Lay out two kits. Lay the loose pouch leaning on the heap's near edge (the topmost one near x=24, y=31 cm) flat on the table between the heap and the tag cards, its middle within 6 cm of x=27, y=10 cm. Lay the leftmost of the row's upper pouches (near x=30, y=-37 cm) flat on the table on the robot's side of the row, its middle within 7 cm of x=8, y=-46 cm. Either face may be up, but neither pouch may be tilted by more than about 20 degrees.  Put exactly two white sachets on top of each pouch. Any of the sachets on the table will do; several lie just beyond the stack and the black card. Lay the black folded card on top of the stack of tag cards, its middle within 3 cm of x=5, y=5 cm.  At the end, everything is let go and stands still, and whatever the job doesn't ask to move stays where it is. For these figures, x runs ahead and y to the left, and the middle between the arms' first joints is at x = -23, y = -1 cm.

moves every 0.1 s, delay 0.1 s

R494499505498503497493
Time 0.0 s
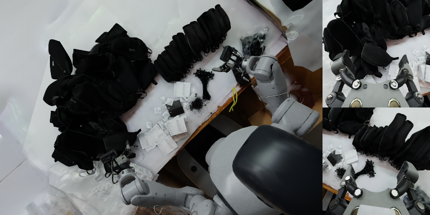C587 R566764327426558534543501590121e650754244 L437760214455558568584502554121e533756149

R489498510496505495493
R479493516495507493483
R474493522494510490486
R469490523494510490480e478498568
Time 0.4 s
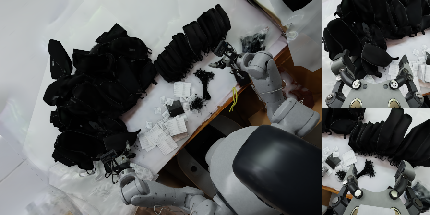C587 R562765332437568537553503585107e645756254 L437760214455558568584502554121e533756149

R469489523494509490487e480489572
R473491525495509488481
R472490525494510489486
R475493527495510488482e500434590
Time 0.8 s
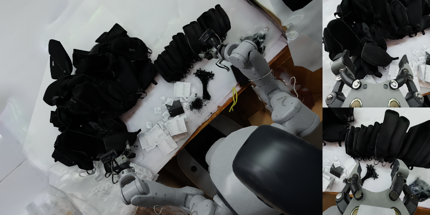C587 R549763340453581536566506575083e637750282 L437760214455558568584502554121e533756149

R481496533497511485489
R492496524500507490494
R492497520500506493495
R488504517498508493500e478468524
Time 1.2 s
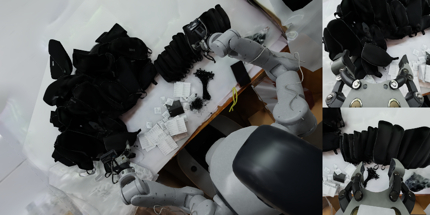C587 R542762349470589536575499566069e633730307 L437760214455558568584502554121e533756149

R488504518498508492500
R494499514500504495500
R494500509500503497500
R494504507499504496500e486487507
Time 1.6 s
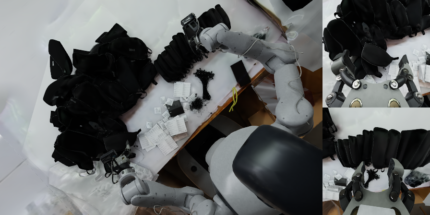C587 R539764354481592536581494559065e625721314 L437760214455558568584502554121e533756149

R493504507499504496500
R494501508500503497500
R495502505500502498500
R496503504500502498500
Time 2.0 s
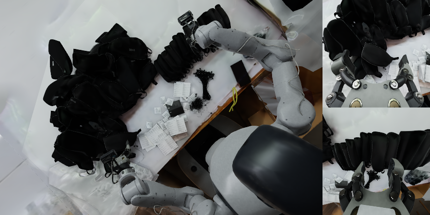C587 R537765357487593535583490555065e620717316 L437760214455558568584502554121e533756149

R496503504500502498500e492489504
R496502504500502498500e492487505
R498500506500502498500
R499499504
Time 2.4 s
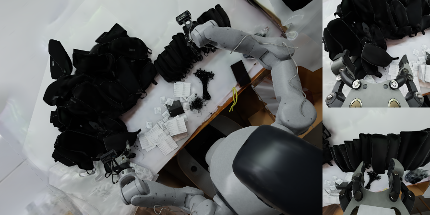C587 R536767359491593535584488552065e617714317 L437760214455558568584502554121e533756149

hold
hold
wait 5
R499502500
R498505502
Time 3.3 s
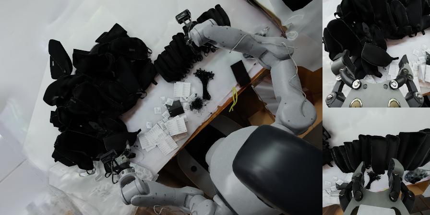C587 R536767359492593535585488552065e616714317 L437760214455558568584502554121e533756149

R497506502
R498506502e499494502
R498506501e499492503
R501504505
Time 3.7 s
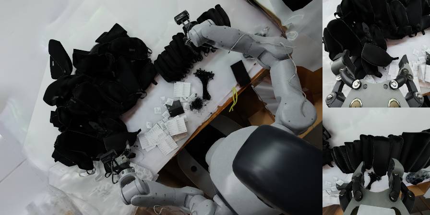C587 R534769359491594534584489553065e615713317 L437760214455558568584502554121e533756149

R501504504
R500506502
R500507501
R500507500e500495502
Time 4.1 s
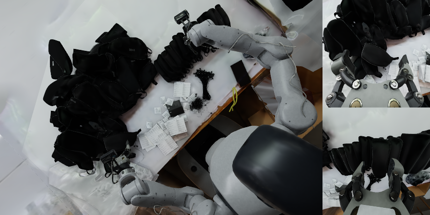C587 R534771360492593535585488552065e615712317 L437760214455558568584502554121e533756149

R500507501e500494502
R501504504
R501504503
R500506501
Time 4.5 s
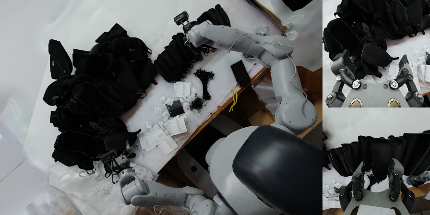C587 R534773361492593535585488552065e614712318 L437760214455558568584502554121e533756149

R500507500
R498505499500500500495
R496504498500499500495
R495503498e496495501
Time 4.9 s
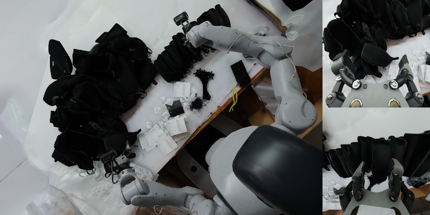C587 R534775361492593535584488552063e614712318 L437760214455558568584502554121e533756149

R496504498500500500492e496495501
R497503498501500499493
R496504497500500499495
R496506497
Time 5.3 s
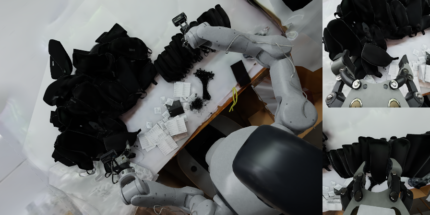C587 R532776360492593535584488552055e613711318 L437760214455558568584502554121e533756149

R498506498
R499506499
R499507499
R499507499
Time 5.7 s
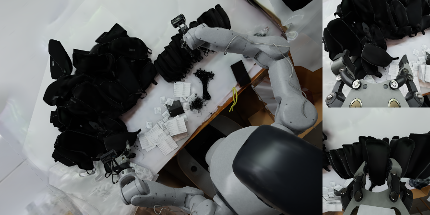C587 R531778359492593535584487553054e611712317 L437760214455558568584502554121e533756149

R499507499
R500505499
R500503499
hold
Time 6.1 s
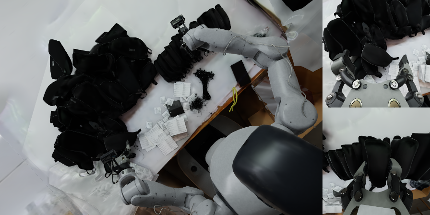C587 R531779359492593535584487552054e611713317 L437760214455558568584502554121e533756149

hold
hold
R500501500500500501465
R500500500500500501465
R501500500500500500474
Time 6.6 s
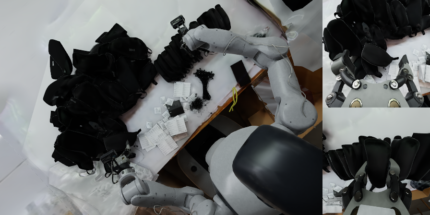C587 R530780359492593535584488553046e611713317 L437760214455558568584502554121e533756149

R501500500500500500474
R500500500500500500474
R500493500
R499486499
R500476495
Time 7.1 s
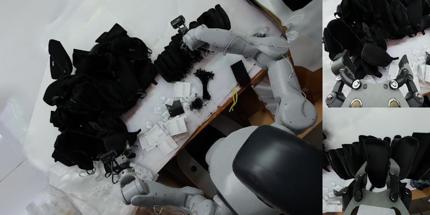C587 R531779358492594534584488553046e611712317 L437760214455558568584502554121e533756149

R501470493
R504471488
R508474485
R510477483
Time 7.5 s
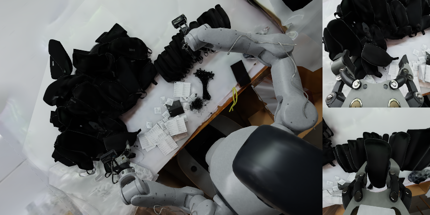C587 R532769354492594534584488552046e614708319 L437760214455558568584502554121e533756149

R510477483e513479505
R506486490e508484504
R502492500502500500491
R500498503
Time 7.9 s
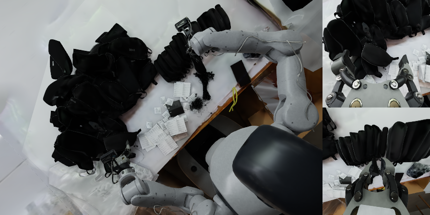C587 R535762348492594534584488553020e618702320 L437760214455558568584502554121e533756149

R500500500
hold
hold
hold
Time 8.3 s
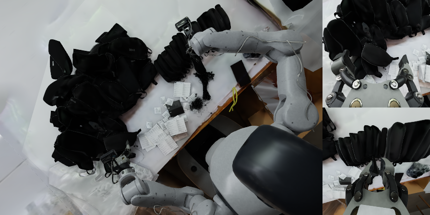C587 R535762348492593535584488552019e619703320 L437760214455558568584502554121e533756149

hold
R503500496503498503510
R507501490505497505510
R514505480507495507524
R517507476510493510519
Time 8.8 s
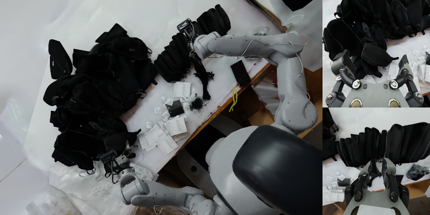C587 R536761346486590542583488554031e624710318 L437760214455558568584502554121e533756149

R519510472510493510528
R520511472511494509520
R519516470510495508522
R519521470508497506513
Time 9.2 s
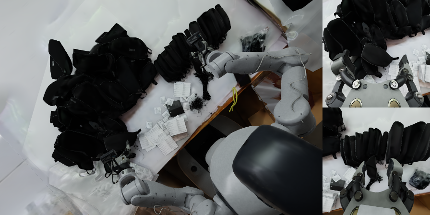C587 R542762337469577555580490560064e639725308 L437760214455558568584502554121e533756149

R516526471506500504509
R512528472504502503500
R509528473502503502500
R507523478502503502500e506528462
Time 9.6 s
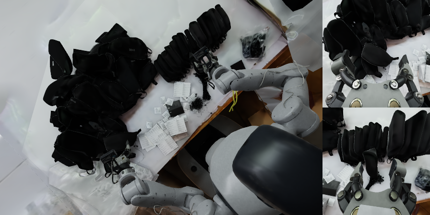C587 R548771328465568564581488558076e648738294 L437760214455558568584502554121e533756149

R505519483501502501500e504522467
R503512489
R502509492500502501500
R502507494502502501500e501513475
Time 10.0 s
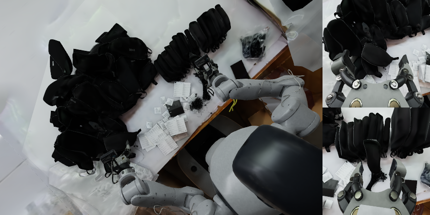C587 R550776323465566566583488555076e649746283 L437760214455558568584502554121e533756149

R502510491e501516469
R503510492500502501500
R502507495
R502507495
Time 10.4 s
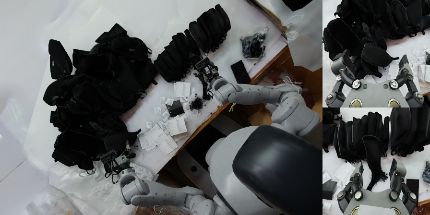C587 R551779321466564569584488553076e650750274 L437760214455558568584502554121e533756149

R501506495501500500500e498511471
R501506495e497514463
R502508494498502501500
R502504498
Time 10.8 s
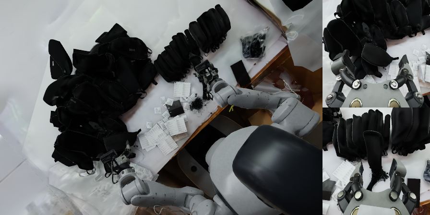C587 R551781319466563570584487553076e649753266 L437760214455558568584502554121e533756149

Re498502493
Re498502494
hold
hold
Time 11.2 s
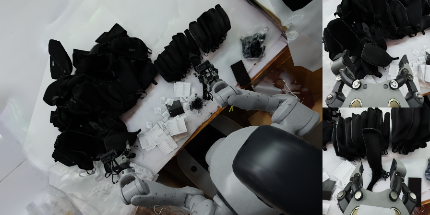C587 R552782319466564569584488552076e649753263 L437760214455558568584502554121e533756149

hold
R496502502502499499500
R493506504503499499500
R490510506503498499500e489508482
R489512507502498499500e487509478
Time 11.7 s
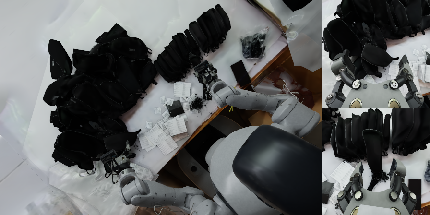C587 R550783320466561571583485553076e648754263 L437760214455558568584502554121e533756149

R492514509500500500494
R493513511500500500494
R494511514500500500493e488505493
R493511514e487506491
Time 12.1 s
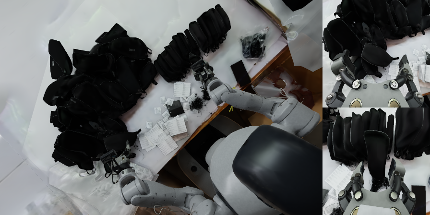C587 R547788324465561572582483554070e644756258 L437760214455558568584502554121e533756149

R496507508499501501460
R498502502500501501460
R499499500500500500464
R500500500500500500474
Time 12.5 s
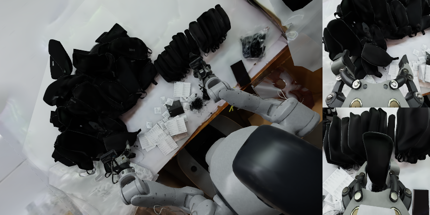C587 R545790327465561572583484554046e641758256 L437760214455558568584502554121e533756149

R499500500500500500474
R499500500500500500474
R500495499
R501489499
R503479499
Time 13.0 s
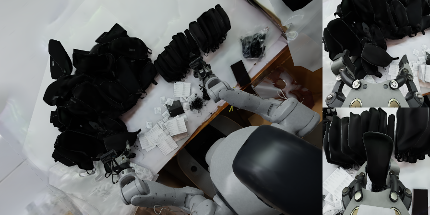C587 R546789327466561571583484554046e641758256 L437760214455558568584502554121e533756149

R506473499
R511468500
R514469499e508497498
R509481500e504499496
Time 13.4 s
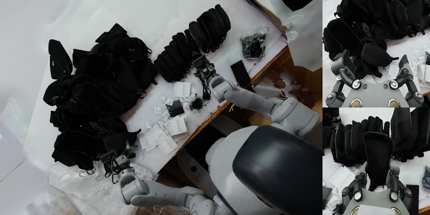C587 R549779326465561571583484554046e643757258 L437760214455558568584502554121e533756149

R504494500
hold
hold
hold
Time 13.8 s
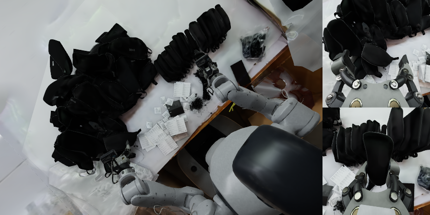C587 R550775326465560572583484554046e644756257 L437760214455558568584502554121e533756149

hold
R505500502501497498490
R510500503503493495490
R518500507507489492490
R522500509508487490490
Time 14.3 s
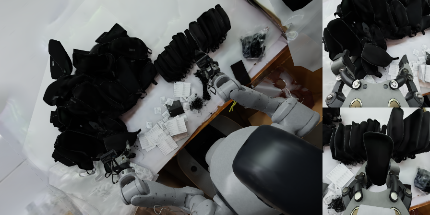C587 R553775327463560571578479559046e649754258 L437760214455558568584502554121e533756149

R525501509509486489490
R525500509509486489490
R526502509508486489490
R525501509509485489490
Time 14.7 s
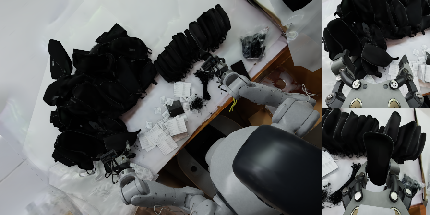C587 R561776330457558569560461570046e663744263 L437760214455558568584502554121e533756149

R525502509509485488490
R525503508508486488490
R524504508508486489490
R523506507508486489490
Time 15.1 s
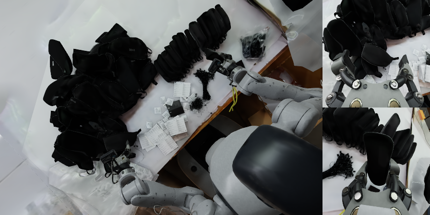C587 R570776333451556566537444574046e675731266 L437760214455558568584502554121e533756149

R524509507508486489490
R523510507508486489490
R522514506508486488490
R520515506508486488490
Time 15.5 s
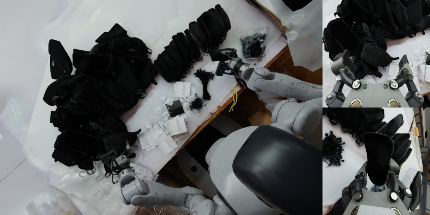C587 R578778336445556562512432572046e682719268 L437760214455558568584502554121e533756149

R518520505508486489490
R517522504508486489490
R516526503508485489490
R514526503508485489490
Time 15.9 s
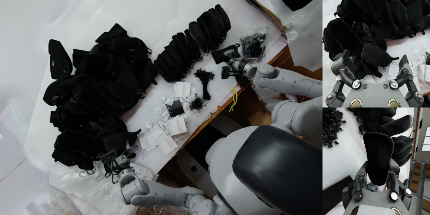C587 R585786338441557557487424563046e684712270 L437760214455558568584502554121e533756149

R513528502506489491490
R509527501504491493490
R504523500502495496490
R500517501
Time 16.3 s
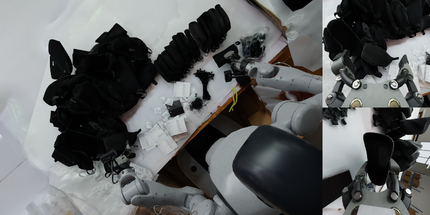C587 R589796339440560553469422554046e683710276 L437760214455558568584502554121e533756149

R499511501500500500514
R499506501500500500508
R498503501501500501523
R499504500501499500517
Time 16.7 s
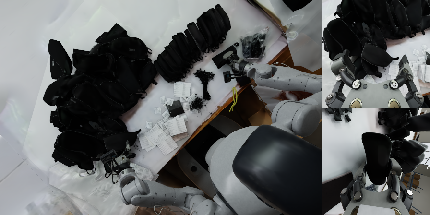C587 R589800339440560553468422553057e681712277 L437760214455558568584502554121e533756149

R500504499500499500513
R501502498
R503500495
R505499491
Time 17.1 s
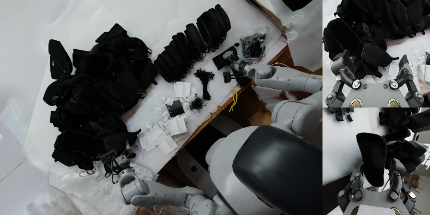C587 R590802338439560552468421553073e681712277 L437760214455558568584502554121e533756149

R508498486
R511498483e508495484
R509491483495502497500
R506482485490503494500
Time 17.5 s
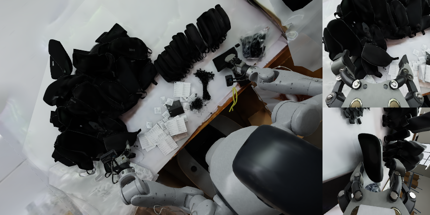C587 R593801332440561552467423554073e684710273 L437760214455558568584502554121e533756149

R499473491488502493500
R497471495486502493500
R495469497487502493500
R495468498488502492500e500507497
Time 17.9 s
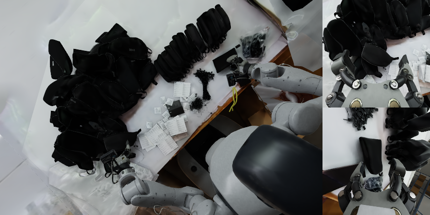C587 R593792328450577539462439570073e686704271 L437760214455558568584502554121e533756149

R495480500494501496500e499509496
R494488506
R499499502
hold
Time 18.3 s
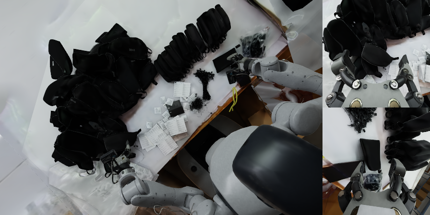C587 R592785327455583534460447575073e686706271 L437760214455558568584502554121e533756149

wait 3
R494500496499501500500
R487500492498502500500
R476500485497502500500
R470500481496502499500
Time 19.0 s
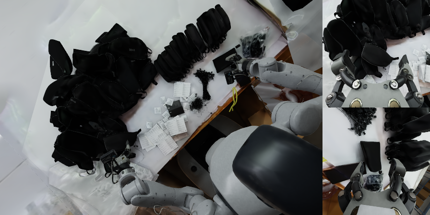C587 R589786326456583534462449577073e684707274 L437760214455558568584502554121e533756149

R467499479496501499500
R467499480496501499500
R467500480496501499495
R467499480497501499495
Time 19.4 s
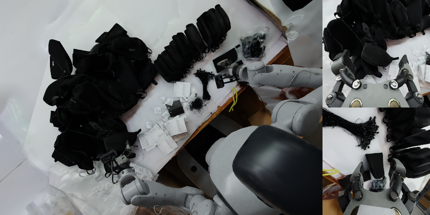C587 R578786318459586530466455582072e677708287 L437760214455558568584502554121e533756149

R468499480497501499495e463491545
R470499482498500498500e474530515
R465497482497502499500e478562492
R457495479496503501500e472573486
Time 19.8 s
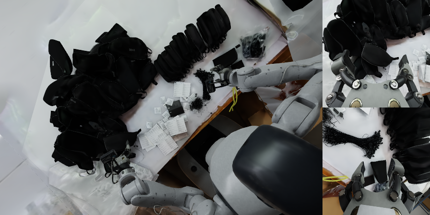C587 R569788311464589528466460585067e666710299 L437760214455558568584502554121e533756149

R454494477495503503500
R460496479495503502500
R463498479495503501500
R464499479496503501500
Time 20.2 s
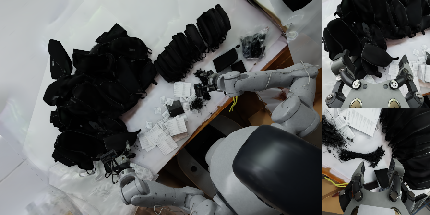C587 R555787303466591524470465589067e653733295 L437760214455558568584502554121e533756149

R465499479496503501495e461522500
R466499479495503501495e461515503
R467499481496502500500
R467499479496503499500
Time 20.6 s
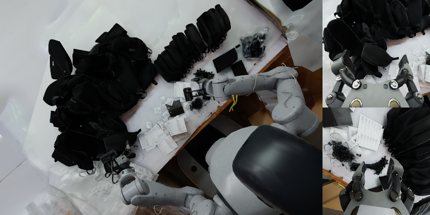C587 R542788295468592521475470592063e638742295 L437760214455558568584502554121e533756149

R468499480496503499500e456483528
R468498485498501499500
R467498484498502500495
R468498481497503500495
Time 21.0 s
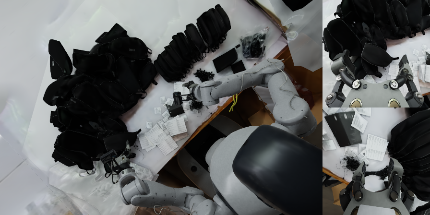C587 R530788288470594517480477595061e621738302 L437760214455558568584502554121e533756149

R468499481496502499500e459489506
R468499481496502499500e460491502
R467498482497502499500
R468499479496502499500
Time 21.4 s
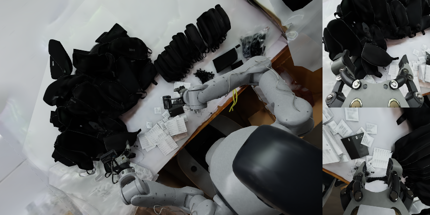C587 R518788280473595513484482597058e606735303 L437760214455558568584502554121e533756149

R469500478496503499500
R469500478496503499500e464490492
R469502479496503499495e466489492
R469504482497503499495
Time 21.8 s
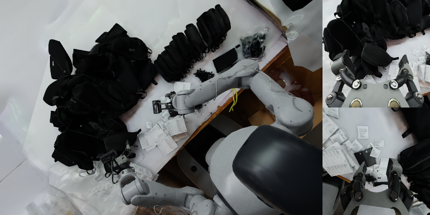C587 R506789272475597509488488599057e592734299 L437760214455558568584502554121e533756149

R472511481496503499500
R474517480495503499500
R480521484495503499500e480495488
R486521487496503499500e484494492
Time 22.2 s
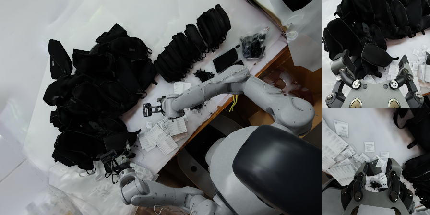C587 R495794266477597504493494600053e582733293 L437760214455558568584502554121e533756149

R490517496499502499500
R494509496
R496508495498501499500
R496510494
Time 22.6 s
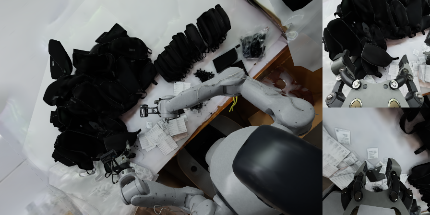C587 R491800264478598503496496600053e578732290 L437760214455558568584502554121e533756149

R496510494e493495498
R496508494498500500500e494494500
R496506499
R497505498
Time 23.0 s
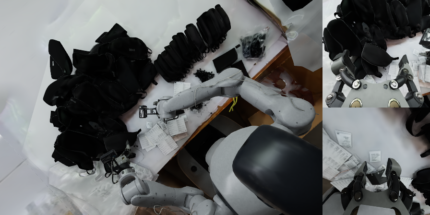C587 R490804262479598501497499600053e576731289 L437760214455558568584502554121e533756149

R497505496499501500500
R497506496
R498506496
R499503496e497496500
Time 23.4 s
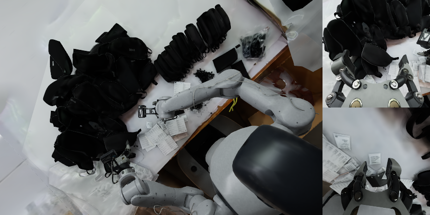C587 R488806262479598501498499600053e575731288 L437760214455558568584502554121e533756149

R500501497e497496502
hold
hold
hold
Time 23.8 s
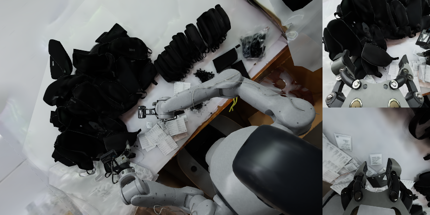C587 R488806261479598500498499600053e574731288 L437760214455558568584502554121e533756149

hold
R499502499499499500500
R499505498
R499506498500499499500
R500505497
R499505497
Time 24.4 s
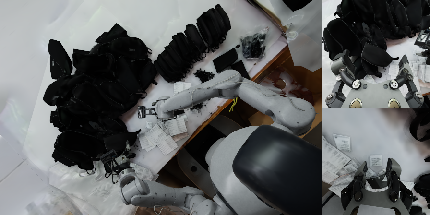C587 R488808261479598500497500600053e574731287 L437760214455558568584502554121e533756149

R499506497499498500500
R500507497
R500505498
R501504497e497497499
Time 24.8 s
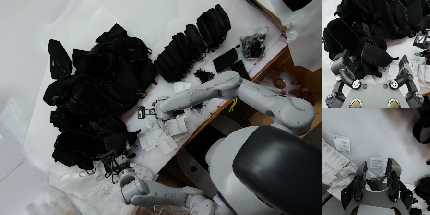C587 R487810261479598499495500600053e573731286 L437760214455558568584502554121e533756149

R500504497e497497500
R500504501
R500504500
R500504499
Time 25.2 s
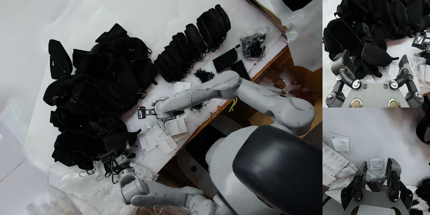C587 R487811261479598499495500600053e573731286 L437760214455558568584502554121e533756149

R500505498
R501505498
R501505498
R501505498
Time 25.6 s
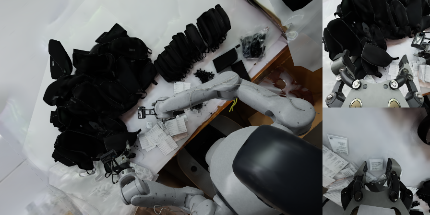C587 R487813261479598499495500600053e572731285 L437760214455558568584502554121e533756149

R501505498
R500500500
R500500500
hold
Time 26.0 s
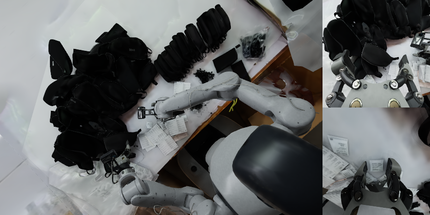C587 R487813261479598498495501600053e572731285 L437760214455558568584502554121e533756149

hold
R501500500500500500468
R501500500500500500468
R501494500500500500480
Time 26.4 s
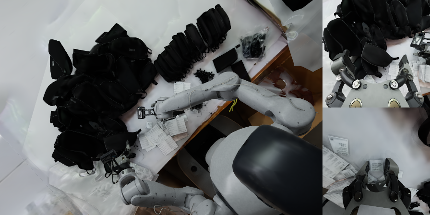C587 R487813261479598498495501600037e572731285 L437760214455558568584502554121e533756149

R500487500500500500490
R500477501500500501490
R501472503500500501490
R503472505
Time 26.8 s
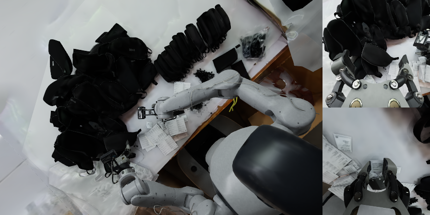C587 R488807261479598499495500600032e573730287 L437760214455558568584502554121e533756149

R505473507
R503483505
R500493502
hold
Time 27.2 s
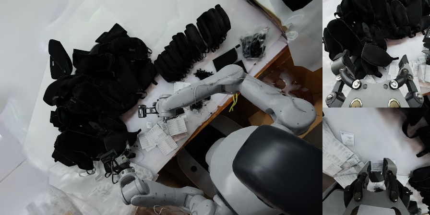C587 R489799262479598499495500600032e575727292 L437760214455558568584502554121e533756149

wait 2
R505494503
R509489507
R515482513
R519478515500499500490
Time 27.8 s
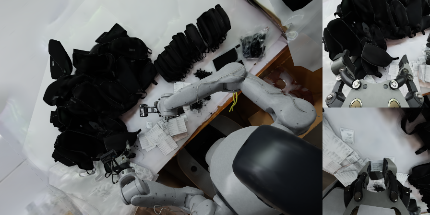C587 R492796264479598498495501600032e577726295 L437760214455558568584502554121e533756149

R522479518e520484527
R524483520500499501490e522482527
R526489524
R528493524
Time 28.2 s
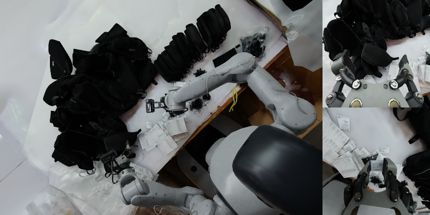C587 R501789270479598497493501600032e585721304 L437760214455558568584502554121e533756149

R529497522501499500490
R529498522
R529500522e530488516
R529501521e531487515
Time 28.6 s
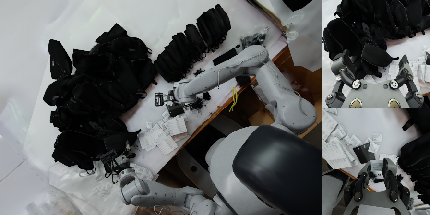C587 R513788279479598498492500600032e597718311 L437760214455558568584502554121e533756149

R529500523501499500490
R529500522
R530500522
R531501521
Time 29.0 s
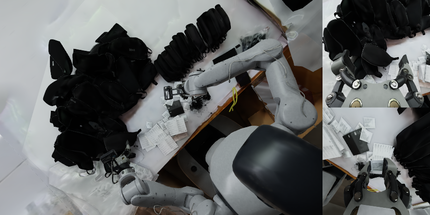C587 R524787287478598498491500600032e610714316 L437760214455558568584502554121e533756149

R530501521500499499490
R530501521
R529500521
R530501521
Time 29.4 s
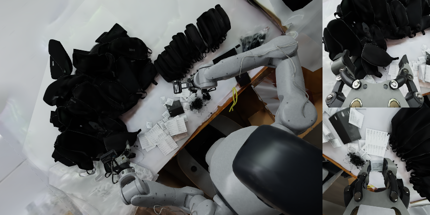C587 R536788295479598498489500599032e623711318 L437760214455558568584502554121e533756149

R530500521
R530500521500500500490
R530500521
R530501521
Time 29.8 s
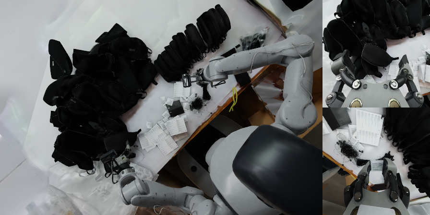C587 R548788303479598498488500599032e636707317 L437760214455558568584502554121e533756149

R530501521
R530501521500500500490
R531500521
R531501521
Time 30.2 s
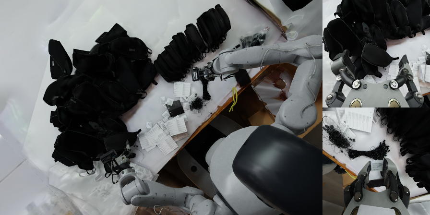C587 R559788312479598497488500599032e647702314 L437760214455558568584502554121e533756149

R531501521500500499490
R531501521
R531501522
R531502521500500500490
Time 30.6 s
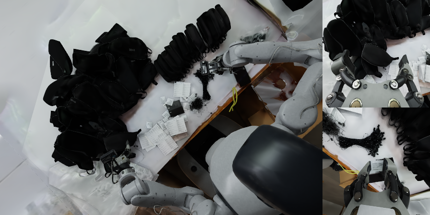C587 R571787319479598497487500599032e656698310 L437760214455558568584502554121e533756149

R531502522
R532502522
R531504521501500499490
R531507521
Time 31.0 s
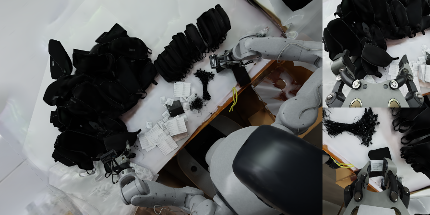C587 R582788328479598497486500599032e663694306 L437760214455558568584502554121e533756149

R519506512
R516509510
R514513508499499500490
R517514510
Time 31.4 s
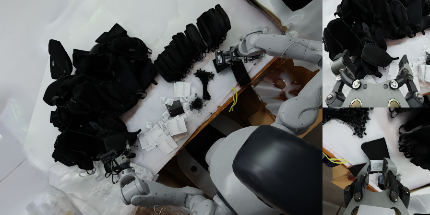C587 R590791333479598497486500599032e665692304 L437760214455558568584502554121e533756149

R510508505
R507508503
R506510503500499500490
R507510503
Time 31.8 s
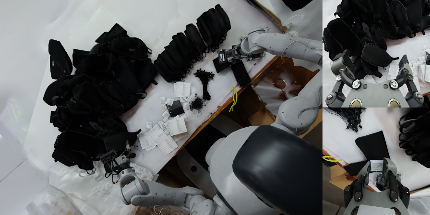C587 R594794336479598497486500599032e665692304 L437760214455558568584502554121e533756149

R505508501
R504507501
R504507501
R504506501
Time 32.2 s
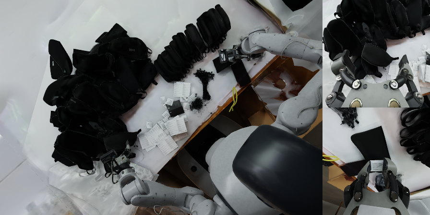C587 R596797337479598497485500599032e665692304 L437760214455558568584502554121e533756149

R504506501
R503506500
R501504499500499500518
R500502499500499500518
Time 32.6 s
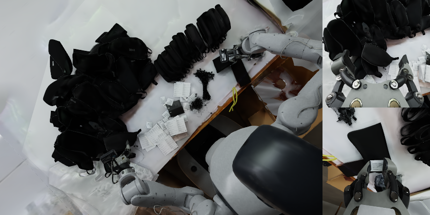C587 R597799338479598497485500599034e665693305 L437760214455558568584502554121e533756149

R500501499500499500513
hold
hold
hold
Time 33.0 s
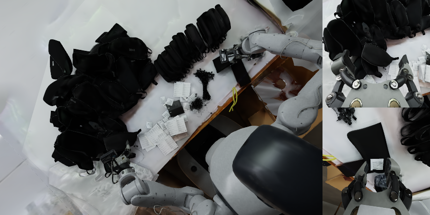C587 R597799338479598497484500599049e665693304 L437760214455558568584502554121e533756149

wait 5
R500492500
R500484500500501501500
R492476497500503502500
R486474492500504502500
R477483486501503502500
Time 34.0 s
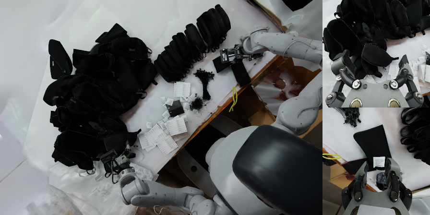C587 R596793336479598496487501599049e666691303 L437760214455558568584502554121e533756149

R473493482
R470498477500501501500
R469498477
R469498477500501502500
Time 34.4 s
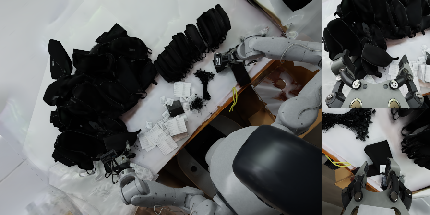C587 R586791328478597498490500600049e665693305 L437760214455558568584502554121e533756149

R469498477
R470498476500501501500
R469498476500502502500
R469498476
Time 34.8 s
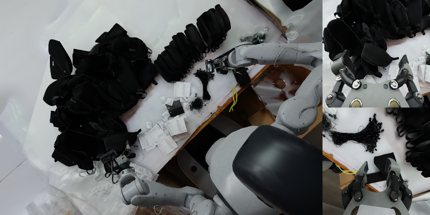C587 R574791319476597499493499600049e659696308 L437760214455558568584502554121e533756149

R470499476499501501500
R470498476
R469498476500501502500
R469498476e479520506
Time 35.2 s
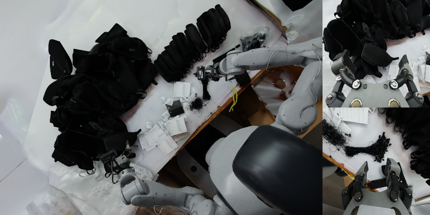C587 R563791310475597500496499600049e652701312 L437760214455558568584502554121e533756149

R470498476500501501500e477522505
R471500474
R471500474499501501500
R470499476
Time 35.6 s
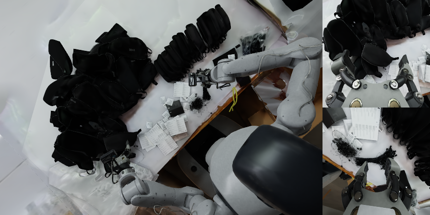C587 R552791301474597500498499600049e642709315 L437760214455558568584502554121e533756149

R470499477500501502500
R469499477
R471499476499501501500
R470499476499502501500e469520496
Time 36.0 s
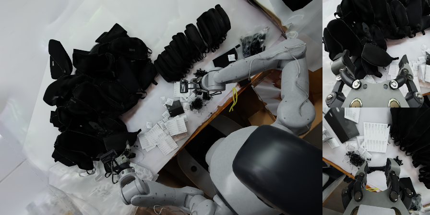C587 R540791292472596501500499600049e630715316 L437760214455558568584502554121e533756149

R470499477e468519494
R470499474499501501500
R471499475500502501500
R471499476
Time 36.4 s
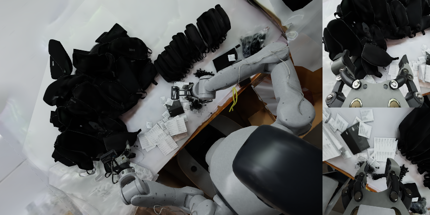C587 R529791283471596501503500600049e618722314 L437760214455558568584502554121e533756149

R470499476500501501500
R470499477
R471499476500501501500
R471498477500502501500
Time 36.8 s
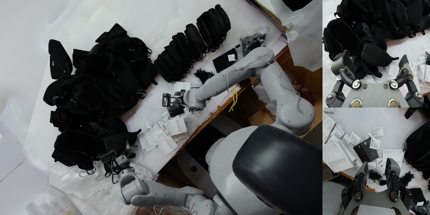C587 R517791274470595502505499600049e604725310 L437760214455558568584502554121e533756149

R471498476500502501500
R471499476
R471499476500501501500
R471499477500502501500
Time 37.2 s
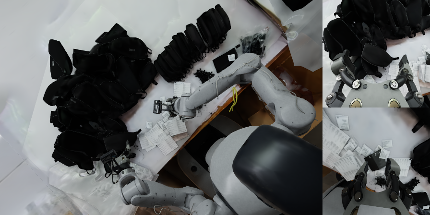C587 R506791264469595503508499600049e591728304 L437760214455558568584502554121e533756149

R471499477500502501500
R471498477
R471498476500502501500
R470500477
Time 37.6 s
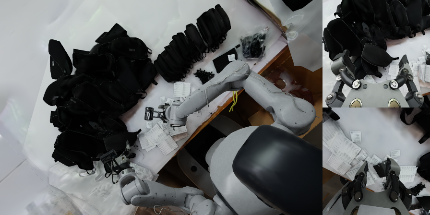C587 R494791255468595504511500599049e580728295 L437760214455558568584502554121e533756149

R471502476500502502500
R473507478500502502505
R475513478500502501505
R480519482500503500500
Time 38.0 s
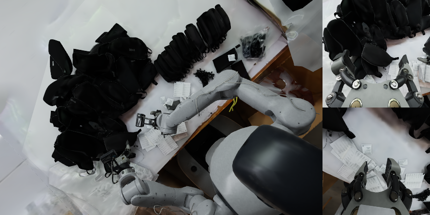C587 R483793247466594505514499599051e571729285 L437760214455558568584502554121e533756149

R486520485
R491518489499502500500
R495510494
R496508496
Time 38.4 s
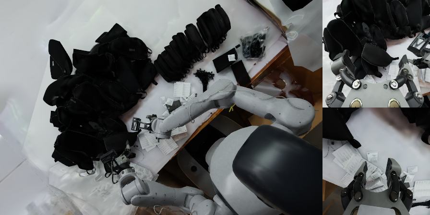C587 R477800242466594506516500599053e567731276 L437760214455558568584502554121e533756149

R495508497
R496509496500501501500e501507488
R497507496e501507489
R498507495
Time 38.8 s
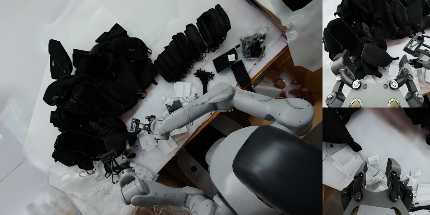C587 R476804241465593507517499599053e566733272 L437760214455558568584502554121e533756149

R497506498
R497505498500502500500
R498505498
R498504498
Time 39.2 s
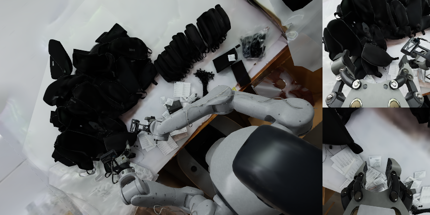C587 R475806240465593507518500598053e566734270 L437760214455558568584502554121e533756149

R499502499
hold
hold
hold
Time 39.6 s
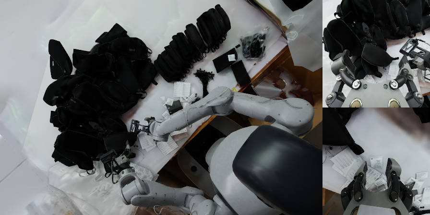C587 R474807239465593507518500598053e566734268 L437760214455558568584502554121e533756149

hold
R499502501
R499505500
R499506499
R499506498
R499506499
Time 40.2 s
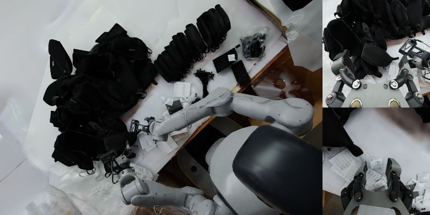C587 R474809239465593507519500598053e566734267 L437760214455558568584502554121e533756149

R499505499
R500505499
R500504499
R501505499
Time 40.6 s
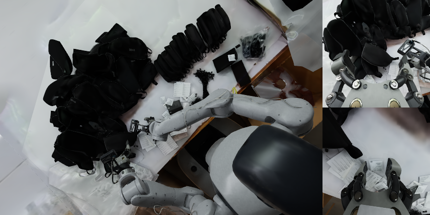C587 R473811239465593507519499598053e565735266 L437760214455558568584502554121e533756149

R500504499
R501504499
R500504499
R500504499
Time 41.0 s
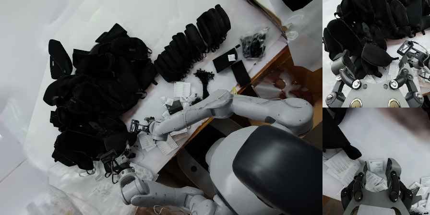C587 R473812239465593507519499598053e566735265 L437760214455558568584502554121e533756149

R501504499
R501505499
R502507500
R500500500500500500500
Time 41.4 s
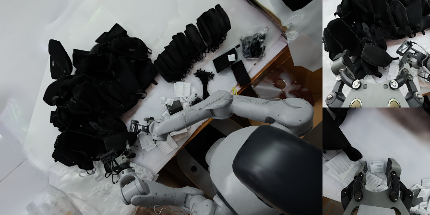C587 R472813239464593507518500598053e565735264 L437760214455558568584502554121e533756149

R500500500
hold
hold
R501500501500500500470
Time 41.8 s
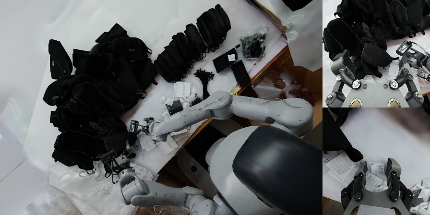C587 R472813238464593507518500598053e565735264 L437760214455558568584502554121e533756149

R501500501500500500470
R500494501500500500481
R500487501500500500490
R500477502500500501490
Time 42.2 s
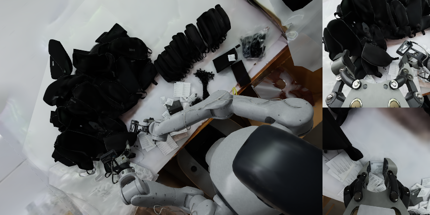C587 R473812239464593507518500598034e565735265 L437760214455558568584502554121e533756149

R501472503500500501490
R503472505
R505473508
R503484506
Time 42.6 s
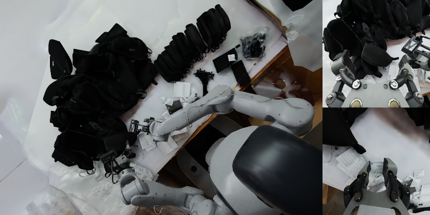C587 R474802239464593506519501598034e566733270 L437760214455558568584502554121e533756149

R500494504
hold
hold
hold
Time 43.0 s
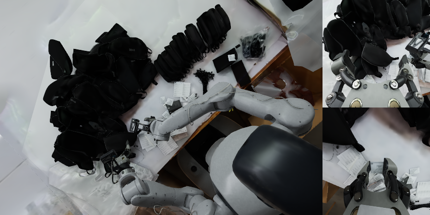C587 R475799240463593507519500598034e567732274 L437760214455558568584502554121e533756149

R504494504500498500490
R509488508
R514482514501496500490
R518478517501495500490
R521479522500495501490 Le497498490
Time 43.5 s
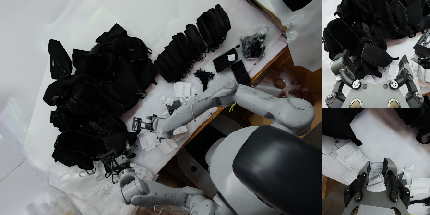C587 R479794243464593505514500599034e570731280 L437760214455558568584502554121e533756148

R523483524500496501490 Le497498488
R526489525500497500490
R526493524500497500490
R527496525500497500490
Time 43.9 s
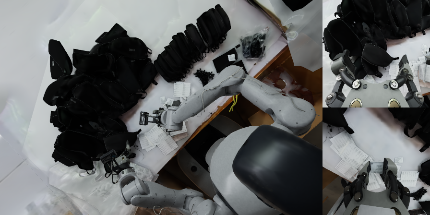C587 R489788252463593503508500600034e578730293 L437760214455558568584502554121e532756146

R528498525
R528500525500498500490
R529501524 Le497498490
R528500525500498500490 Le497498490
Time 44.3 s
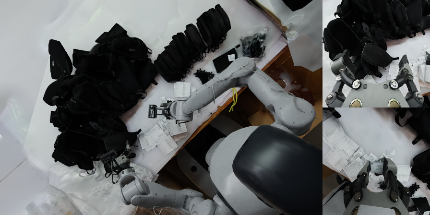C587 R500787262463593502504500600034e590729302 L437760214455558568584501554121e532756146

R528500525
R528500525500498500490 L500501501498504500500
R528500524 L500502501495508501500
R528500524500498500490 L499503501491512502500
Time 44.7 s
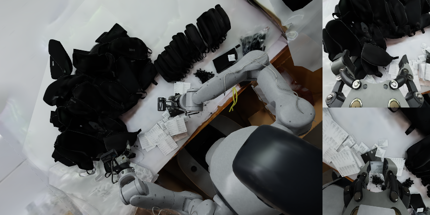C587 R511787271463593501501499600034e603727308 L437760214458560568586503550121e529755143

R528500524 L500504502489515502500
R529500525500499499490 L499504501489515503500e464481469
R529500525500498499490 L498504501489515503500e462476465
R528500525500498500490 L500507499488516502500
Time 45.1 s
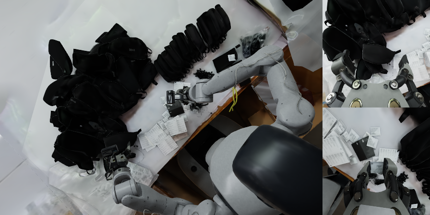C587 R523787280464593499497499600034e617724312 L437762215470568567595512530121e518750136

R528500525500499500490 L500507500488517502500
R529500525500499500490 L499505501488516502500e464471482
R529500525500498500490 L498505501488515502500e463466481
R529500525 L498506499488516502500
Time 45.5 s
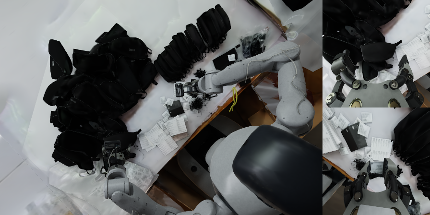C587 R534787289464593498494500600034e630718314 L438764216484578561598518504121e504740129

R528500525500499500490 L499506500489516502500
R529500524500498500490 L498505500489515502500e471471498
R529500525500498500490 L499505500488515502500e471468498
R529500525 L498506497487516503500
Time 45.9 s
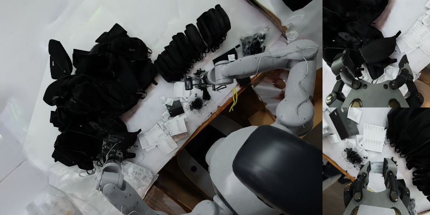C587 R545787299463593496490500599034e643711314 L438766217495586550595519477121e492729128

R529500526501499499490 L498505499488516503500
R530500525501498499490 L497505498488515502500
R529499525 L496507493487515503500
R529500526500499500490 L495507492486515503500
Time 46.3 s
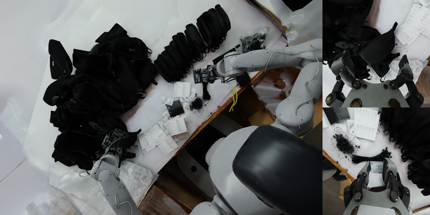C587 R556787308464593496486499599034e653703311 L440768219502593538586517452121e480710129

R529500526 L494507491486516504500e475422527
R530500526500499499490 L491508489484518505500e479418539
R530501524500498499490 L488508487483519505500e484419549
R529504524 L485508484482520506500e490423558
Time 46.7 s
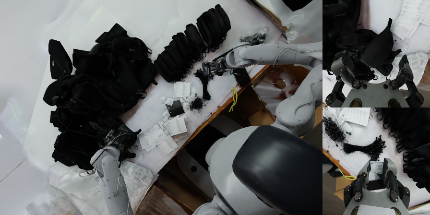C587 R567787318464593494483500599034e660697308 L442772222507596525575512434121e472690138

R529507525501498499490 L481506481481521507500e496432562
R527513523500497499490 L480506481481520508500e502447562
R523517519500497499490 L483505486484517507500e505468551
R516513511 L491505492492509503500
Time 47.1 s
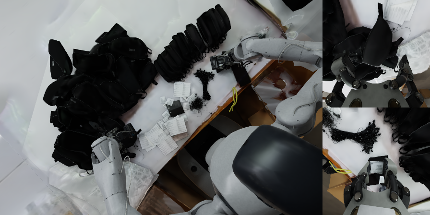C587 R577790327464593493479499598034e663693306 L440775219505600502552500415121e470671159

R511513507500499500490 L497508496495506501500
R509514506500498500490 L498510497495506501500e504497522
R510515505 L501511499495506500500e505496525
R506512504499498500490 L497508496495505501500
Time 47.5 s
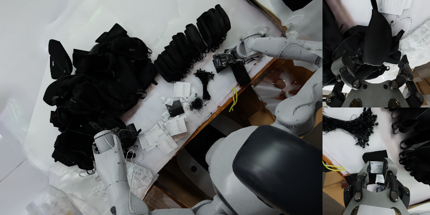C587 R582796331465593493477499597034e663693306 L439778219502600493542493409121e471668169

R504509502 L496506497498504501500
R502505501500499500519 L499508497497504500500
R500502499500499500519 L500509498497504500500e507496522
R500501499499500500513 L501509499497504500500e509495526
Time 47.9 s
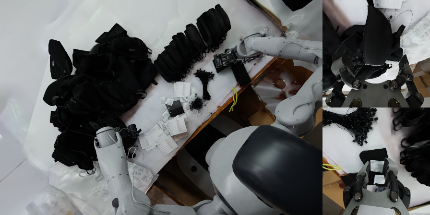C587 R584799332465593492475499597043e663694306 L438780219499599487535488407121e473668175

L497507496496505501500
L496507497497504500500
R499500498 L499509498497504500500
L500506497e506499514
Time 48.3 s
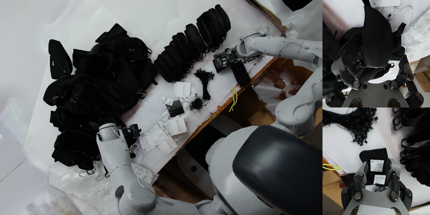C587 R584799332465593492475499597051e663695306 L438782219497598482527484405121e476668183

L501504497e505497510
L497501496
L499501497
L499501498
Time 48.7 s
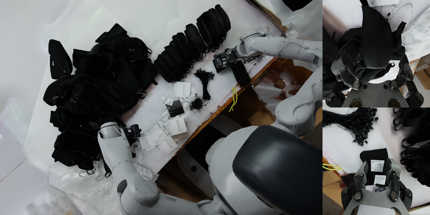C587 R584799332465593491475500597051e663695306 L438783219496598480526482405121e477667186

L499502498
L500502498
hold
hold
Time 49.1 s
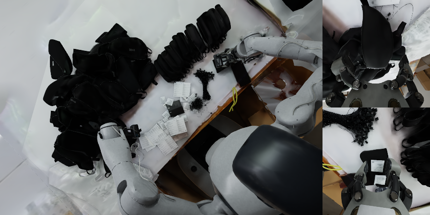C587 R584799331465593491475500597051e663695306 L438783219497598481526483405121e477667186

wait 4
L501503500
L502505499
L502505499499499500500
L502506499e508500516
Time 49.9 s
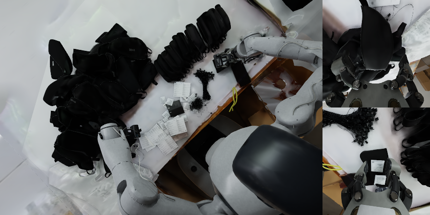C587 R584799331465593491475500597051e663695306 L439785218497598481527483405121e477668186

L501506500498500500500e510500520
L498503497
L498504499
L500506499
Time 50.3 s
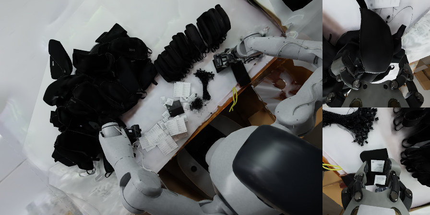C587 R584799331465593491475500597051e663695306 L439787218498598479527481406121e479669191

L500506500e506502512
L500506500e508502514
L498505498
L498504498
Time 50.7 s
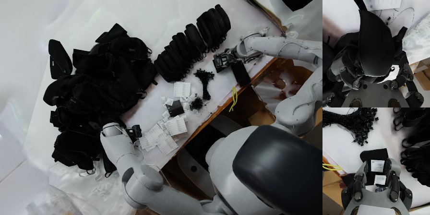C587 R584799331465593491475500597051e663695306 L440790217498598479527481406121e481670194

L499505499
L499506500
L499506500e505505509
L499505500e506505510
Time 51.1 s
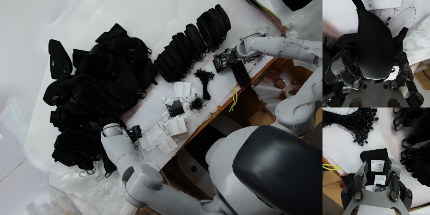C587 R584799331465593491475500597051e663695306 L440792216498598479528481406121e481671195

L498504498
L498505498
L499506500
L499503501
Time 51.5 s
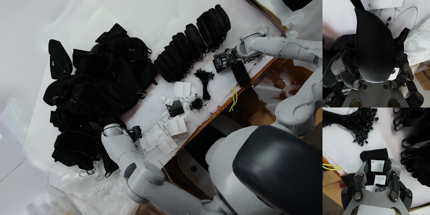C587 R584799331465593491475500597051e663695306 L440794216498598479527480406121e482673197

hold
L499499501
L499500501
L499500501
hold
L499499501500499500476
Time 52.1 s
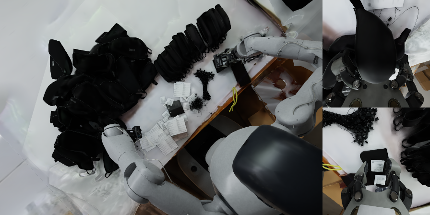C587 R584799331465593491475500597051e663695306 L439795216498598479527481406121e481673197

L500498501500499500476
R500490500 L500498501499500500464
R500481500 L501497501499500500473
R499470503500501497520 L500494501500500500477
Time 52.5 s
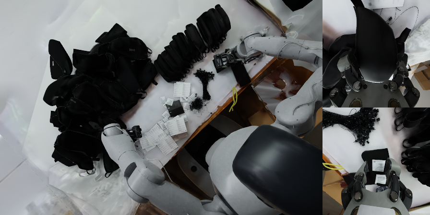C587 R584797331466593490475501597051e663694306 L439795216498598479528480406100e482673197

R499464504500502494520 L500490500500500500477
R496472504501501496512 L500492499500500500477e506493506
R497475504500502494527 L500482499e508485505
R499474503498504490526 L501471500
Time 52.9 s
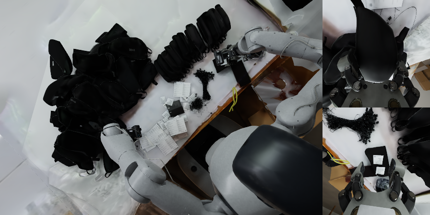C587 R584786331474596490477504597075e664692305 L440791216498598479528480406100e483670198

R493468504498504490540 L503464506
R493468504498503490528 L507465510
R494480504500501495516 L505479507
R494493503 L502492503
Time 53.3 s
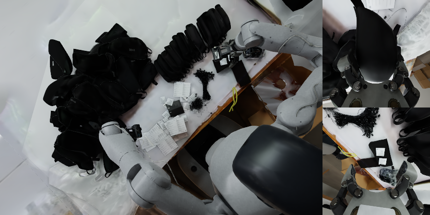C587 R584775331488599487483511598118e661694308 L441779218497598479528480406100e486661198

L502499499
hold
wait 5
L505502506502497498490
L510504511504494496490
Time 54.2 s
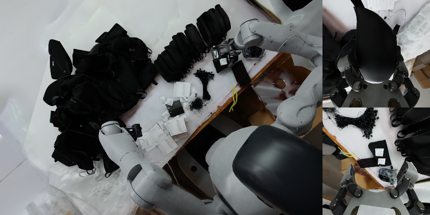C587 R583774332488599488483510598120e660695308 L442778219498598479528480406100e487660198

L514507519506491494490
L517509524507488492490
L519510526508487492490e499512505
L518510525508488492490e500512506
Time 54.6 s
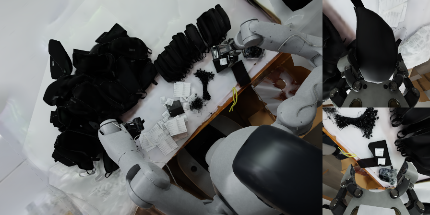C587 R583774332488599488483510598120e660695308 L448781227510599488541485410100e485663198

L517510524507489493490
L518510524507488493490
L519511525507487492490
L518511524507487492490
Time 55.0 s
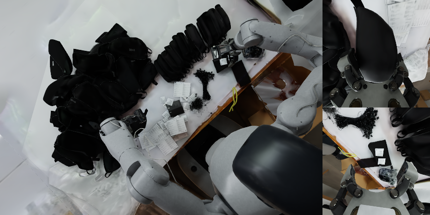C587 R583774332488599488483510598120e660695308 L456784238522597502555489417100e485667199

L517515523507489493490
L516518522506489493490
L514523518505490494490
L511527515505492495490
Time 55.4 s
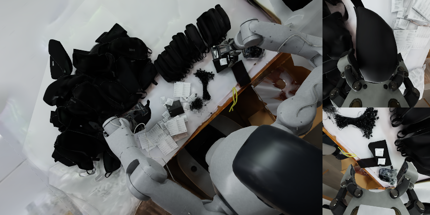C587 R583774332488599488483510598120e660695308 L464790247531594516567490427100e483674199

L508528510504495496490
L505525506502496497490
L503520505502497498490
L501512502
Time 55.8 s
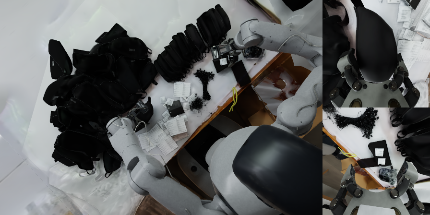C587 R583774332488599488483510598120e660695308 L467800251535591523572490432100e482683200

L501510502501499500490
L501510504501498500490
L502511503
L502509502
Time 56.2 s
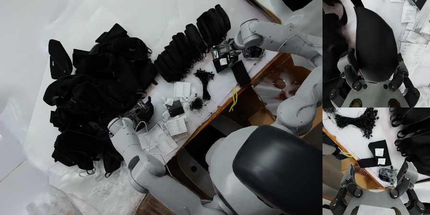C587 R583774332488599488483510598120e660695308 L467804252535590525574490433100e482687200

L501508502501499499490
L500508503
L501508502
L501507502501499500490
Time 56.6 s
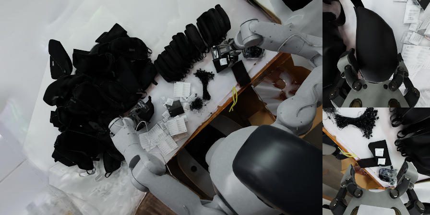C587 R583774332488599488483510598120e660695308 L468807252536590526574490434100e483691200

L501504502501499500515
L500502501500499500515
L499501501500500500512
hold
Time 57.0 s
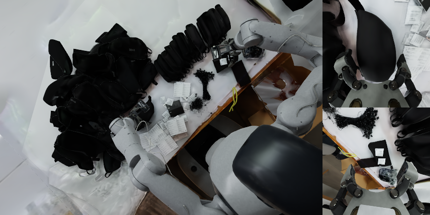C587 R583774332488599488483510598120e660695308 L468808253536590526575490434112e483692200

hold
hold
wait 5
L500492500500499500500
L500485500499498501500
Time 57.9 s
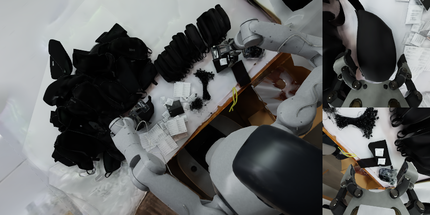C587 R583774332488599488483510598120e660695308 L468808253536590526575490434114e483691200

L499474501499496501500
L500468502499496501500
L506470509498492502490
L514476515498488503490
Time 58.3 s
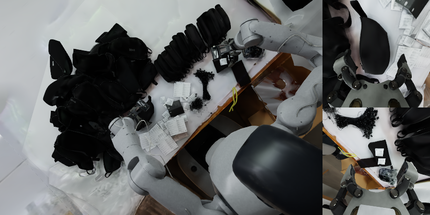C587 R583774332488599488483510598120e660695308 L469799254532591527579490439112e483681200

L523486520497488503482e507476505
L524494521496488503487e508486506
L527497524497487502481
L527498523496487502487
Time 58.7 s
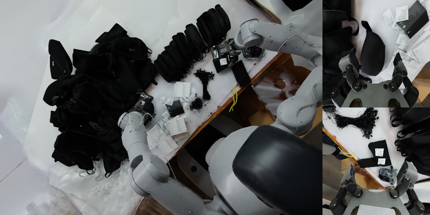C587 R583774332488599488483510598120e660695308 L476794262522593528590492456091e486673203

L527499522496488503481
L526500523497488503487
L526500522496487503480e510502510
L525500522496487503486e508505509
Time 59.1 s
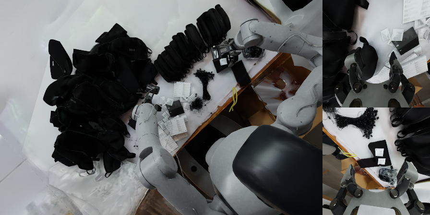C587 R583774332488599488483510598120e660695308 L486794271512596526597495476068e492671209

L528501524497487502480
L527502524497487502487
L517502514498493501492
L509510508499496501492e500516503
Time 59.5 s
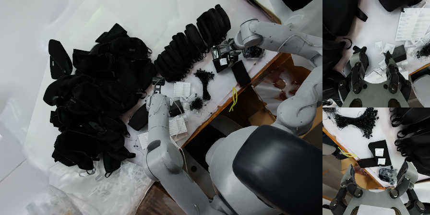C587 R583774332488599488483510598120e660695308 L495795280504597523600498494047e497674213

L504517505498494502493e498522502
L509518505498494500500
L505515502499496500500
L500513500
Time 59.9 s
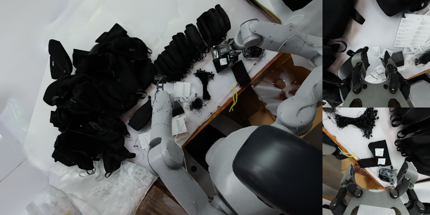C587 R583774332488599488483510598120e660695308 L498800282500598521600500501039e498681215

L498511499
L498509499e494512496
L498508499e493512495
L499507498500498499500
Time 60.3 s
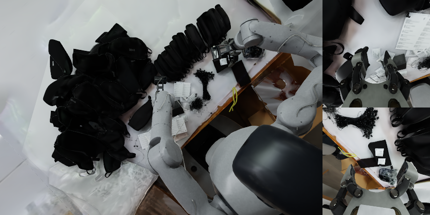C587 R583774332488599488483510598120e660695308 L497804282500598521600500501039e497685215

L499507498
L498507499
L498504499
hold
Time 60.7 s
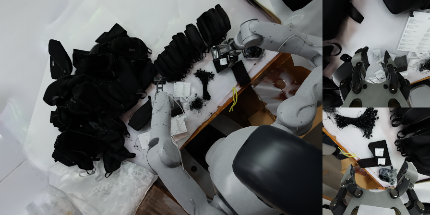C587 R583774332488599488483510598120e660695308 L497807282500598521600499503039e496688214

hold
hold
L499503500
L499506501
L500506501
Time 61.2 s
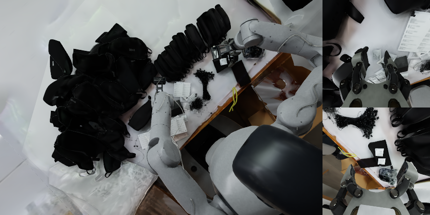C587 R583774332488599488483510598120e660695308 L497808282500598521600499503039e497689214

L500506500499499500493
L499506501499499500493
L499505501499500500495e498510497
L500504500e496509496
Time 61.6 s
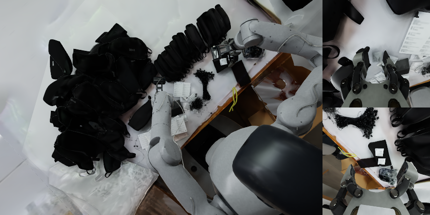C587 R583774332488599488483510598120e660695308 L497810283500598520600500503033e497691214

L500504500
L500505500
L499505500
L500504500
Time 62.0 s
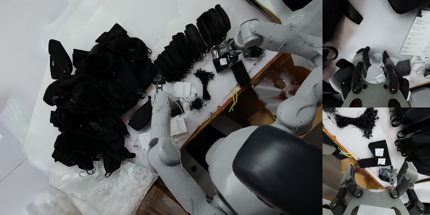C587 R583774332488599488483510598120e660695308 L497812283500598520600500503032e497694214

L500504500
L500500500
L500500500
hold
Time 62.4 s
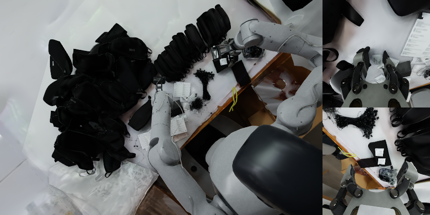C587 R583774332488599488483510598120e660695308 L496812283500598520600500503032e497695214

hold
L500500499500500500482
L500500499500500500482
L500493500500500500489
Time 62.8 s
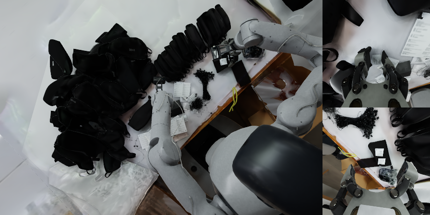C587 R583774332488599488483510598120e660695308 L496812283500598520600500503023e497694214

L500486500500500500494
L498477500501500500494
L496473499501500500494e486481490
L493472497500499500504e485481488
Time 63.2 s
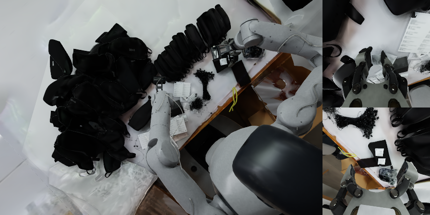C587 R583774332488599488483510598120e660695308 L496806283500598520600500503021e495690213

L494473495
L496483497
L498493500
hold
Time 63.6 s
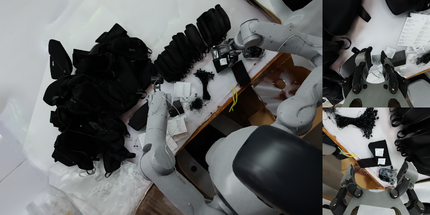C587 R583774332488599488483510598120e660695308 L494798281500598520600499504021e491684209

hold
L496495496501501500500
L492490491501502500500
L483485485500503501500
L478484480500505501500
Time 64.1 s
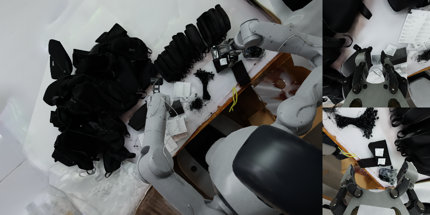C587 R583774332488599488483510598120e660695308 L492796278501598520600499502021e489681207

L474489477501507500500
L473494476501508500500
L483498485500504501500
L487503488500503501500e490504487
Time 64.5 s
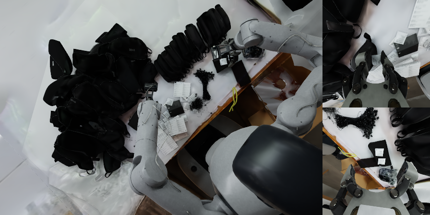C587 R583774332488599488483510598120e660695308 L483792270502598521600499492021e484676200

L488507487500504500500e489507487
L486510484500503499500
L492506492
L493507494
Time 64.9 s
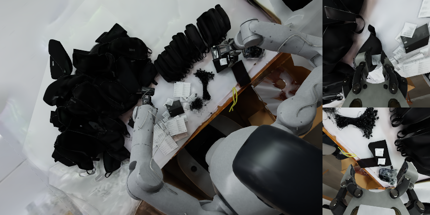C587 R583774332488599488483510598120e660695308 L478795265503598521599500487021e481677196

L495508496
L494509494500501500500
L495507496
L495506496
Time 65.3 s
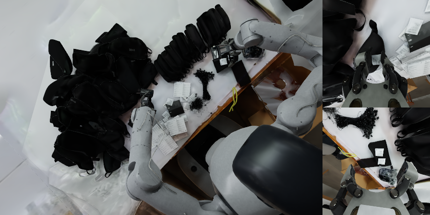C587 R583774332488599488483510598120e660695308 L476797263503598521599500486021e480679195

L495506496
L495506496
L495506497
L497504498
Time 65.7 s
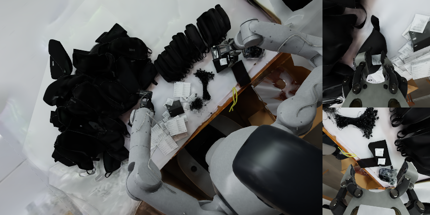C587 R583774332488599488483510598120e660695308 L475800262503598521599500485021e479680195

L497502499500501500522
L498501499500501500522
L498500499500500501515
hold
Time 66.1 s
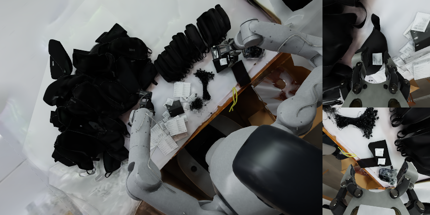C587 R583774332488599488483510598120e660695308 L474800262504598521599500485040e479680195

hold
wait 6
L500492500
L500484500499501500500
L509480505498502499500
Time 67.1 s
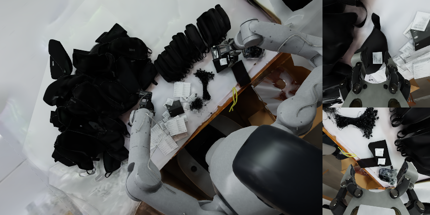C587 R583774332488599488483510598120e660695308 L474798261503598520599500484042e480679195

L520480509497504499500
L530489512496506499500
L534496514495506499500
L536501514495506499506
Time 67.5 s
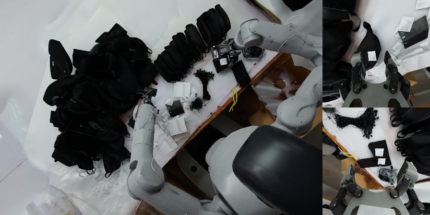C587 R583774332488599488483510598120e660695308 L482793264505599515598499479042e482675198

L535502515495506499506e511512516
L535506514495505499505e511516515
L535510515497504499500
L522508508498503499500
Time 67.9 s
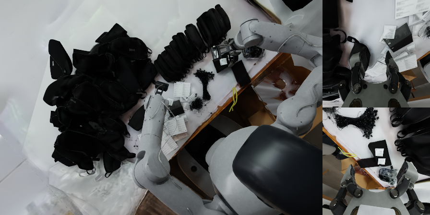C587 R583774332488599488483510598120e660695308 L495794270506600508596496472048e487679205

L515511505
L513514506498501500500
L518516505498502499500
L511510503
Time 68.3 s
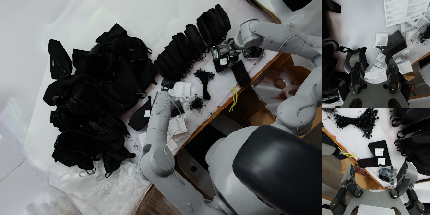C587 R583774332488599488483510598120e660695308 L502798272507600505595495469048e491684209

L507509502
L506510503499501500500
L507510502
L506508501
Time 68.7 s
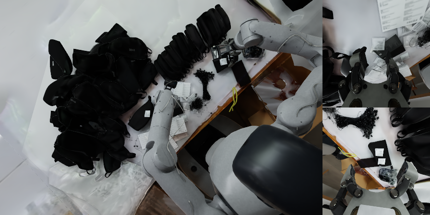C587 R583774332488599488483510598120e660695308 L505802273507600504595495468048e493687211

L505507501
L504507502e501512500
L504507502e501512499
L506507501499500499500
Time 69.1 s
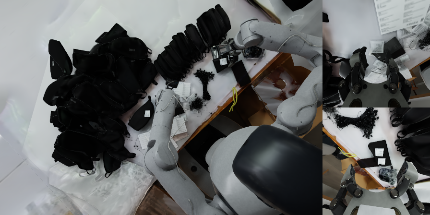C587 R583774332488599488483510598120e660695308 L507805274507600504594495468048e494690212

L504504501
L503502501
hold
hold
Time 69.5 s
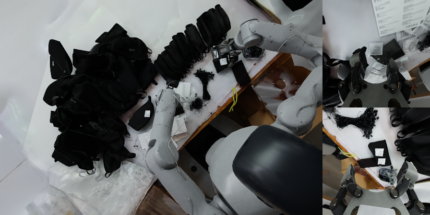C587 R583774332488599488483510598120e660695308 L508806274507600503594494468048e495692212

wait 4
L500503500
L500506500
L501506500
L500506500
L500506501
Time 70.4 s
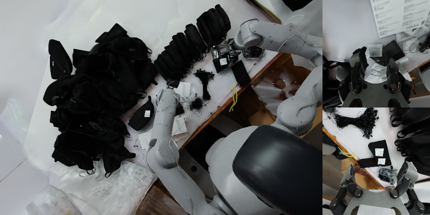C587 R583774332488599488483510598120e660695308 L508808274507600503594494468048e496694213

L500506500
L500505500
L499505500
L499505500e498509496
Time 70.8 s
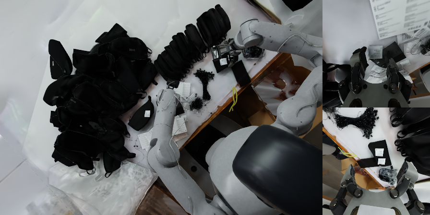C587 R583774332488599488483510598120e660695308 L508810274507600503594494468048e496696213

L500505500e497509496
L501504500
L499503500
L499504500
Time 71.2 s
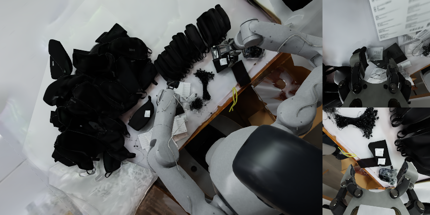C587 R583774332488599488483510598120e660695308 L508811275508600503594494467049e496698212

L500500500
L500500500
hold
hold
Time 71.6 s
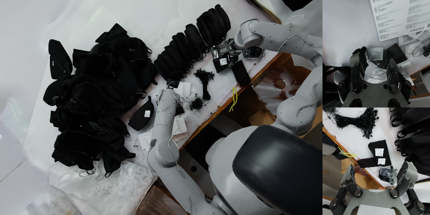C587 R583774332488599488483510598120e660695308 L508812275507600503594494468049e496699212

L500500500500500500475
L500500500500500500475
L499494499500500500484
L499487499500500500492
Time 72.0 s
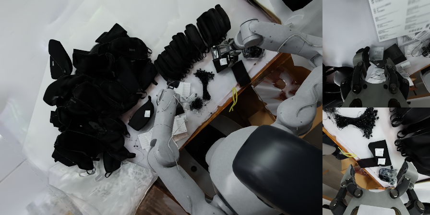C587 R583774332488599488483510598120e660695308 L509811275508600503594494467034e496698212

L497477500500500500492
L496472500500500500491
L493472499e486483490
L492473497e485485488
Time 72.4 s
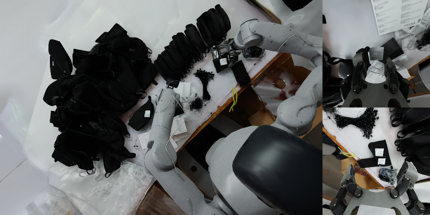C587 R583774332488599488483510598120e660695308 L507803274507600502594494467034e493692211

L495484499
L498493501
hold
hold
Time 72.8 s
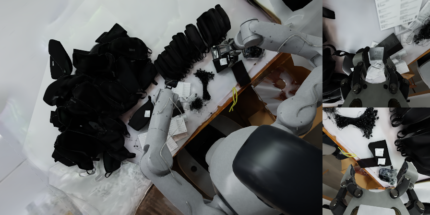C587 R583774332488599488483510598120e660695308 L506798273508600503594494467034e490689208

hold
hold
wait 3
L495497496500499500490
L489493492500498500490
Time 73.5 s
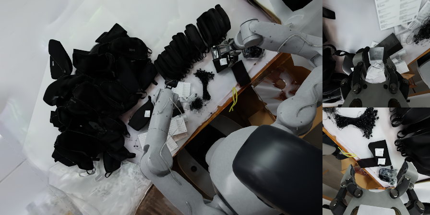C587 R583774332488599488483510598120e660695308 L505798273508600503594494467034e489689207

L480489487500495500490
L475487483501494500490
L471489481501493500490
L471493481500493500490
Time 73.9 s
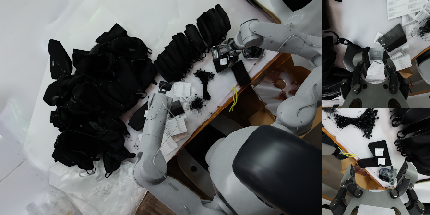C587 R583774332488599488483510598120e660695308 L497793267508600504596494474034e484685201

L471496480500492500490e484500476
L472498480500492500490e484502475
L473500479500492500490
L473502479500492500490
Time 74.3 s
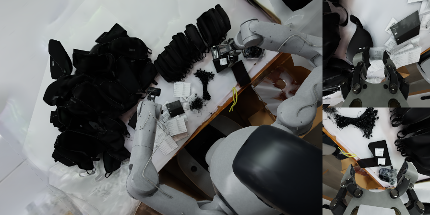C587 R583774332488599488483510598120e660695308 L485791259507600504599494484034e478683192

L471503480500491500490
L470503480500491500490
L483502488500495500490
L485506490500496501490e495508488
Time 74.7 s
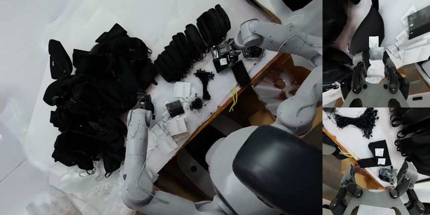C587 R583774332488599488483510598120e660695308 L475792252506600505600494495034e474684184

L485509490500496500490e496511488
L484511487500495499490
L490506493
L493506496
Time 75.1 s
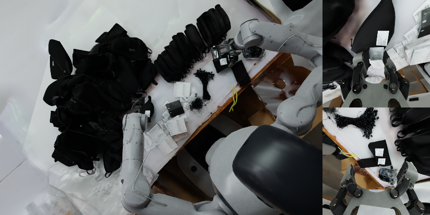C587 R583774332488599488483510598120e660695308 L469795248506600505600494500034e472686181

L493509496500498500490
L492510494
L494508494
L495507496
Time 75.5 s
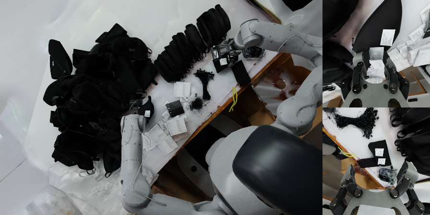C587 R583774332488599488483510598120e660695308 L467797246506600506600494502034e472688180

L495506496500499500490
L495506496500498501490
L495507496
L497505497
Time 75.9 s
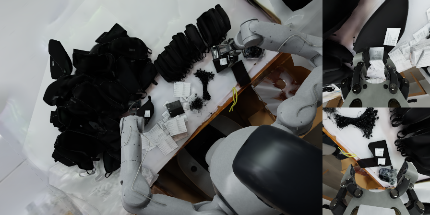C587 R583774332488599488483510598120e660695308 L465799245505600506600494504034e472688179

L498503498500499500520
L498502499500500500520
L499502500500500500514
hold
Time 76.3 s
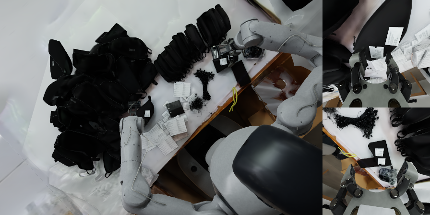C587 R583774332488599488483510598120e660695308 L464800245505600506600494504051e472689179

hold
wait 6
L500492500500499500500
L500484500
L508477503500497501506
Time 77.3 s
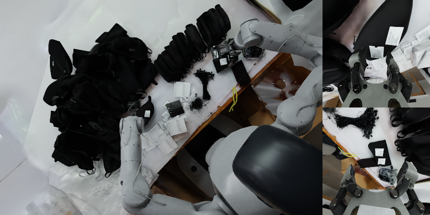C587 R583774332488599488483510598120e660695308 L464799244505600506600495505052e472688179

L516475508500495501506
L528484512500495500511
L532493513500495501509
L537498513499496501513
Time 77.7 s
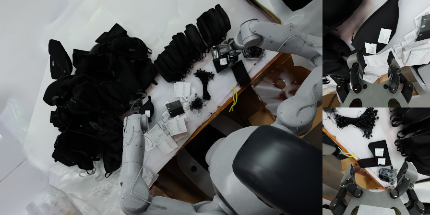C587 R583774332488599488483510598120e660695308 L471792247502600506599497514062e472684179

L536498514500496501509e503508510
L536499514500496501513e504511510
L538500512499496500509
L538499513499496500513
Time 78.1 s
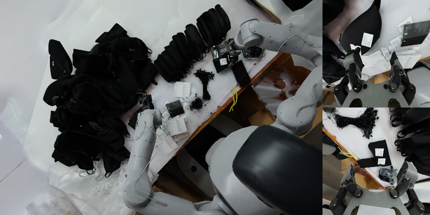C587 R583774332488599488483510598120e660695308 L484792252499600505598500522078e474687184

L537499513500496500509
L537501512500496500513
L537502512500496501509
L535508512500496501510
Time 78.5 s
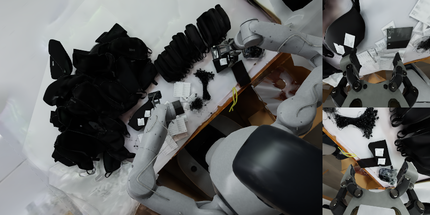C587 R583774332488599488483510598120e660695308 L498792257497600504596502529093e477690190

L534513512500496500506e513521517
L527518509499497500500e512523514
L521518507499498500500
L515516504
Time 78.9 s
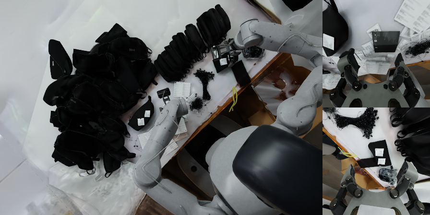C587 R583774332488599488483510598120e660695308 L509798262495600503594504534101e482696197

L508509503
L506508502500499500500
L505509503
L507509502
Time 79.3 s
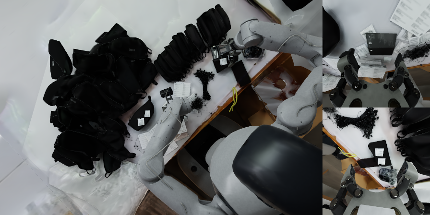C587 R583774332488599488483510598120e660695308 L513802263495600503593504536101e484700200

L505507501500499500500
L504506501
L504506502
L504506502
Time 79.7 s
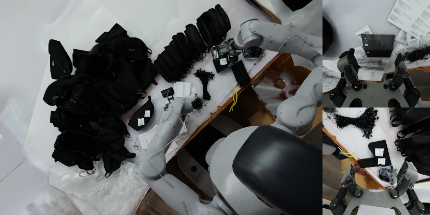C587 R583774332488599488483510598120e660695308 L515805263495600503593504537101e486703201

L504506501
L503504500e503497504
Le501495504
L498499501
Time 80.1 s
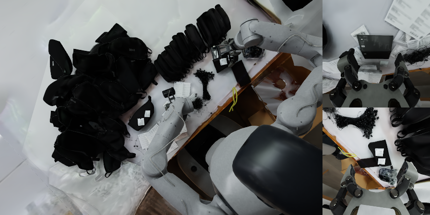C587 R583774332488599488483510598120e660695308 L516807263495600503593504537101e487704202

L499498501
hold
hold
hold
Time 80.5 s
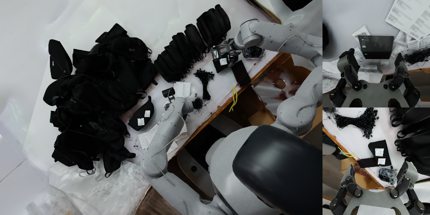C587 R583774332488599488483510598120e660695308 L516807264495600503593504537101e487703202

hold
L500503501
L500506501500499500500
L499505500
L499506500
L498507501
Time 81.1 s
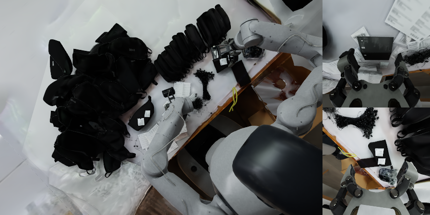C587 R583774332488599488483510598120e660695308 L516808264495600503593504537101e488704203

L499506500
L499505500
L499507501
L499506500
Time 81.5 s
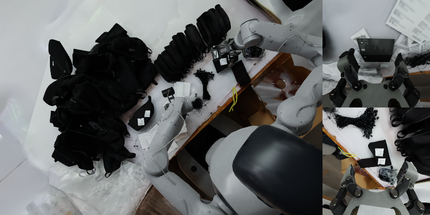C587 R583774332488599488483510598120e660695308 L515810264495600503593504538101e489705203

L500505500
L500505500
L500505500e502498503
L499505500e502497503
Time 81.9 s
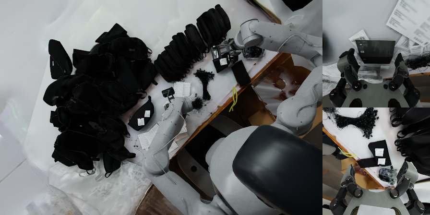C587 R583774332488599488483510598120e660695308 L516812264495600503593504538101e489706203

L498504500
L498504500
L499505500
L500505500
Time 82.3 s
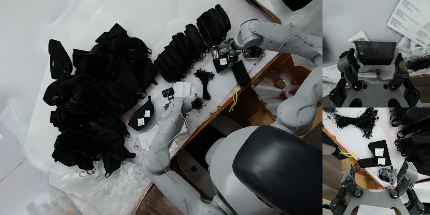C587 R583774332488599488483510598120e660695308 L515813264495600503593504538101e490706204

L500505500
L500500500
L500500500
hold
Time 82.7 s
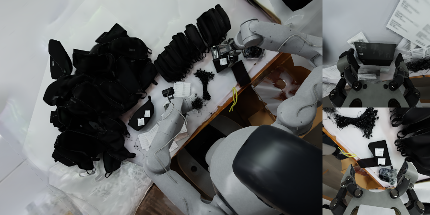C587 R583774332488599488483510598120e660695308 L516814265495600503593504538102e490706204

hold
L499499500
L499498500
L499498500500500500490
L500498500500500500490
L500498499500500500473
L501499499500500500477
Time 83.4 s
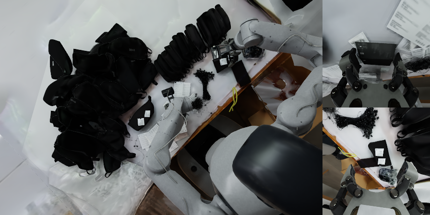C587 R583774332488599488483510598120e660695308 L515813265494600503593504538092e490706204

L501495502500500499482
L499490505500500499482
L496487511501500500482
L494486515
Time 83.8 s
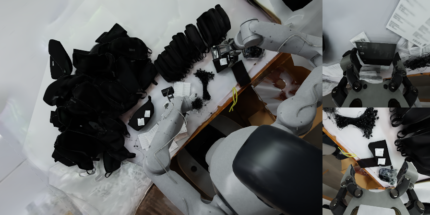C587 R583774332488599488483510598120e660695308 L515811266495600503593504538089e490704205

L496479512e501483506
L498473507
L500470499
L502470492
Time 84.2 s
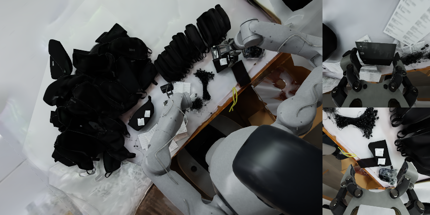C587 R583774332488599488483510598120e660695308 L514802269495600503593504538089e489698206

L502481494
L501493499
hold
hold
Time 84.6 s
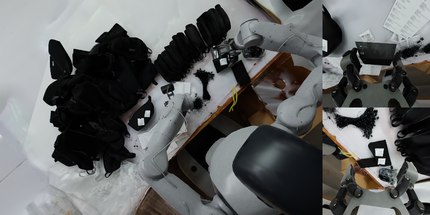C587 R583774332488599488483510598120e660695308 L514796268495600504593504538089e486693204

hold
L501499492499501499490
L502498484
L503498474499502498490
L504498468500503497490
L503498465500503498490
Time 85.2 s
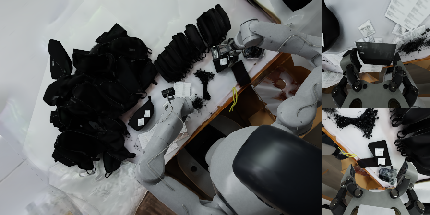C587 R583774332488599488483510598120e660695308 L515795260497600503594502535089e483692200

L503497465499503498490
L502498479
L501501483500501499490
L502502481500502499490e494493490
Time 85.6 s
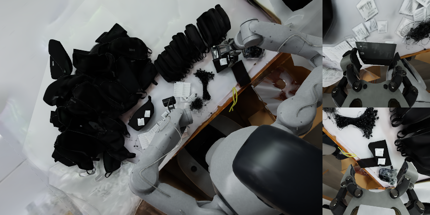C587 R583774332488599488483510598120e660695308 L516795249500600502595500532089e478691192

L502503478499502498490e494492490
L500501488
L500504491
L501507493
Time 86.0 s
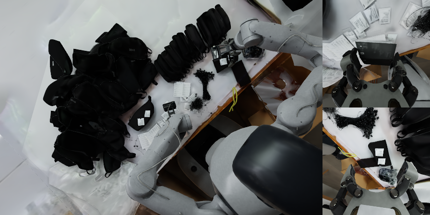C587 R583774332488599488483510598120e660695308 L517796243502600501595498531089e476689189

L501508491500501499490
L501507493
L501506494e501497502
L502506494e501496503
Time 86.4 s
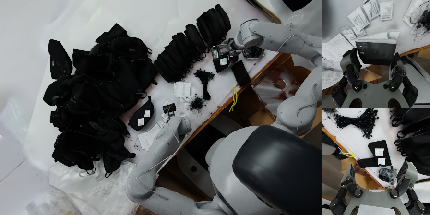C587 R583774332488599488483510598120e660695308 L517798240502600501595497530089e475690188

L501505494
L501505495
L501504497500501499515
L501502498500501499515
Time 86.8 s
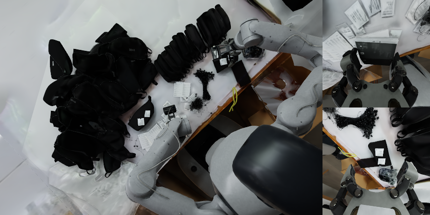C587 R583774332488599488483510598120e660695308 L517800238503600501595497530090e476689188

L500501499500500500512
hold
hold
hold
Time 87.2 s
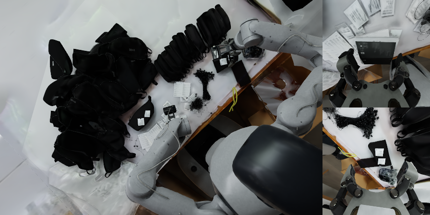C587 R583774332488599488483510598120e660695308 L517800238503600501596497529103e475689188

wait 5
L500493500
L500485500
L497474500
L494467500
L488465499500500500510
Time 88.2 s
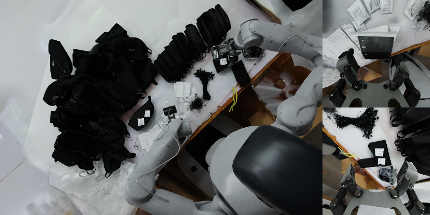C587 R583774332488599488483510598120e660695308 L517793237503600501596497529103e475685186

L483465498500500500510
L481466498501500501514
L481466498501500501509
L489479499500500500505
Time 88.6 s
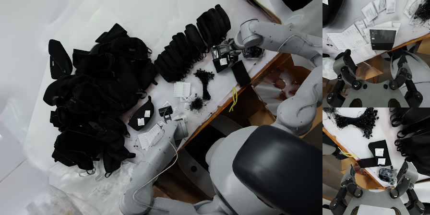C587 R583774332488599488483510598120e660695308 L511780235503600501596497529117e473675180

L495492501
hold
hold
hold
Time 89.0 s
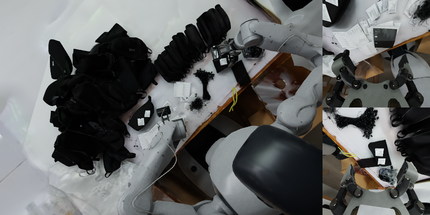C587 R583774332488599488483510598120e660695308 L509777235503600501596497529120e473672177

hold
hold
hold
hold
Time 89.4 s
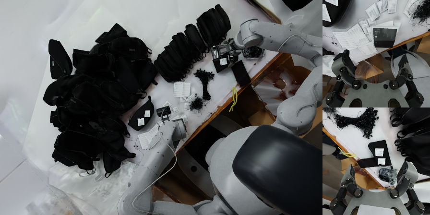C587 R583774332488599488483510598120e660695308 L509776235503600501596497529120e473672177

hold
hold
hold
hold
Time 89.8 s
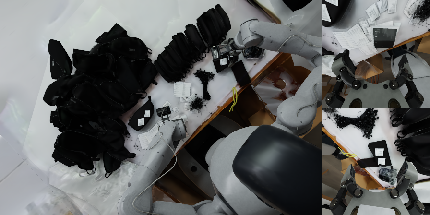C587 R583774332488599488483510598120e660695308 L509776235503600501596497529120e473672177

hold
hold
hold
hold
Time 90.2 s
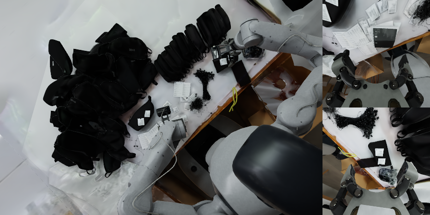C587 R583774332488599488483510598120e660695308 L509776235503600501596497529120e473672177

done
